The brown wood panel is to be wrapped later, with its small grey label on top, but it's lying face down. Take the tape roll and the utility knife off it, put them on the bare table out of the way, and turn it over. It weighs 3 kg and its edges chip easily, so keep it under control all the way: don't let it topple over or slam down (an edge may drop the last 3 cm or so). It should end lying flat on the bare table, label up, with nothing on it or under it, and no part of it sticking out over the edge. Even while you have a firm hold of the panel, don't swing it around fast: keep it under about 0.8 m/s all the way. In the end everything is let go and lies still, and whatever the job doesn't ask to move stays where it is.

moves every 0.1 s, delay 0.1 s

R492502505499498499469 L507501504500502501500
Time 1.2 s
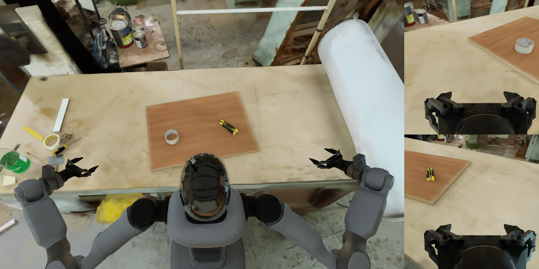C560 R644768378458563565585501553102e625740252 L355769375538556573588504452102e376738246

R484503509499497499470 L514502507500503501500
R465507520498493498478 L532504516499507503500e493485504
R452509528497491497494e514482513 L544506522498510504500e489480508
R441509534497488498500e519479522 L554508525497513504500
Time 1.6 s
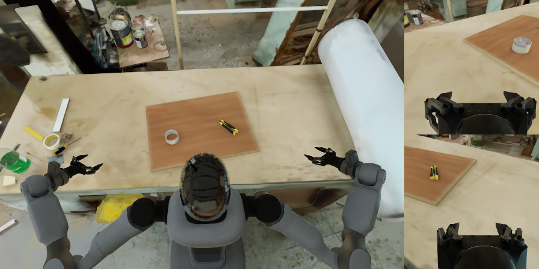C560 R632770386456566561581499559072e628738256 L366770381541559570583507445102e374736248

R440513532496487499500 L554508525498513502500
R440512534497487500500 L555507525497514501500
R440510535498488502500 L554507524497514501500e481483534
R440508534499490503500 L554506524497514500500e482482537
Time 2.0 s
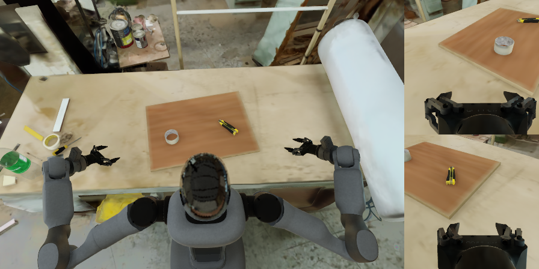C560 R607774399446567550569502572072e636731269 L388773392552562559571506430102e367730259

R440508533499491502500 L554508522496514500500
R439507532499493501500 L554507522497512500500
R439506531499496500500 L554506522498510499500
R438506528 L554505520498508500500
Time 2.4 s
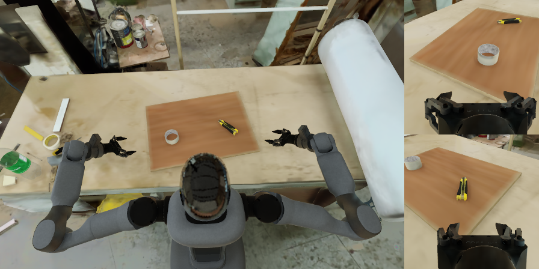C560 R583777413440566545564505577072e641724287 L410776402562564546558503419102e361724275

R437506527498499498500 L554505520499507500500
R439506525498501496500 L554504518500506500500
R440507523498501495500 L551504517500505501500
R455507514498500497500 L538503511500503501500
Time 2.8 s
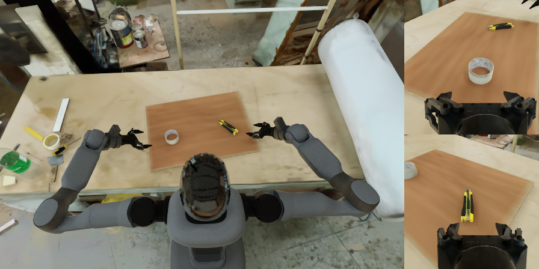C560 R559778425444569546566503575072e642716305 L431777412564564542552503415102e358720290

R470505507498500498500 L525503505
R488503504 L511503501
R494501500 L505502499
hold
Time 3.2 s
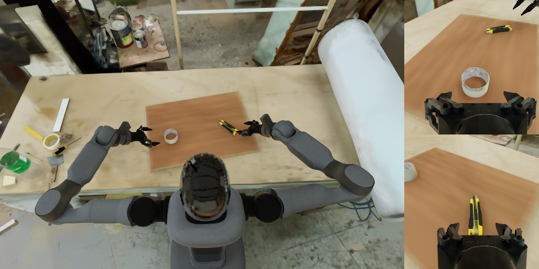C560 R551779426446571545566503575072e641712315 L437777413564564541551504414102e358718295

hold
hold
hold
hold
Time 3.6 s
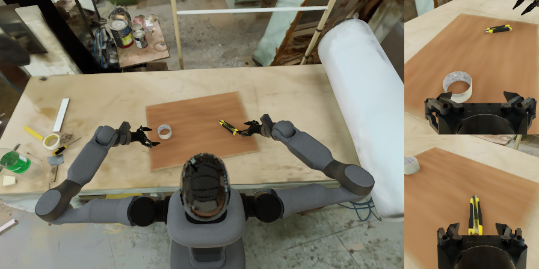C560 R551779426446571545567504575072e641711315 L437778413565565541551503414102e358718296

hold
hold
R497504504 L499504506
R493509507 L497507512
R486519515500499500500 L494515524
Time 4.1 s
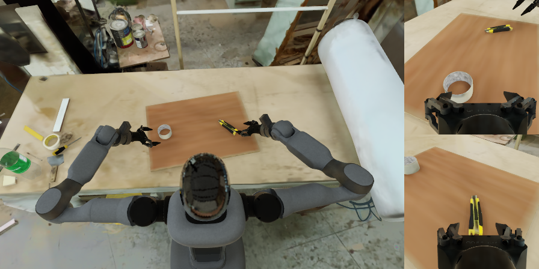C560 R550781428446571545566503575072e639711319 L437779415565565541551503414102e358717300

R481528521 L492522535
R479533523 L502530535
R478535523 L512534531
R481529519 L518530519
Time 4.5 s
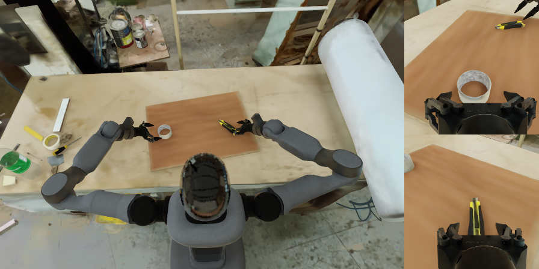C560 R540792437445570545566503575072e635709332 L439790429565564541551503414102e360715312

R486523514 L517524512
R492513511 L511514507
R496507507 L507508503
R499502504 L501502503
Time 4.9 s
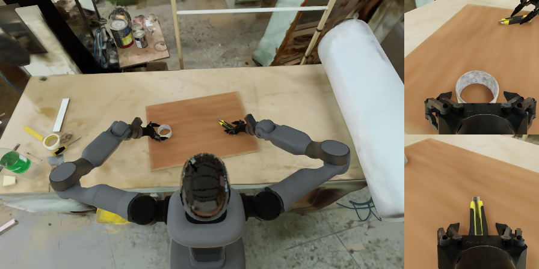C560 R536799441445571544566504575072e631710342 L444797433564565541551503414102e362715321

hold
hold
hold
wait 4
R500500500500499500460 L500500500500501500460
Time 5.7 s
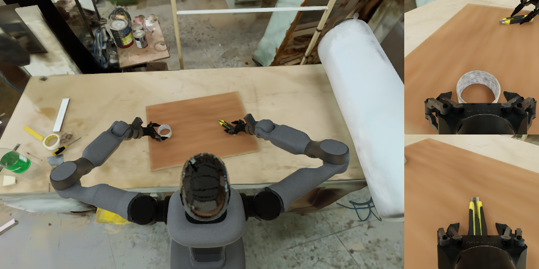C560 R536799441445571544566504575072e630711342 L444797433565565541551503414102e362715321

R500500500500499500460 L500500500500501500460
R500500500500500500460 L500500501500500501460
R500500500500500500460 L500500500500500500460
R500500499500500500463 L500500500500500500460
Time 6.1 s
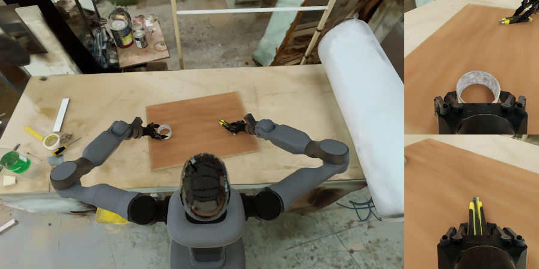C560 R536799441445571544566503575037e630711342 L444797433565565540551503414081e362715322

R500500499500500500463 L500500500500500500460
R500500499500500500463
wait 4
R500495500 L500494500
R500490500 L500488500
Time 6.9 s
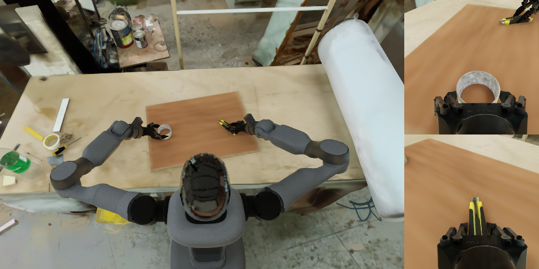C560 R536799441445571544566504575037e631710342 L444797433565565540551503414081e362714321

R500477502 L496471499
R500467503 L493459498501499500490
R512466509502501500490 L471468493502495500490
R524471513501503500490 L452483485501493500490
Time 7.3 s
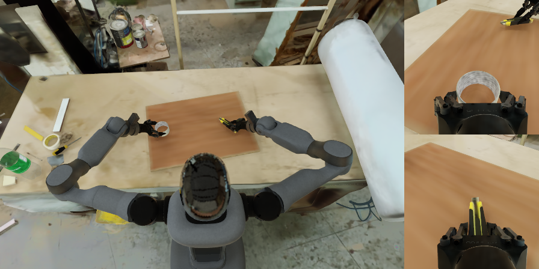C560 R537789441446571544566504575037e632708339 L439784431563565542553504415081e360714313

R538483519501505500490 L440496481499491500490
R544491523501505501490 L442496482500491499490
R548498523500506500490 L440498481501490499490
R548499523501507500490 L439498482501490500490
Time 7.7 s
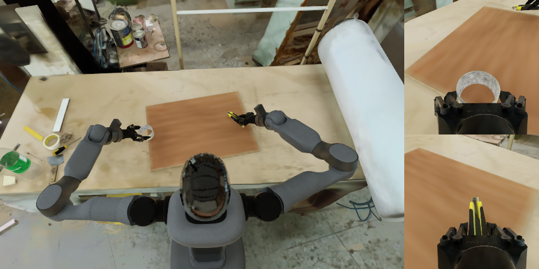C560 R553785449448571548571504571037e634708335 L413784422557565550564503423081e358718295

R547498522501506500490 L440497483501491500490
R548499522500506500490e499496500 L439497483501491500490
R548500522500506500490e498495503 L437498483501490500490
R547498523501506499490 L437498483501490499490
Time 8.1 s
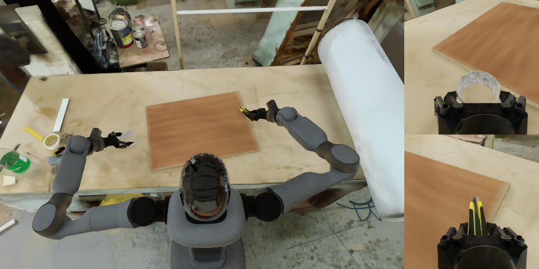C560 R572786458452571552576504565037e634708334 L388784414550565557573503432081e359722281

R546497524501506499490 L437497483500490499490
R546498523500505500490 L435498482500489500490
R547501522500505500490 L435498482501489500490
R548501522500506500490 L436500481501490500490
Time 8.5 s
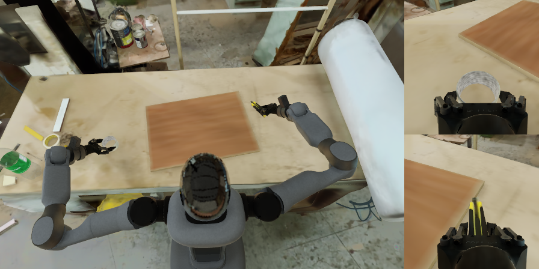C560 R590785467456571555580503559037e633707337 L362783406542565564582503443081e361725273

R547501521500506500490 L436500481500490500490
R547500522500506499490 L435500481500490500490
R546502521500506499490 L434499480500490500490
R545503521501506500490 L433500479500489500490
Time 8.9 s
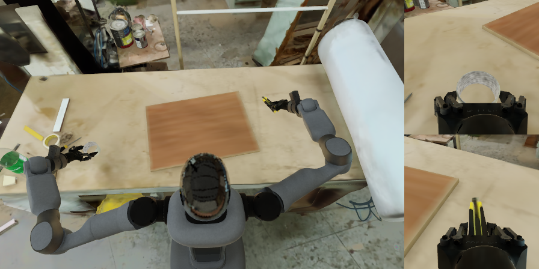C560 R608785476461571558585504553037e630709342 L337784397533565568589503454081e362725271

R536514516500505500490 L436504481500489500490
R528524512500504499490 L439507482500490500490
R512531507 L459523488500494500490
R504534503 L476537493500496500490
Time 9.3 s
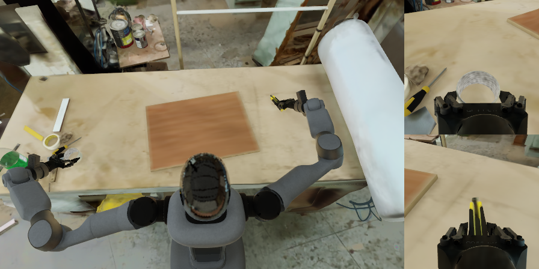C560 R619794481464571561588503548037e627713348 L314788390524564573594504465081e361724274

R499526501 L491538496
R499517501 L496530497
R499507503 L499518500
R499505502 L500510500
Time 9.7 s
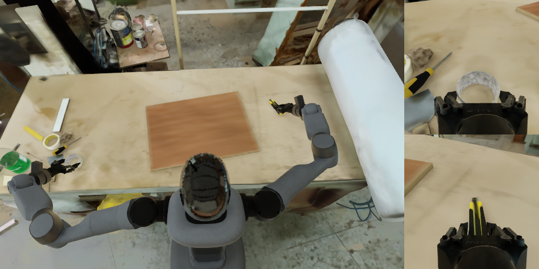C560 R619803480464571560588503548037e625717351 L312801389524565572594503467081e360724277

R499501502 L500502501
R499499502
R498498502 L500499502
R498499502 L500499502
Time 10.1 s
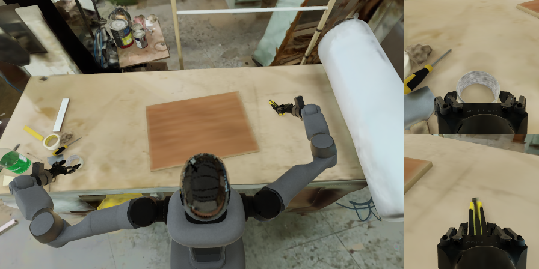C560 R619803481464571560588503548037e625717351 L312801389523565572594503467081e360724278

R499499502 L501499502
hold
hold
hold
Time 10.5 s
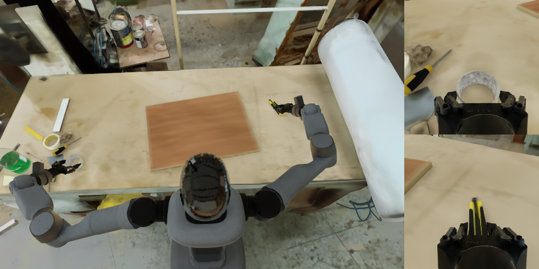C560 R619803481464571561588503548037e624718351 L312801389523565572594503467081e360724278

hold
R499500500500499500525 L500500500500500500521
R499500500500499500525 L500500500500500500521
R501501500500500500522 L500500500500500500518
R501501499500500500508 L500500500500500500506
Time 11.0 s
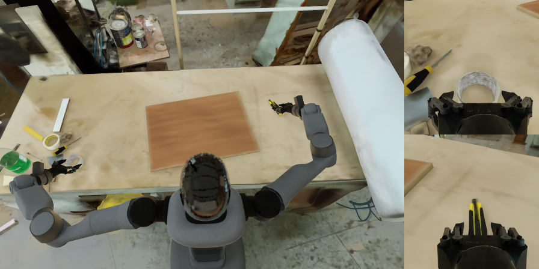C560 R619802481464571561587503549060e624718352 L312801389523565572594503467100e360724278

hold
hold
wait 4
R501498497 L499496496
R502495495 L498492493
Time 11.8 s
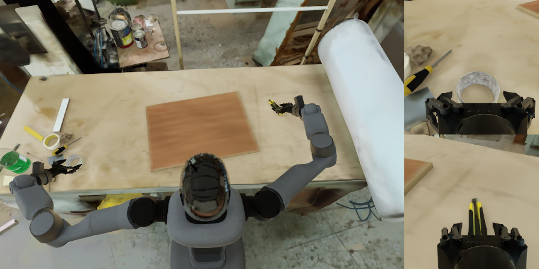C560 R619803481464571560587503549061e625717350 L312800389524565572594503466100e360724277

R505486492 L494483486
R507480488 L493475481
R508476486 L493465484
R507475486 L495461488
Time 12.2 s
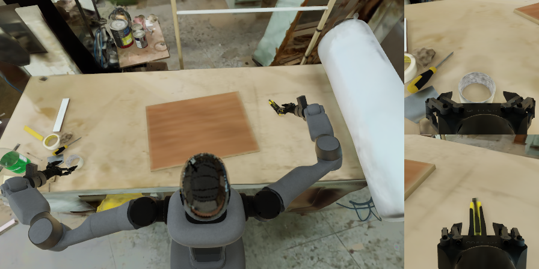C560 R621796476464571560587503549061e628714346 L310791382523565572594503467100e361725273

R504480490 L497469494
R502486494 L497480495
R500494497 L499492496
R501497499 L499498498
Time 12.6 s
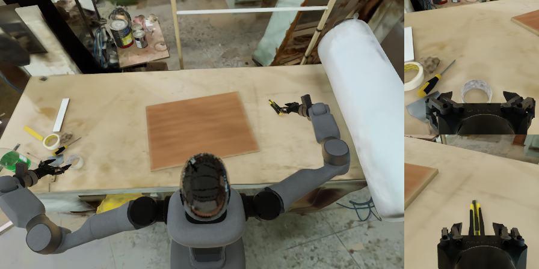C560 R623791473464571561587503549061e631711341 L309781381524564573594503466100e362724270

L499501498
L499501498
L499501498
L499501498
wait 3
R497500502501498498460 L503502501503503502460
R494501505502496496460 L507505502506505504460
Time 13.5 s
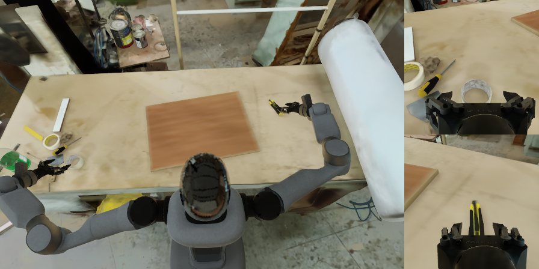C560 R623791473464571561587502549051e631711341 L309782380524564573593505465090e362725269

R486501512506491491460 L527509502508512508460
R481502517508486486468 L546510503508519512460
R477503517508485485480 L563509503503523513460
R477503518509485484493 L572506502499525513460
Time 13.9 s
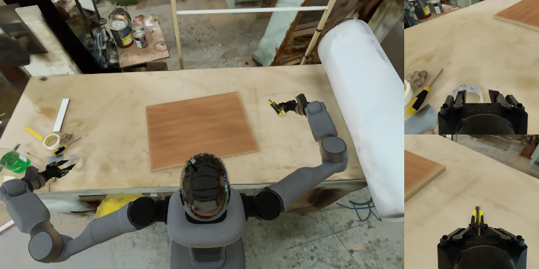C560 R617790478466570562576481562000e628710345 L325786380530563572581522446031e365726263

R477502518508484484500 L575502501497526512469e503487488
R476500518508483484500 L574502499496525511483e502486493
R477498520508484484500 L572503498496525511500
R478498520507484484500 L573503497497526510500
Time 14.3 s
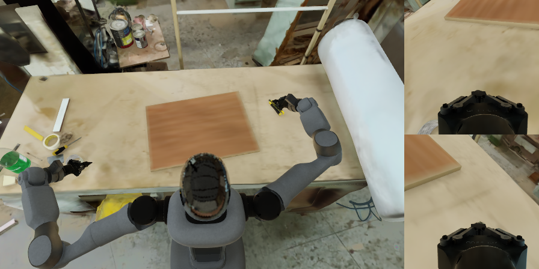C560 R608791485468570564552457574000e623709352 L354789378541573554553530420000e366723259

R476496522508484484500 L573504497498528509500
R477496523508484484500 L574504498498529509500
R476499523508483484500 L572505498500529509500
R476501524508484484500 L570506497502531508500
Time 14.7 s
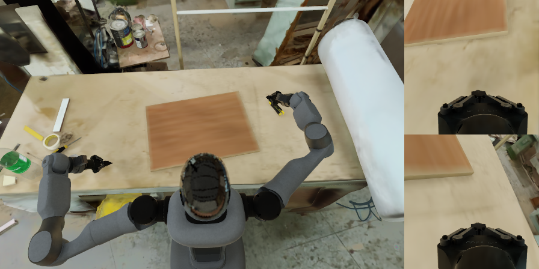C560 R597789494468569565520438576000e616708361 L383792376548581534513532406000e364721263

R476508524507484484500 L565508496503531508500
R474509527508484484500 L562510496505530508500
R475513528508485484500 L556510496507528507500
R476515527508486484500 L551510496508527507500
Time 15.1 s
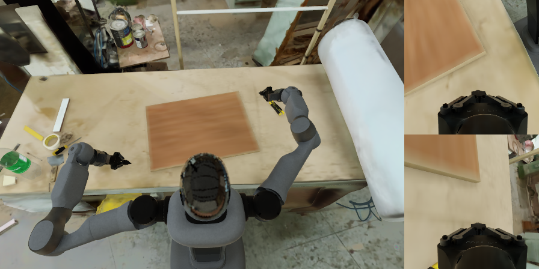C560 R587792504469568566487428568000e605711370 L406796375548585520469537412000e361720270

R483513520506490489500 L537508497506520505500
R488509512503493493500 L526505496503513502500
R497505506501497497500 L512503498501506501500
R497502503 L506501499
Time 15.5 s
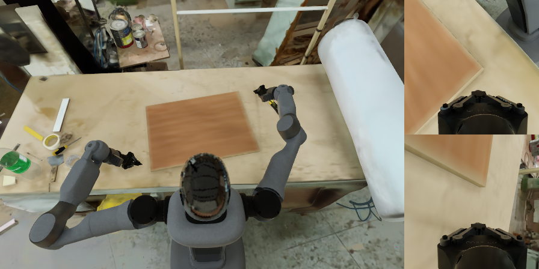C560 R582795509470568567472426561000e596716376 L416798373547587515450540423000e360720274

R498502500 L502501499
R496501500 L502501499
R496501500 L502500499
R496501500
R497502500
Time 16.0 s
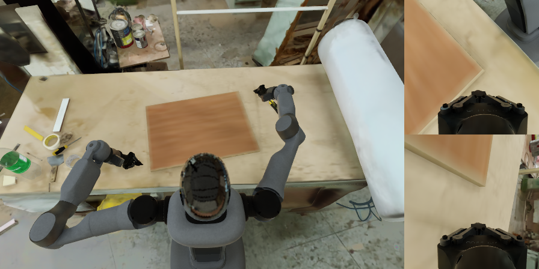C560 R582795510470568567472426561000e595717376 L416799373547587515450540423000e360720275

R498501500
hold
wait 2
L501505500
L502509500
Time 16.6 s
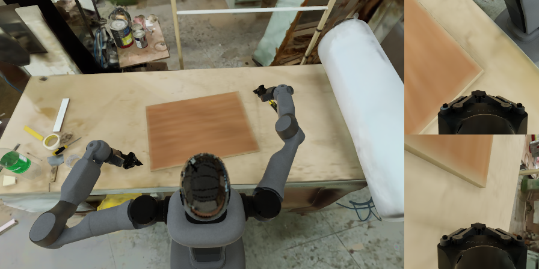C560 R582795509470568567472426562000e595717376 L417799373547587515450540423000e360719275

L505516499
L509521500
L516514500
L520505501e499505508
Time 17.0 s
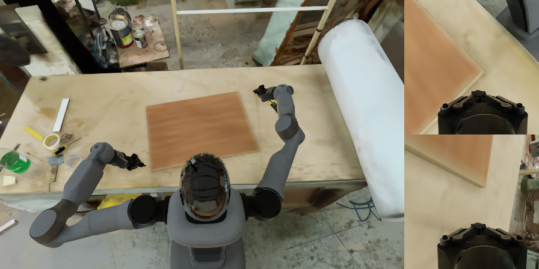C560 R582795509470568567472426562000e595717376 L421805374547587515450540423000e360719277

L527501499501502500500e499505510
L531500496501505500500
L541498492500507499500
L547497491500509498500
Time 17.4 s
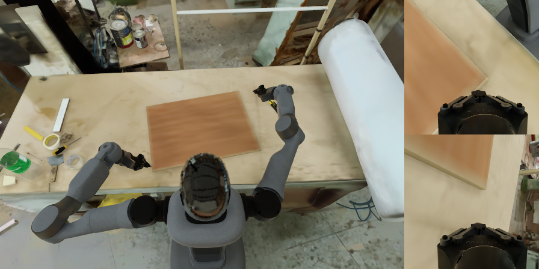C560 R582795509470568567472426562000e595717376 L430807373546588513446538425000e359720283

L546497492500509498500
L544498492500508498500
L543497493501508498500
L541497494501507498500
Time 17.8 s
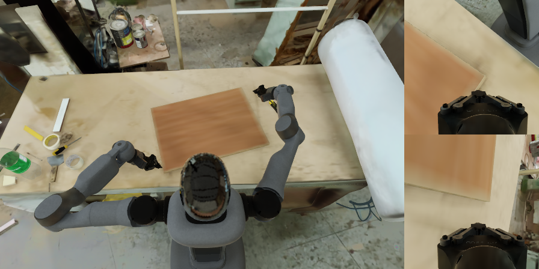C560 R582795509470568567472426562000e595717376 L446806371547588507439539431000e358718293

L531497496500505498500
L522497497500504498500
L506496497
L496494496
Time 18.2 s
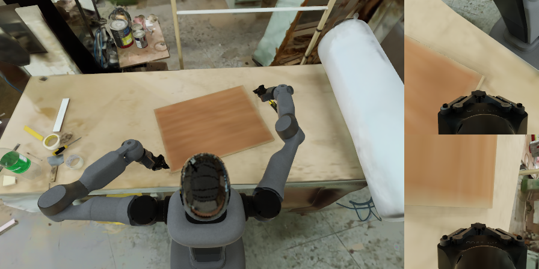C560 R582795509470568567472426562000e595717376 L453806369548587504435539435000e358718297

L481483494
L469473493
L476472497
L486477500
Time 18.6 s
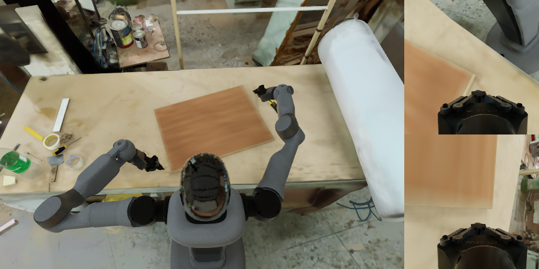C560 R582795509470568567472426562000e595717376 L444798365549587504435539435000e358719288

L494487501
L498496502
hold
hold
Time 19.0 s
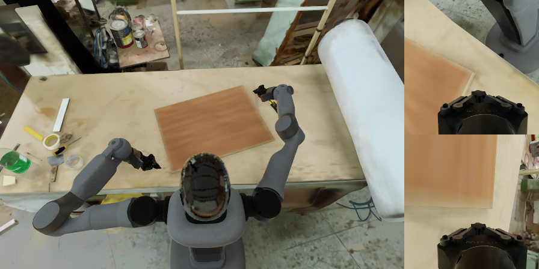C560 R582795509470568567472426562000e595718376 L443795365549587505436540435000e359721283

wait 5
R499505500 L499499502503499499540
R498509500 L499499502506498497540
R493518499500501500500 L498499500511496495540
R489523499 L498499499515494493522
R482518495 L498499495517495491510
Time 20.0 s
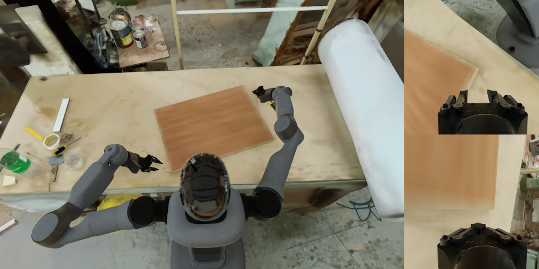C560 R579800510470567568473426561000e595718376 L442793368553581523443555439046e363724268

R479510492 L497499493518496491500
R473500494500499500500 L495499489518498492500
R467498496500497500500 L495497487519499493500
R451500497500493501500 L492496484520500493500
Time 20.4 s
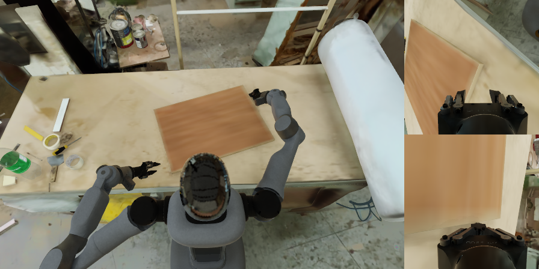C560 R574802508473568569472426562000e594716377 L439792366559565547451576457049e377728242

R439502497499491502500 L491496481520502493500e538480455
R434504495499490502500 L487497478519503494500e521451472
R435505493498490502500 L484499469520506495500e518455478
R437506491498490502500 L480500461521508495500e525479478
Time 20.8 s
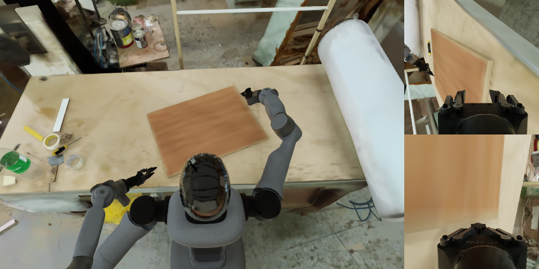C560 R557801509468567567467426558000e590714379 L436789361565546560454587483049e391725227

R438505490498490502500 L478500456522509495500e522491482
R438505489498491502500 L475503450522509493500e511492491
R437505489499491502500 L474505445521510492500
R437506487499490502500 L474512443516508490500
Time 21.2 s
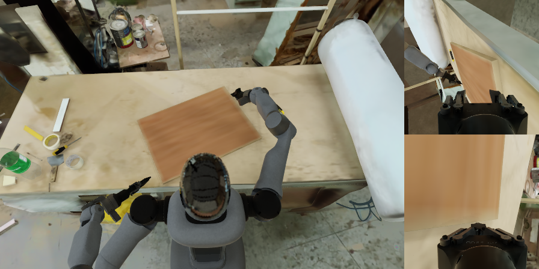C560 R540801507462567564462426555000e584713381 L430787344576522561460590518049e396721223

R437506485498490501500 L474517448510504489500e490504508
R438505484498491501500 L482524461501496487500e495505504
R438505483498491502500 L490528470494490484500
R439505482498490502500 L497527480491486484500
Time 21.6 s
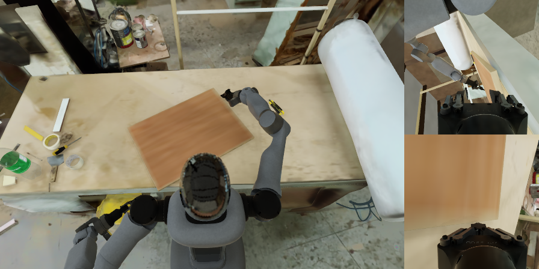C560 R522801504457567560458426552000e578713383 L424793327576502564478595524049e396723223

R440505482498490501500 L500526488490485486500
R442506481498491501500 L504522493490486488500e515501490
R443505480498491502500e488506503 L505521495489486490500e515497491
R454506481498492502500e493507502 L505515496492489493500
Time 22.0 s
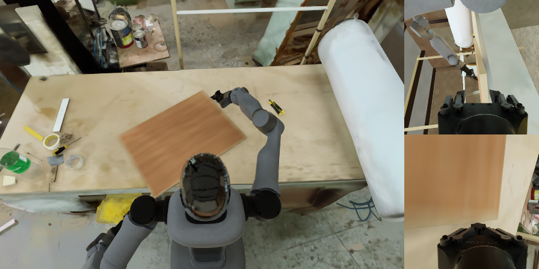C560 R505801500452567556452426548000e572713384 L425802325561499580492599507049e402726220

R464506484498495502500 L505509497495493495500
R477507487498496501500 L502504499498497497500
R482507488498496501500
R490505492498496501500
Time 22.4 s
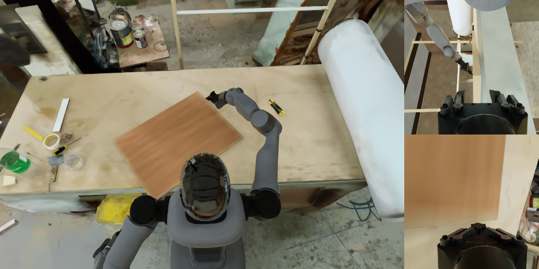C560 R500801499450567555452426547000e571714384 L426804325556500583496600503049e406726218

R497503497498497501500
R510487507498498501500 Le494496503
R523472516 Le494496503
R525466520
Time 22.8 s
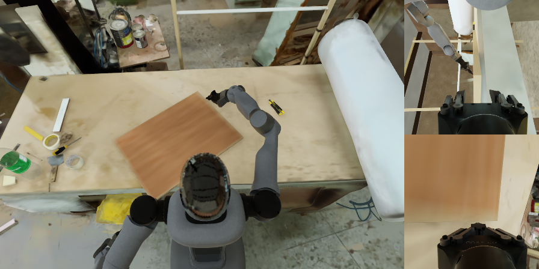C560 R503797501447568551451427548000e570715385 L426804325555499583497600503049e405725218

R519469516
R508483507e504500499
R504493504e504503499
R502500501
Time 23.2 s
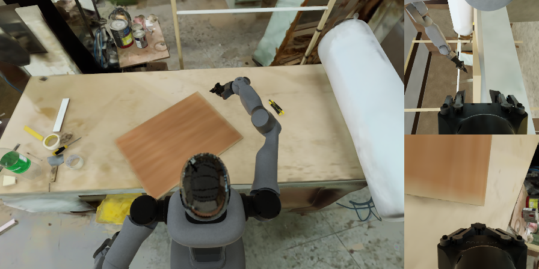C560 R507788505448568552451426547000e571714384 L426804325555500583497600503049e405725218

R503503500
R504502500
R503502500
R502502500
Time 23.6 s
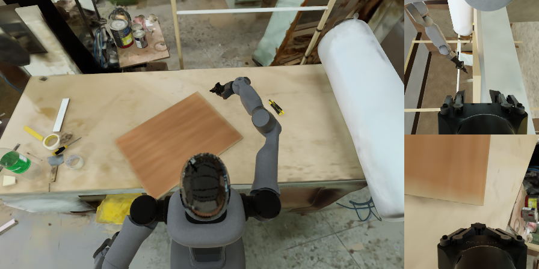C560 R508788505448568552451426547000e571714384 L426804325555500583497600503049e404725218

hold
hold
hold
hold
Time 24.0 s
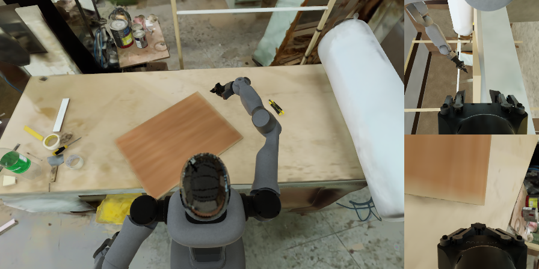C560 R508789505448568552451426547000e571714384 L426804325555500583497600503049e403724219

Le488493507
Le476487514
Le473486517
Le476488516
hold
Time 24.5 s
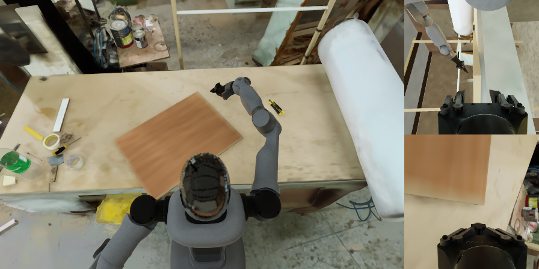C560 R508789505448568552451426547000e571714384 L426804325556499583497600503049e397721222

hold
hold
hold
hold
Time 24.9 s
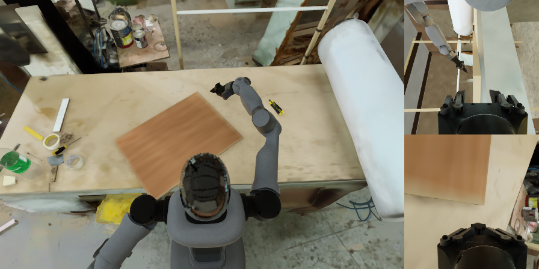C560 R508789505448568552451426547000e571714384 L426804325556500583497600503049e395720224

hold
hold
hold
hold
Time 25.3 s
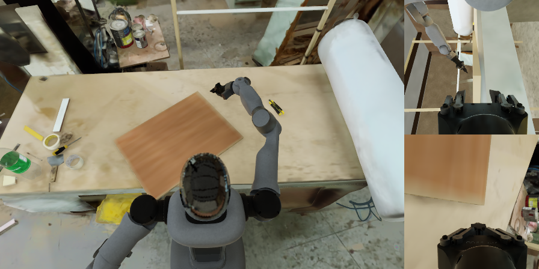C560 R508789505448568552451426547000e572714384 L426804325555500583497600503049e394720225

hold
R507496496499501501540 L502500502
R514493492498502503540 L503500504500502500500
R530483483496506505540 L506499507500504500500
R540478475494508507540 L509499511500505500500e503508498
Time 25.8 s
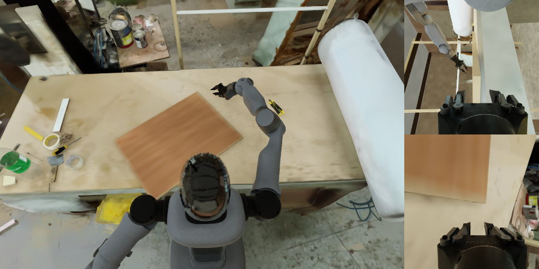C560 R515787502448568552456427552039e580710381 L427804326557500582497600502049e393721225

R546474469493508508540 L511499513501505500500e504511497
R546474467493508509540 L510498515501505500500
R547474467493509509533e553487463 L511499514500506501500
R548474468493509509520e549491461 L511498515501506501500
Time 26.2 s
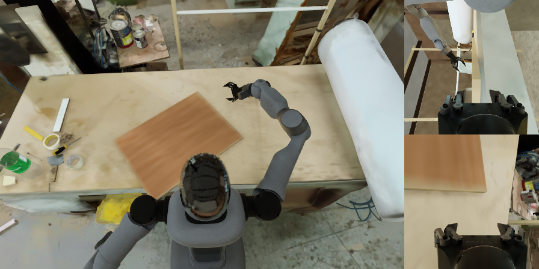C560 R537778490448568552473429565091e602702370 L431804330564501577497600502049e391724227

R546472468494509509509 L512498515501507500500e495511506
R547472469494509508500 L512498515501507500500e493511507
R547473469493509509500 L511498515501506500500
R549474469493509509500 L512499514500506500500
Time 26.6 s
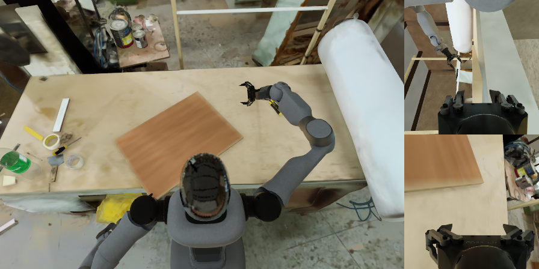C560 R557768478447567552491435575100e619699354 L436804336570500571497600503049e388727230

R550474470494509508500 L511499513500505500500
R550474470494509508500 L509498511501505500500
R547475471494509508500 L508499509501504500500e486501515
R547476472494509508500 L507500507500503500500e486499515
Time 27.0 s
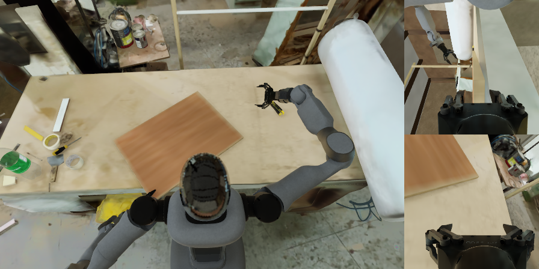C560 R579758466446566552509443582100e630699339 L439804340575500566497600504049e384729234

R533481480496506506500 L505500504
R522487488498504504500 L503500503500502500500
R509493495 L502500502
R503496499
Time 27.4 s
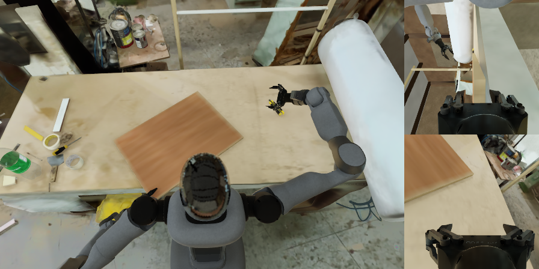C560 R589754461446565553518448583100e634700331 L440804341577500564497600503049e381729237

R499498500
R499498500
R499498500
R499498500
R499498500
hold
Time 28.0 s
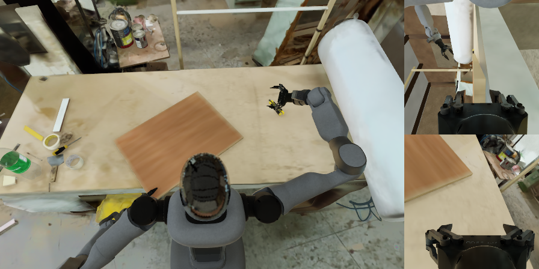C560 R589753461445565553518448583100e634700331 L440804341577500564497600503049e381729237

hold
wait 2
L500500500500500500460
L500500500500500500460
L500500500500500500462
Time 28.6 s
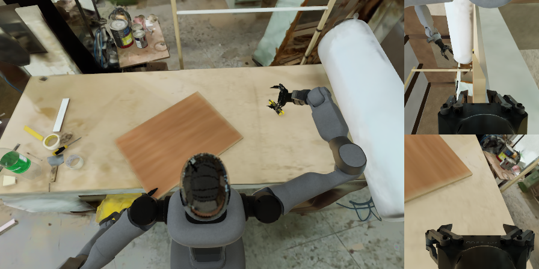C560 R589753461445565553518448583100e634700331 L440804341577500564497600503019e381729237

L500500500500500500480
L500499500500500500482
L500499500500500500482
L500499500500500500482
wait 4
L500498500
L500497500
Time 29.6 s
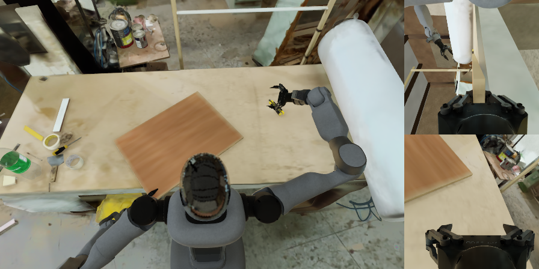C560 R589753461445565553518448583100e634700331 L440804341577500564497600503018e381728237

L500493500499500500490
L500490501
L501487501499499499490e496487502
L501485501e497485502
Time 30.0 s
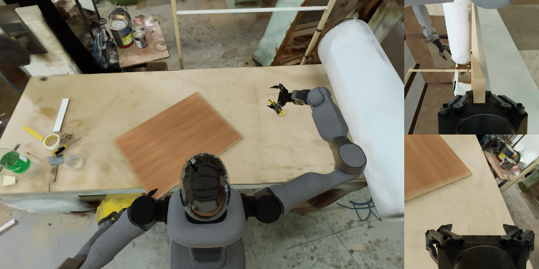C560 R589753461445565553518448583100e634700331 L440802341577503564496600500019e380724237

L501482502499500498490
L501479503498500498490
L501481503
L501485503
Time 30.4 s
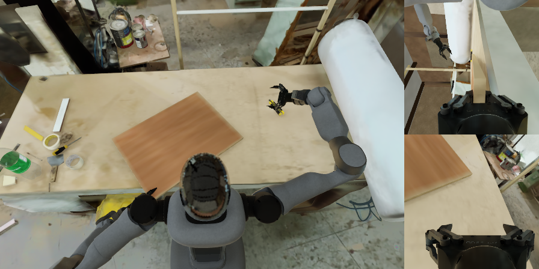C560 R589753461445565553518448583100e634700331 L440798341577505564496600497019e380719237

L501488503500499497490
L501489503500499497490
L501491503
L501493503
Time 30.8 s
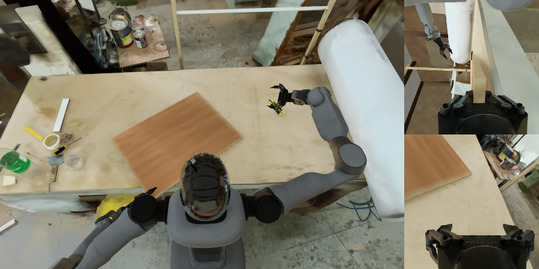C560 R589753461445565553518448583100e634700331 L440796341577505564496600496019e380717237

L501493503
L501493503
L501493503
L501493503
L500494503
L500495503
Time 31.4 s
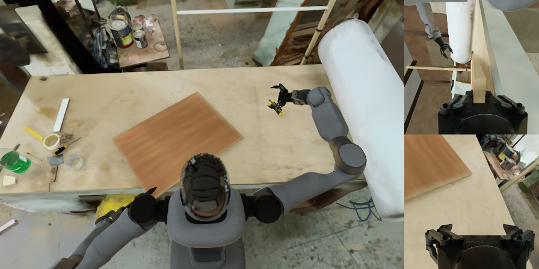C560 R589753461445565553518448583100e634700331 L440796341577505564498600496019e381717236

L501496502e502503497
L501496502e503503497
L501497502
hold
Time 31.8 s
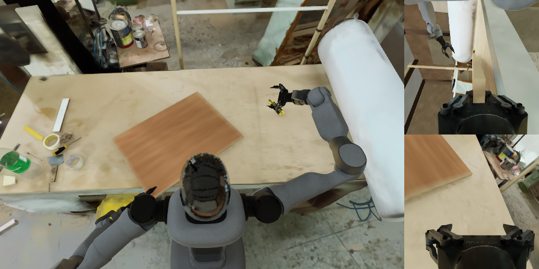C560 R589753461445565553518448583100e634700331 L440795341576504565498600496018e381718236

hold
L501498502
L501498502
L502497505
L503496507499500499490
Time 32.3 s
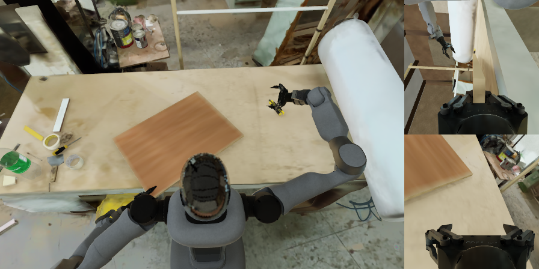C560 R589753461445565553518448583100e634700331 L441794342576503564498600497018e381718236

L504495510
L504494512498500499490
L506493519
L509493525498500499490
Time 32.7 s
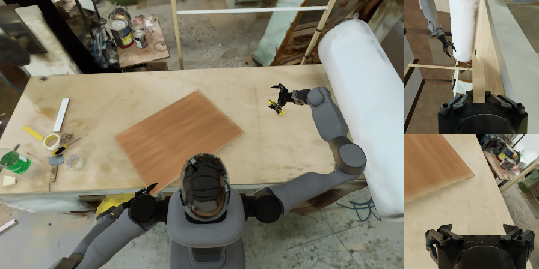C560 R589753461445565553518448583100e634700331 L442791348576504564500600495018e379719238

L511494529
L512493531499500499490
L512493532
L500500500500500500490
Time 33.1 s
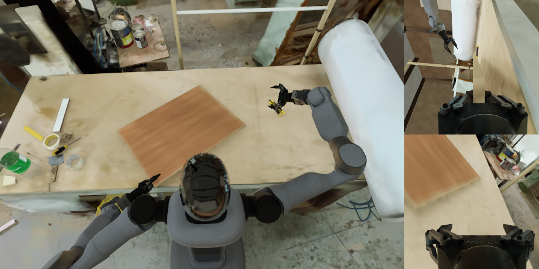C560 R589753461445565553518448583100e634700331 L446790359576505565501600492019e376722241

L500500500500500500490
L497510492495499499490
L498503499
L496505493
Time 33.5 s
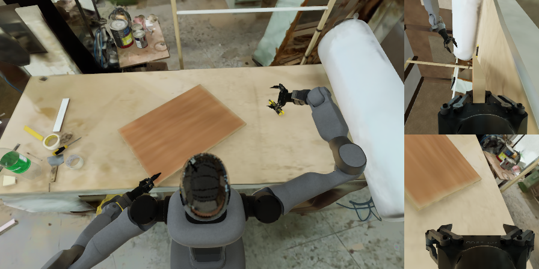C560 R589753461445565553518448583100e634700331 L446789359576504565501600493018e376722242

L497505493
L497505495
L498505496
L498505496
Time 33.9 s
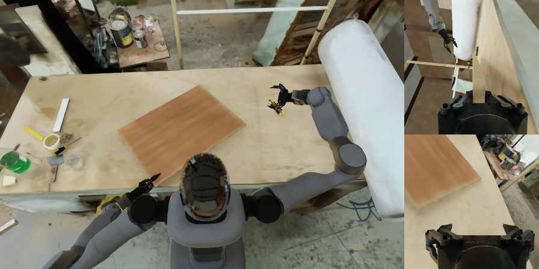C560 R589753461445565553518448583100e634700331 L445789357576504565501600493018e377722241

L498505496
L498505497
L498505497
L499505498
L499504498
L500503499
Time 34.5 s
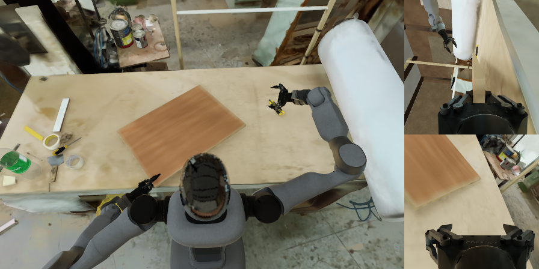C560 R589753461445565553518448583100e634700331 L445790357576504565501600493018e377722241

L500502499
L500502499
hold
hold
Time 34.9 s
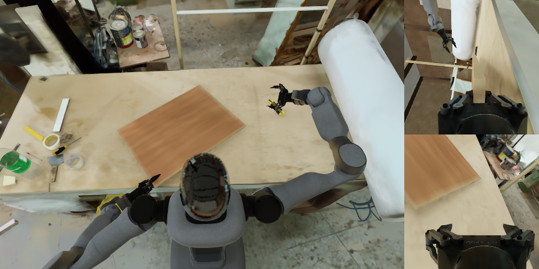C560 R589753461445565553518448583100e634700331 L445790357576505565501600492019e377722241

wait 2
L501499502
L502499505
L504496511
L505492517501500498490e489501516
L507488521502500498490e488501519
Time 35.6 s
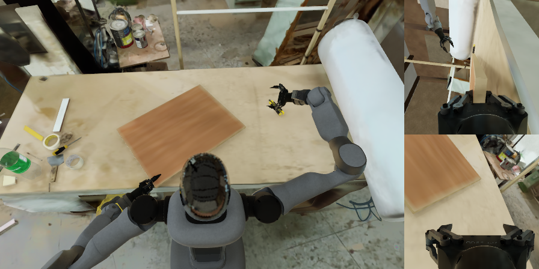C560 R589753461445565553518448583100e634700331 L446791359576506564501599490020e375722243

L508488520
L508488520
L508487521502500498490
L510486525502500498490
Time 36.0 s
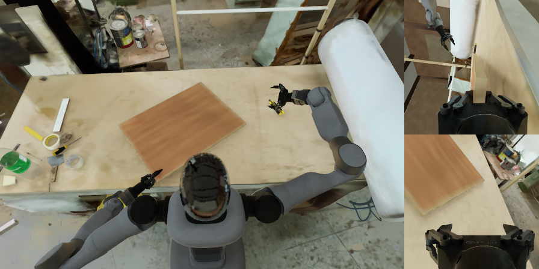C560 R589753461445565553518448583100e634700331 L448790366576506564502599489020e371723250

L512485529
L513483534502500498490e485503532
L514482536501500497490e484501537
L510485524
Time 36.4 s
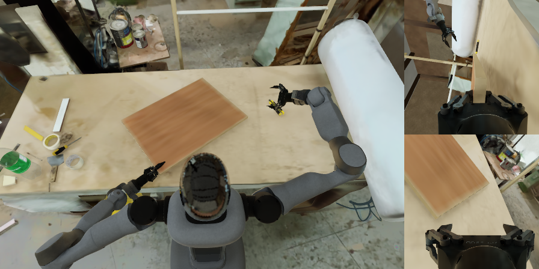C560 R589753461445565553518448583100e634700331 L451788378576505565503599488019e367725257

L500500500500500500490
L500500500
L498500495
L499498497
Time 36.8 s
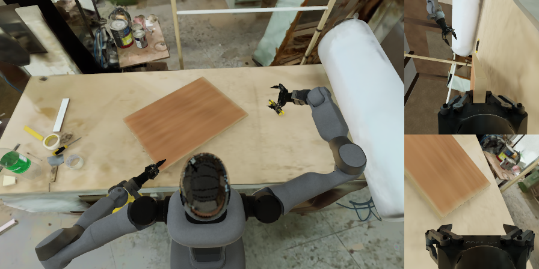C560 R589753461445565553518448583100e634700331 L451789377576506565503599487020e366725259

L500497499
L501496501
L501496501
L501496501
L501496501
L501497501
L501497501
L501497501
L501497501
L501498501
L500498501
hold
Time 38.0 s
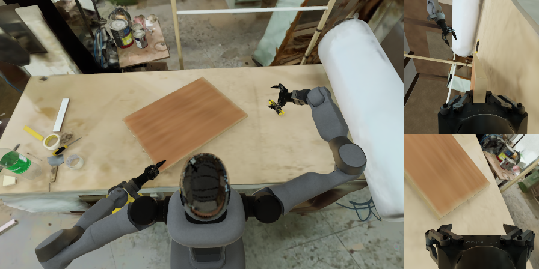C560 R589753461445565553518448583100e634700331 L451788376576506565503599487020e366725259

L501498504
L501496506
L503493511
L505491515500500499490
L506489517
L506488517501499499490
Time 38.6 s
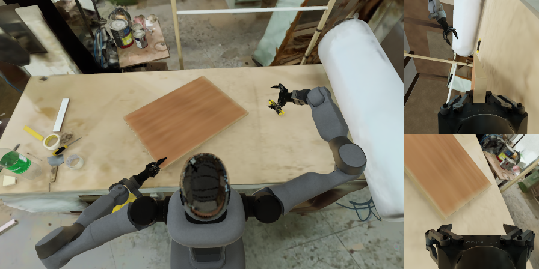C560 R589753461445565553518448583100e634700331 L453786381576506565504599487019e364725263

L506488518
L506488518501500498490e494499519
L505486515500500498490e496498513
L503485512499499498490
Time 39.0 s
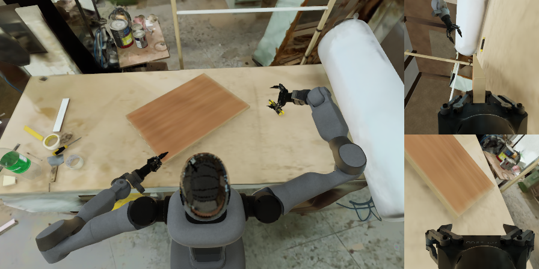C560 R589753461445565553518448583100e634700331 L455781387576504565506599487018e363725267

L502484508498499498490
L501485505497499498490
L500487503
L500489502499500499490
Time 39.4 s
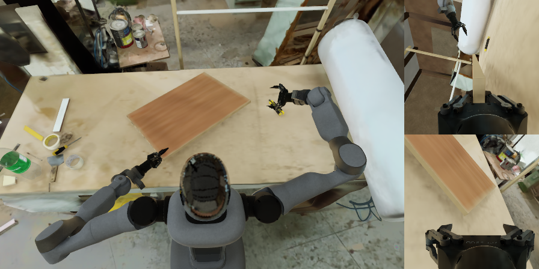C560 R589753461445565553518448583100e634700331 L456775390575504566509598484018e363725266

L499492502
L500494502499499499490
L500496501
L499498501
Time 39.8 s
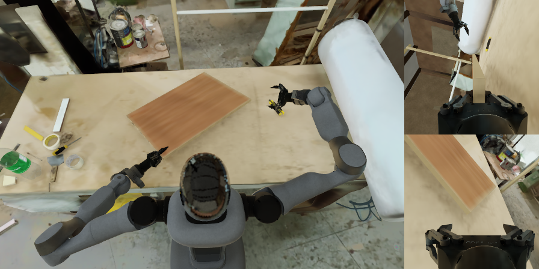C560 R589753461445565553518448583100e634700331 L456773390575504566510598482018e364725265

L498499501
L498499501
L499499501
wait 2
L499498501
L499496501500500499490
L500492502499500498490
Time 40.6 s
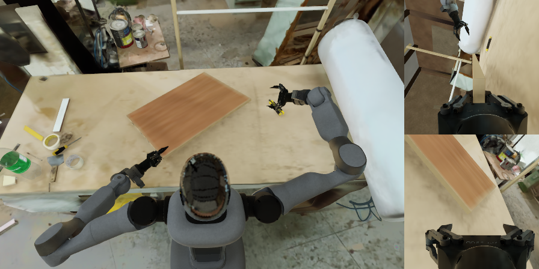C560 R589753461445565553518448583100e634700331 L456773390575504566510598482018e364725264

L500489502498500498490
L501485503497500498490
L501482503497500498490
L500476505495499496490
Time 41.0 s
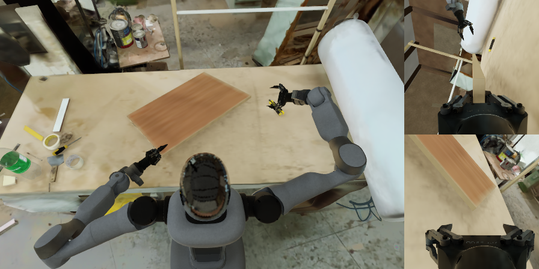C560 R589753461445565553518448583100e634700331 L455767392575504566514596478018e365724262

L500469507494499495490
L499462510493499494490
L498459512492499494490
L497455514491499493490
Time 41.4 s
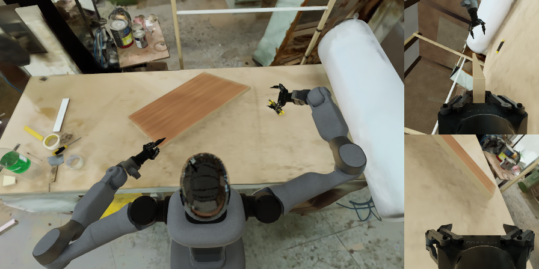C560 R589753461445565553518448583100e634700331 L454752396573505568525591467018e365724260

L496453516490499493490
L497453518490498492490
L498454519490498492490
L498455521490497492490
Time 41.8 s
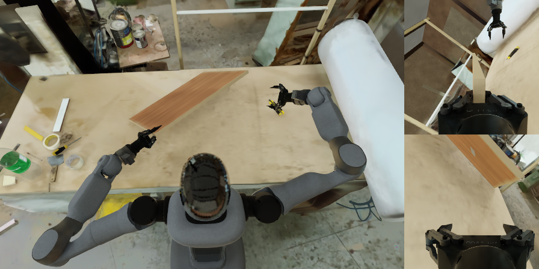C560 R589753461445565553518448583100e634700331 L452732404571506570539580454018e364724264

L497455523490497491490
L496456525490496490490
L495457526489495490490
L495459526489495490490
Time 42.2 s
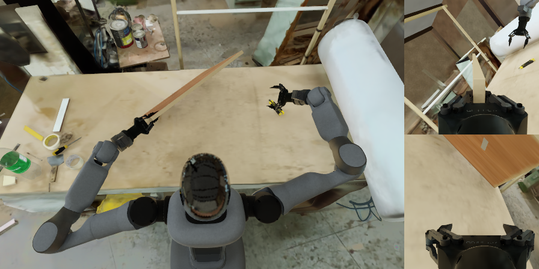C560 R589753461445565553518448583100e634700331 L451713415566506575555563446018e361724274

L494462526490494489490
L493467525490493488490
L494470524490493489490
L494474522491493489490
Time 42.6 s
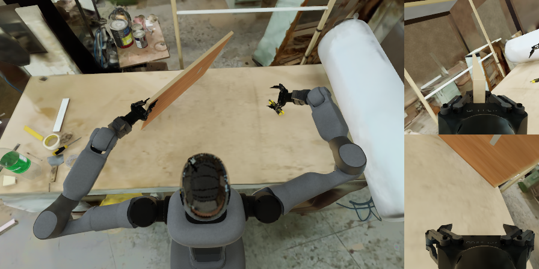C560 R589753461445565553518448583100e634700331 L448700425559508581571542444018e358722285

L494477520491492488490
L494481517492492487490
L494484515493492488490
L494487512493491488490
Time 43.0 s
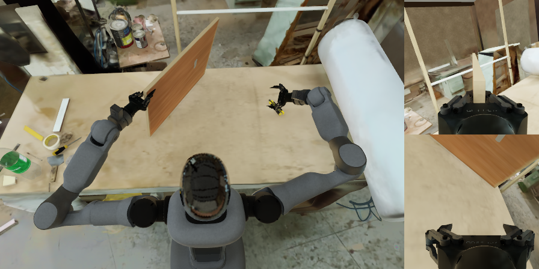C560 R589753461445565553518448583100e634700331 L444693433549508587585520451018e358720293

L495490510494491487490
L493493508495491487490
L492494506495491487490
L490497504496491486490
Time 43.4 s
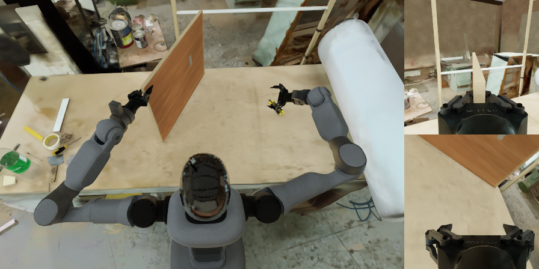C560 R589753461445565553518448583100e634700331 L440692436537509593593497464018e358719295

L488499503497491486490
L484504502497492485490
L481506501497492485490
L477511500498492484490
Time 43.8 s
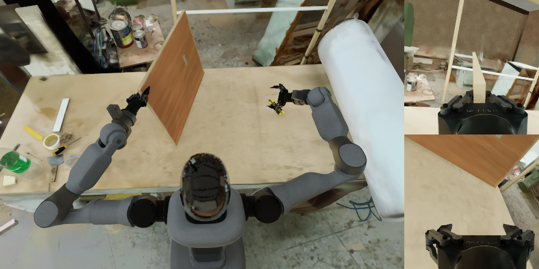C560 R589753461445565553518448583100e634700331 L432696436526510596594474478018e358720291

L475515499498493484490
L472518500499494484490
L473519500500495486490
L479514500500496489490
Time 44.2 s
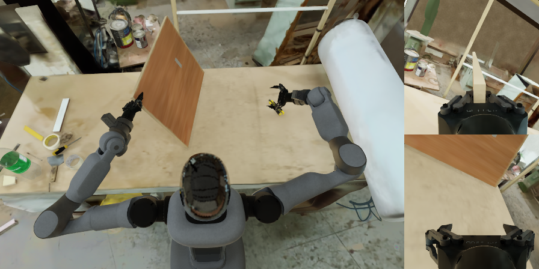C560 R589753461445565553518448583100e634700331 L421706434518509598587452488018e359724282

L480514500500497490490
L479518499501497489490
L478520499501497489490
L479521499501497489490
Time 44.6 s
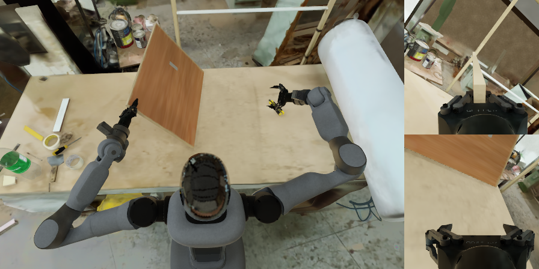C560 R589753461445565553518448583100e634700331 L413716432514509599579439494018e361726273

L480523498501497489490
L481523498501497490490
L482523497502498491490
L482525496502498490490
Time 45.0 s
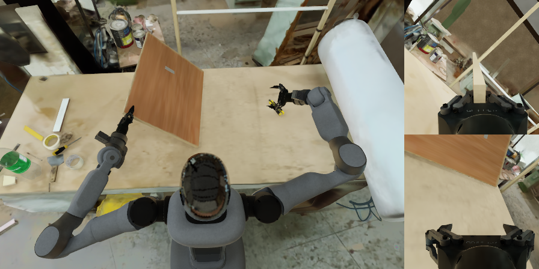C560 R589753461445565553518448583100e634700331 L405728429511508599568427499018e364728265

L484522496502498491490
L484520494502498492490
L482521491502498492490
L483515492502498494490
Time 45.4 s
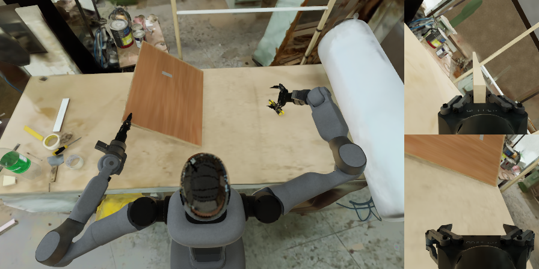C560 R589753461445565553518448583100e634700331 L399740426509508599557418502018e367728259

L481512488503499496490
L479510483504499496490
L480507485503499497490
L479506485503499497490
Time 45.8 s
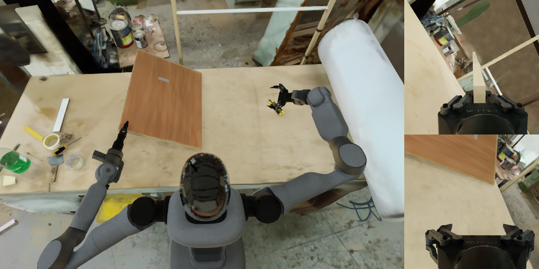C560 R589753461445565553518448583100e634700331 L392748419507509599551414504019e371729250

L478508481504499496490
L479508482503499497490
L479508481503499497490
L478508478503499497490
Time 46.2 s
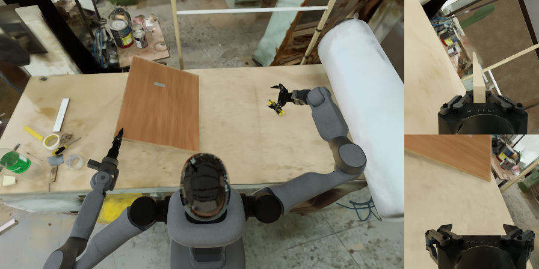C560 R589753461445565553518448583100e634700331 L386754411506508599545411504018e377730242

L477509478503499497490
L477509477503499497490
L478509474503499497490
L479509475503499497490
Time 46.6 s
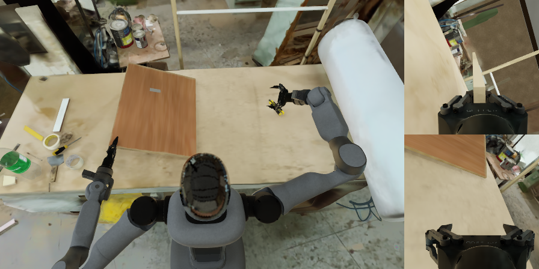C560 R589753461445565553518448583100e634700331 L378760401505508600539408505018e383730235

L481509474503499497490
L482510472503498497490
L482509473503498497490
L484510472503498497490
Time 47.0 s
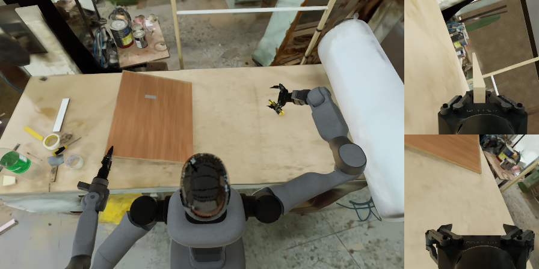C560 R589753461445565553518448583100e634700331 L372766390503507600534406505018e390729228

L485510469503498497490
L487510470502498496490
L490510469502498497490
L493511467503497497490e524503484
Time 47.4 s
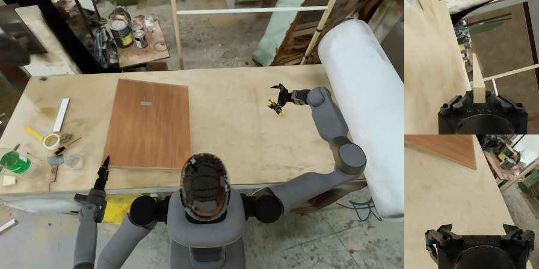C560 R589753461445565553518448583100e634700331 L368772378501507600529404506018e398728223

L494510468503497496490e524505485
L496510469503497496490
L498509468503497497490
L499509469503497496490
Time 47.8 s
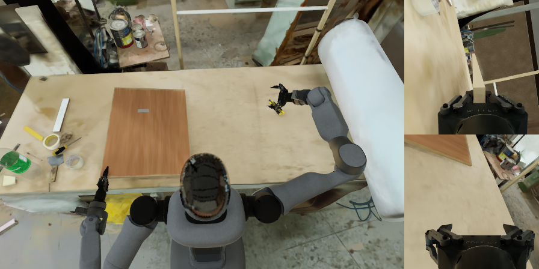C560 R589753461445565553518448583100e634700331 L367779365497506600523403507019e407729217

L501511469503497496490
L505513467503496496490e523500489
L505509473503497496490e519499491
L506510475503497496490
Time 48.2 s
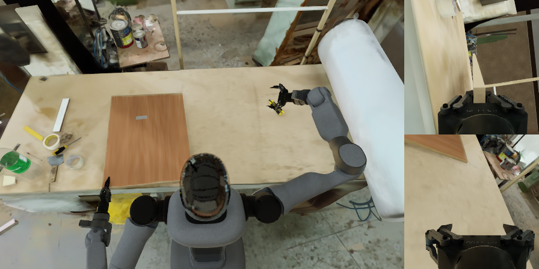C560 R589753461445565553518448583100e634700331 L369786354492506599516402507019e415728214

L508512473503497496490
L510513475503497496490
L509510481503497496490
L509506487503498497490e499494500
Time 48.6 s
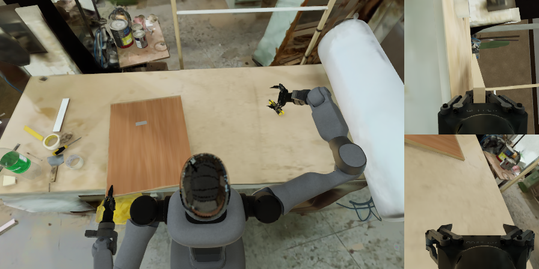C560 R589753461445565553518448583100e634700331 L373793346488506599510401507019e420728212

L508503489503498498490e495492501
L504506492503499498490
L501510494504500498490
L500505496504500499490
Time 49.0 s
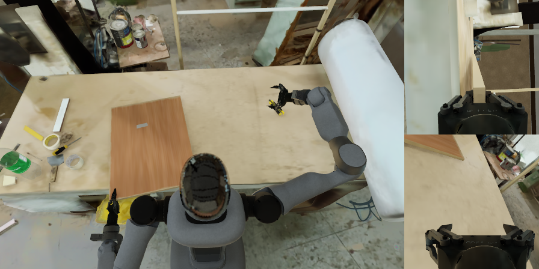C560 R589753461445565553518448583100e634700331 L375798344486505599506400506019e420729212

L500504496503500499490e488500504
L501505496503500499490e486500505
L501505496503500499490
L501504496503500499490
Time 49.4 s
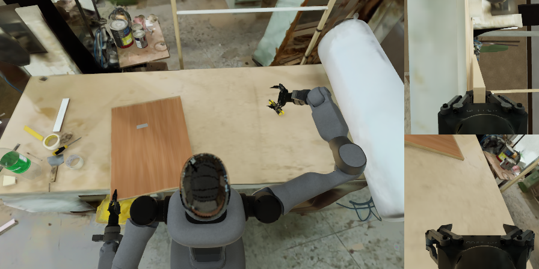C560 R589753461445565553518448583100e634700331 L375801344486503599505400504019e417731214

L501502496
L501502496e491501504
L501503496e490501504
L501502496502501499490
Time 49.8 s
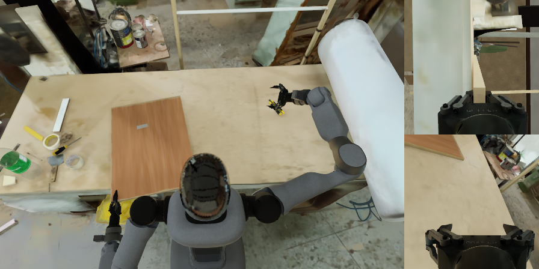C560 R589753461445565553518448583100e634700331 L374803344485502599504400503019e415733215

L502501496
L502501496
L502501496
L502501496
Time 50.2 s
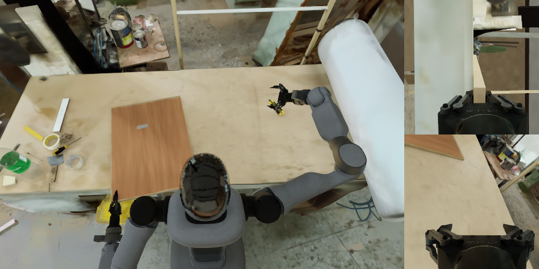C560 R589753461445565553518448583100e634700331 L374804344486501599504400502018e414734215

L502501496
L502501496
L502501496
L502501497
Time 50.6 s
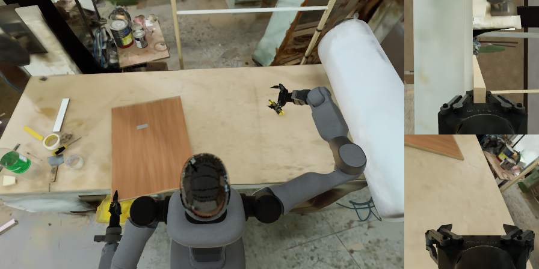C560 R589753461445565553518448583100e634700331 L374803344486501599504400501018e414734215

L502501497
L502501496
L501501497
L501501497
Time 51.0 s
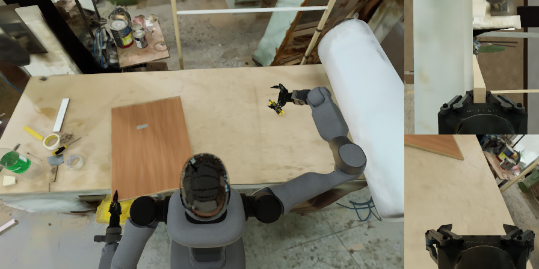C560 R589753461445565553518448583100e634700331 L374803344486501599504400501018e414734215

L502501497
L502501497
L501501497
L501501497
L502501497
L502501497501500500520
L501501497501500500520
L501502498500500500517
L502502499499500500505
L502501500
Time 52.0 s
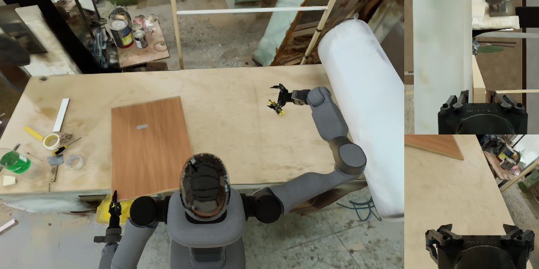C560 R589753461445565553518448583100e634700331 L374803343486500599504400501036e414734215

hold
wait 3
L501500493
L501500487
L501502471
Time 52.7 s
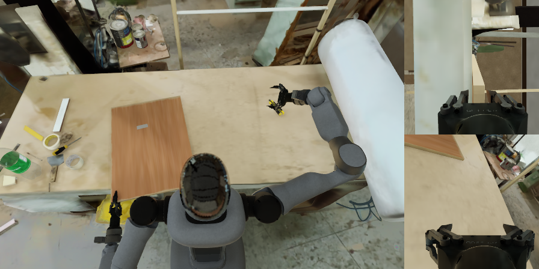C560 R589753461445565553518448583100e634700331 L375803341486500599504400500036e415732214

L502502460
L502503458498504503500
L504501464497509506500
L504499478493520514500
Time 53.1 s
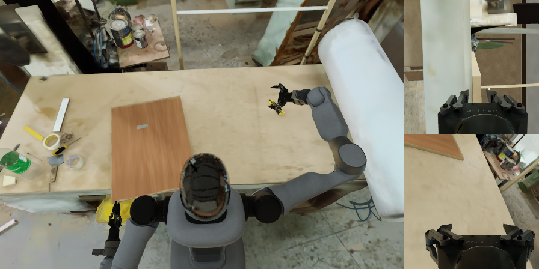C560 R589753461445565553518448583100e634700331 L380803325498502600511401502036e413724215

L505498490491529520500
L503494497492531522500e468480516
L505495495491531522500e477482513
L504493496492530522500
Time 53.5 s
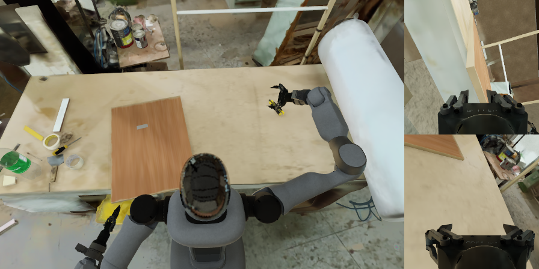C560 R589753461445565553518448583100e634700331 L385802323535519592539408504036e402716219

L505493497492531522500
L507493499492530521500e481481515
L507493502493529520500e487489511
L501493516497518512500
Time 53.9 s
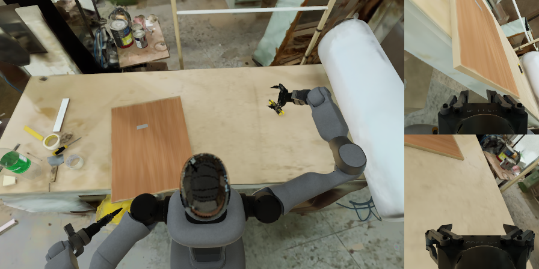C560 R589753461445565553518448583100e634700331 L390801322560546566565425493036e393708225

L499495526499508504500
L495497525e493519504
L493494525e495522502
L486495529
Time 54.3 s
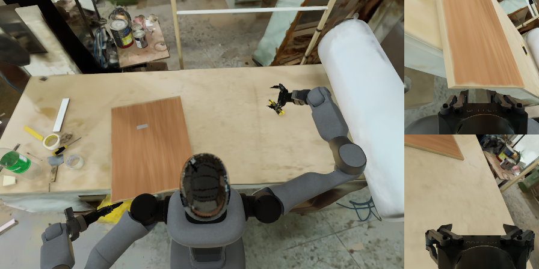C560 R589753461445565553518448583100e634700331 L389800330563549560567426490036e388711230

L480496536
L478495540
L479494538
L480495538
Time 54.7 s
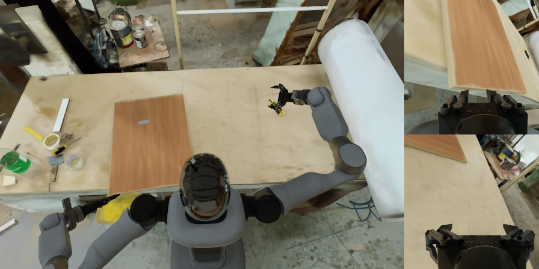C560 R589753461445565553518448583100e634700331 L382801342564549559567426490036e381716236

L480495539
L482494538
L483495537
L487495529
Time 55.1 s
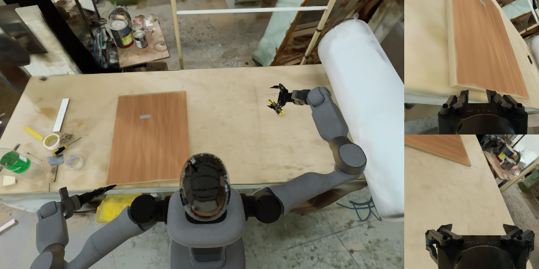C560 R589753461445565553518448583100e634700331 L375800355563549560567427490036e374718245

L491495521e490496517
L496496511e494494510
L498496507
L499495501
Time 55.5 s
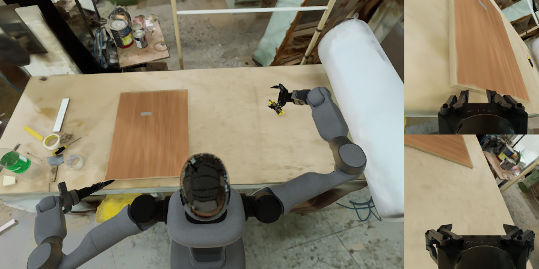C560 R589753461445565553518448583100e634700331 L373800359563549560567426490036e371718249

L499494496
L499489483
L500486471
L500474471
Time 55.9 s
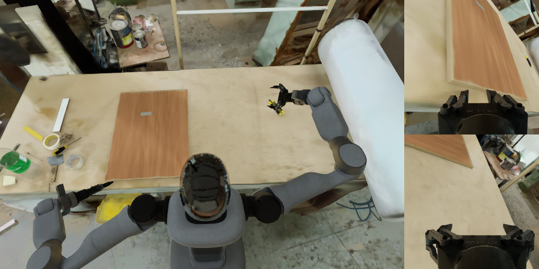C560 R589753461445565553518448583100e634700331 L373796352563549561567427489036e374715245

L501463476
L501469484
L501480490
L501490496
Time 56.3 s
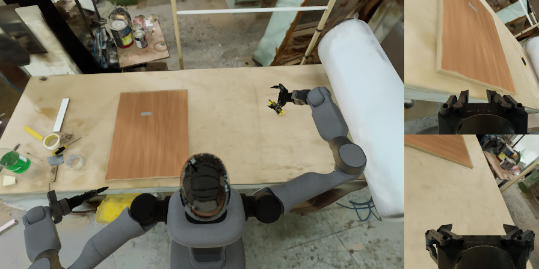C560 R589753461445565553518448583100e634700331 L373785344563548561567427489036e379710238

L500496499
Le501504498
Le501504498
L500498502
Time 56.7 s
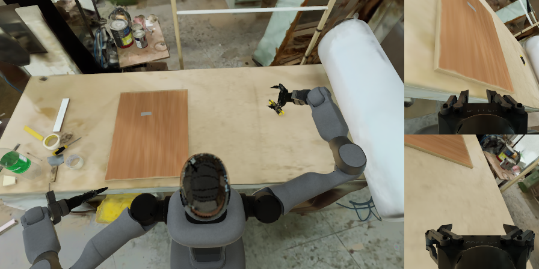C560 R589753461445565553518448583100e634700331 L373784343563549561567427489036e380709237

hold
hold
hold
hold
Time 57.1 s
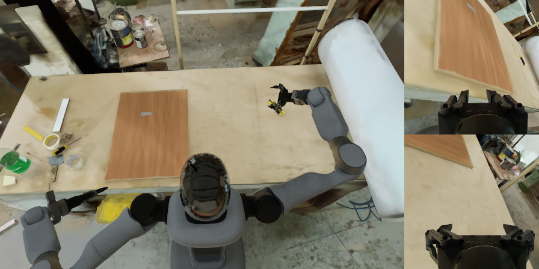C560 R589753461445565553518448583100e634700331 L373784344563548561567427489036e380710237

hold
hold
hold
hold
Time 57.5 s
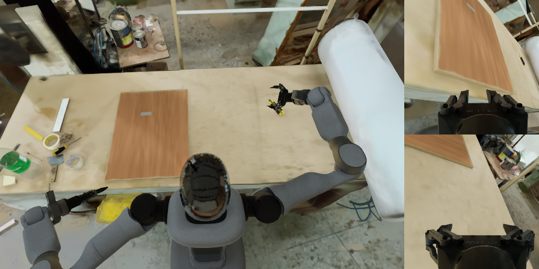C560 R589753461445565553518448583100e634700331 L373784344563548561567427489036e380710237

hold
hold
hold
hold
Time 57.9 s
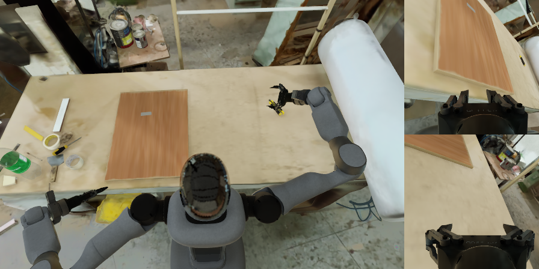C560 R589753461445565553518448583100e634700331 L373784344563548561567427489036e380710237

hold
hold
hold
hold
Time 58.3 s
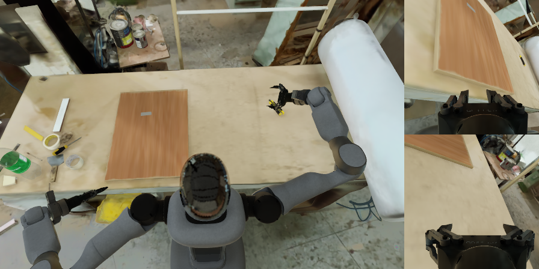C560 R589753461445565553518448583100e634700331 L373784344563548561567427489036e380710237

done
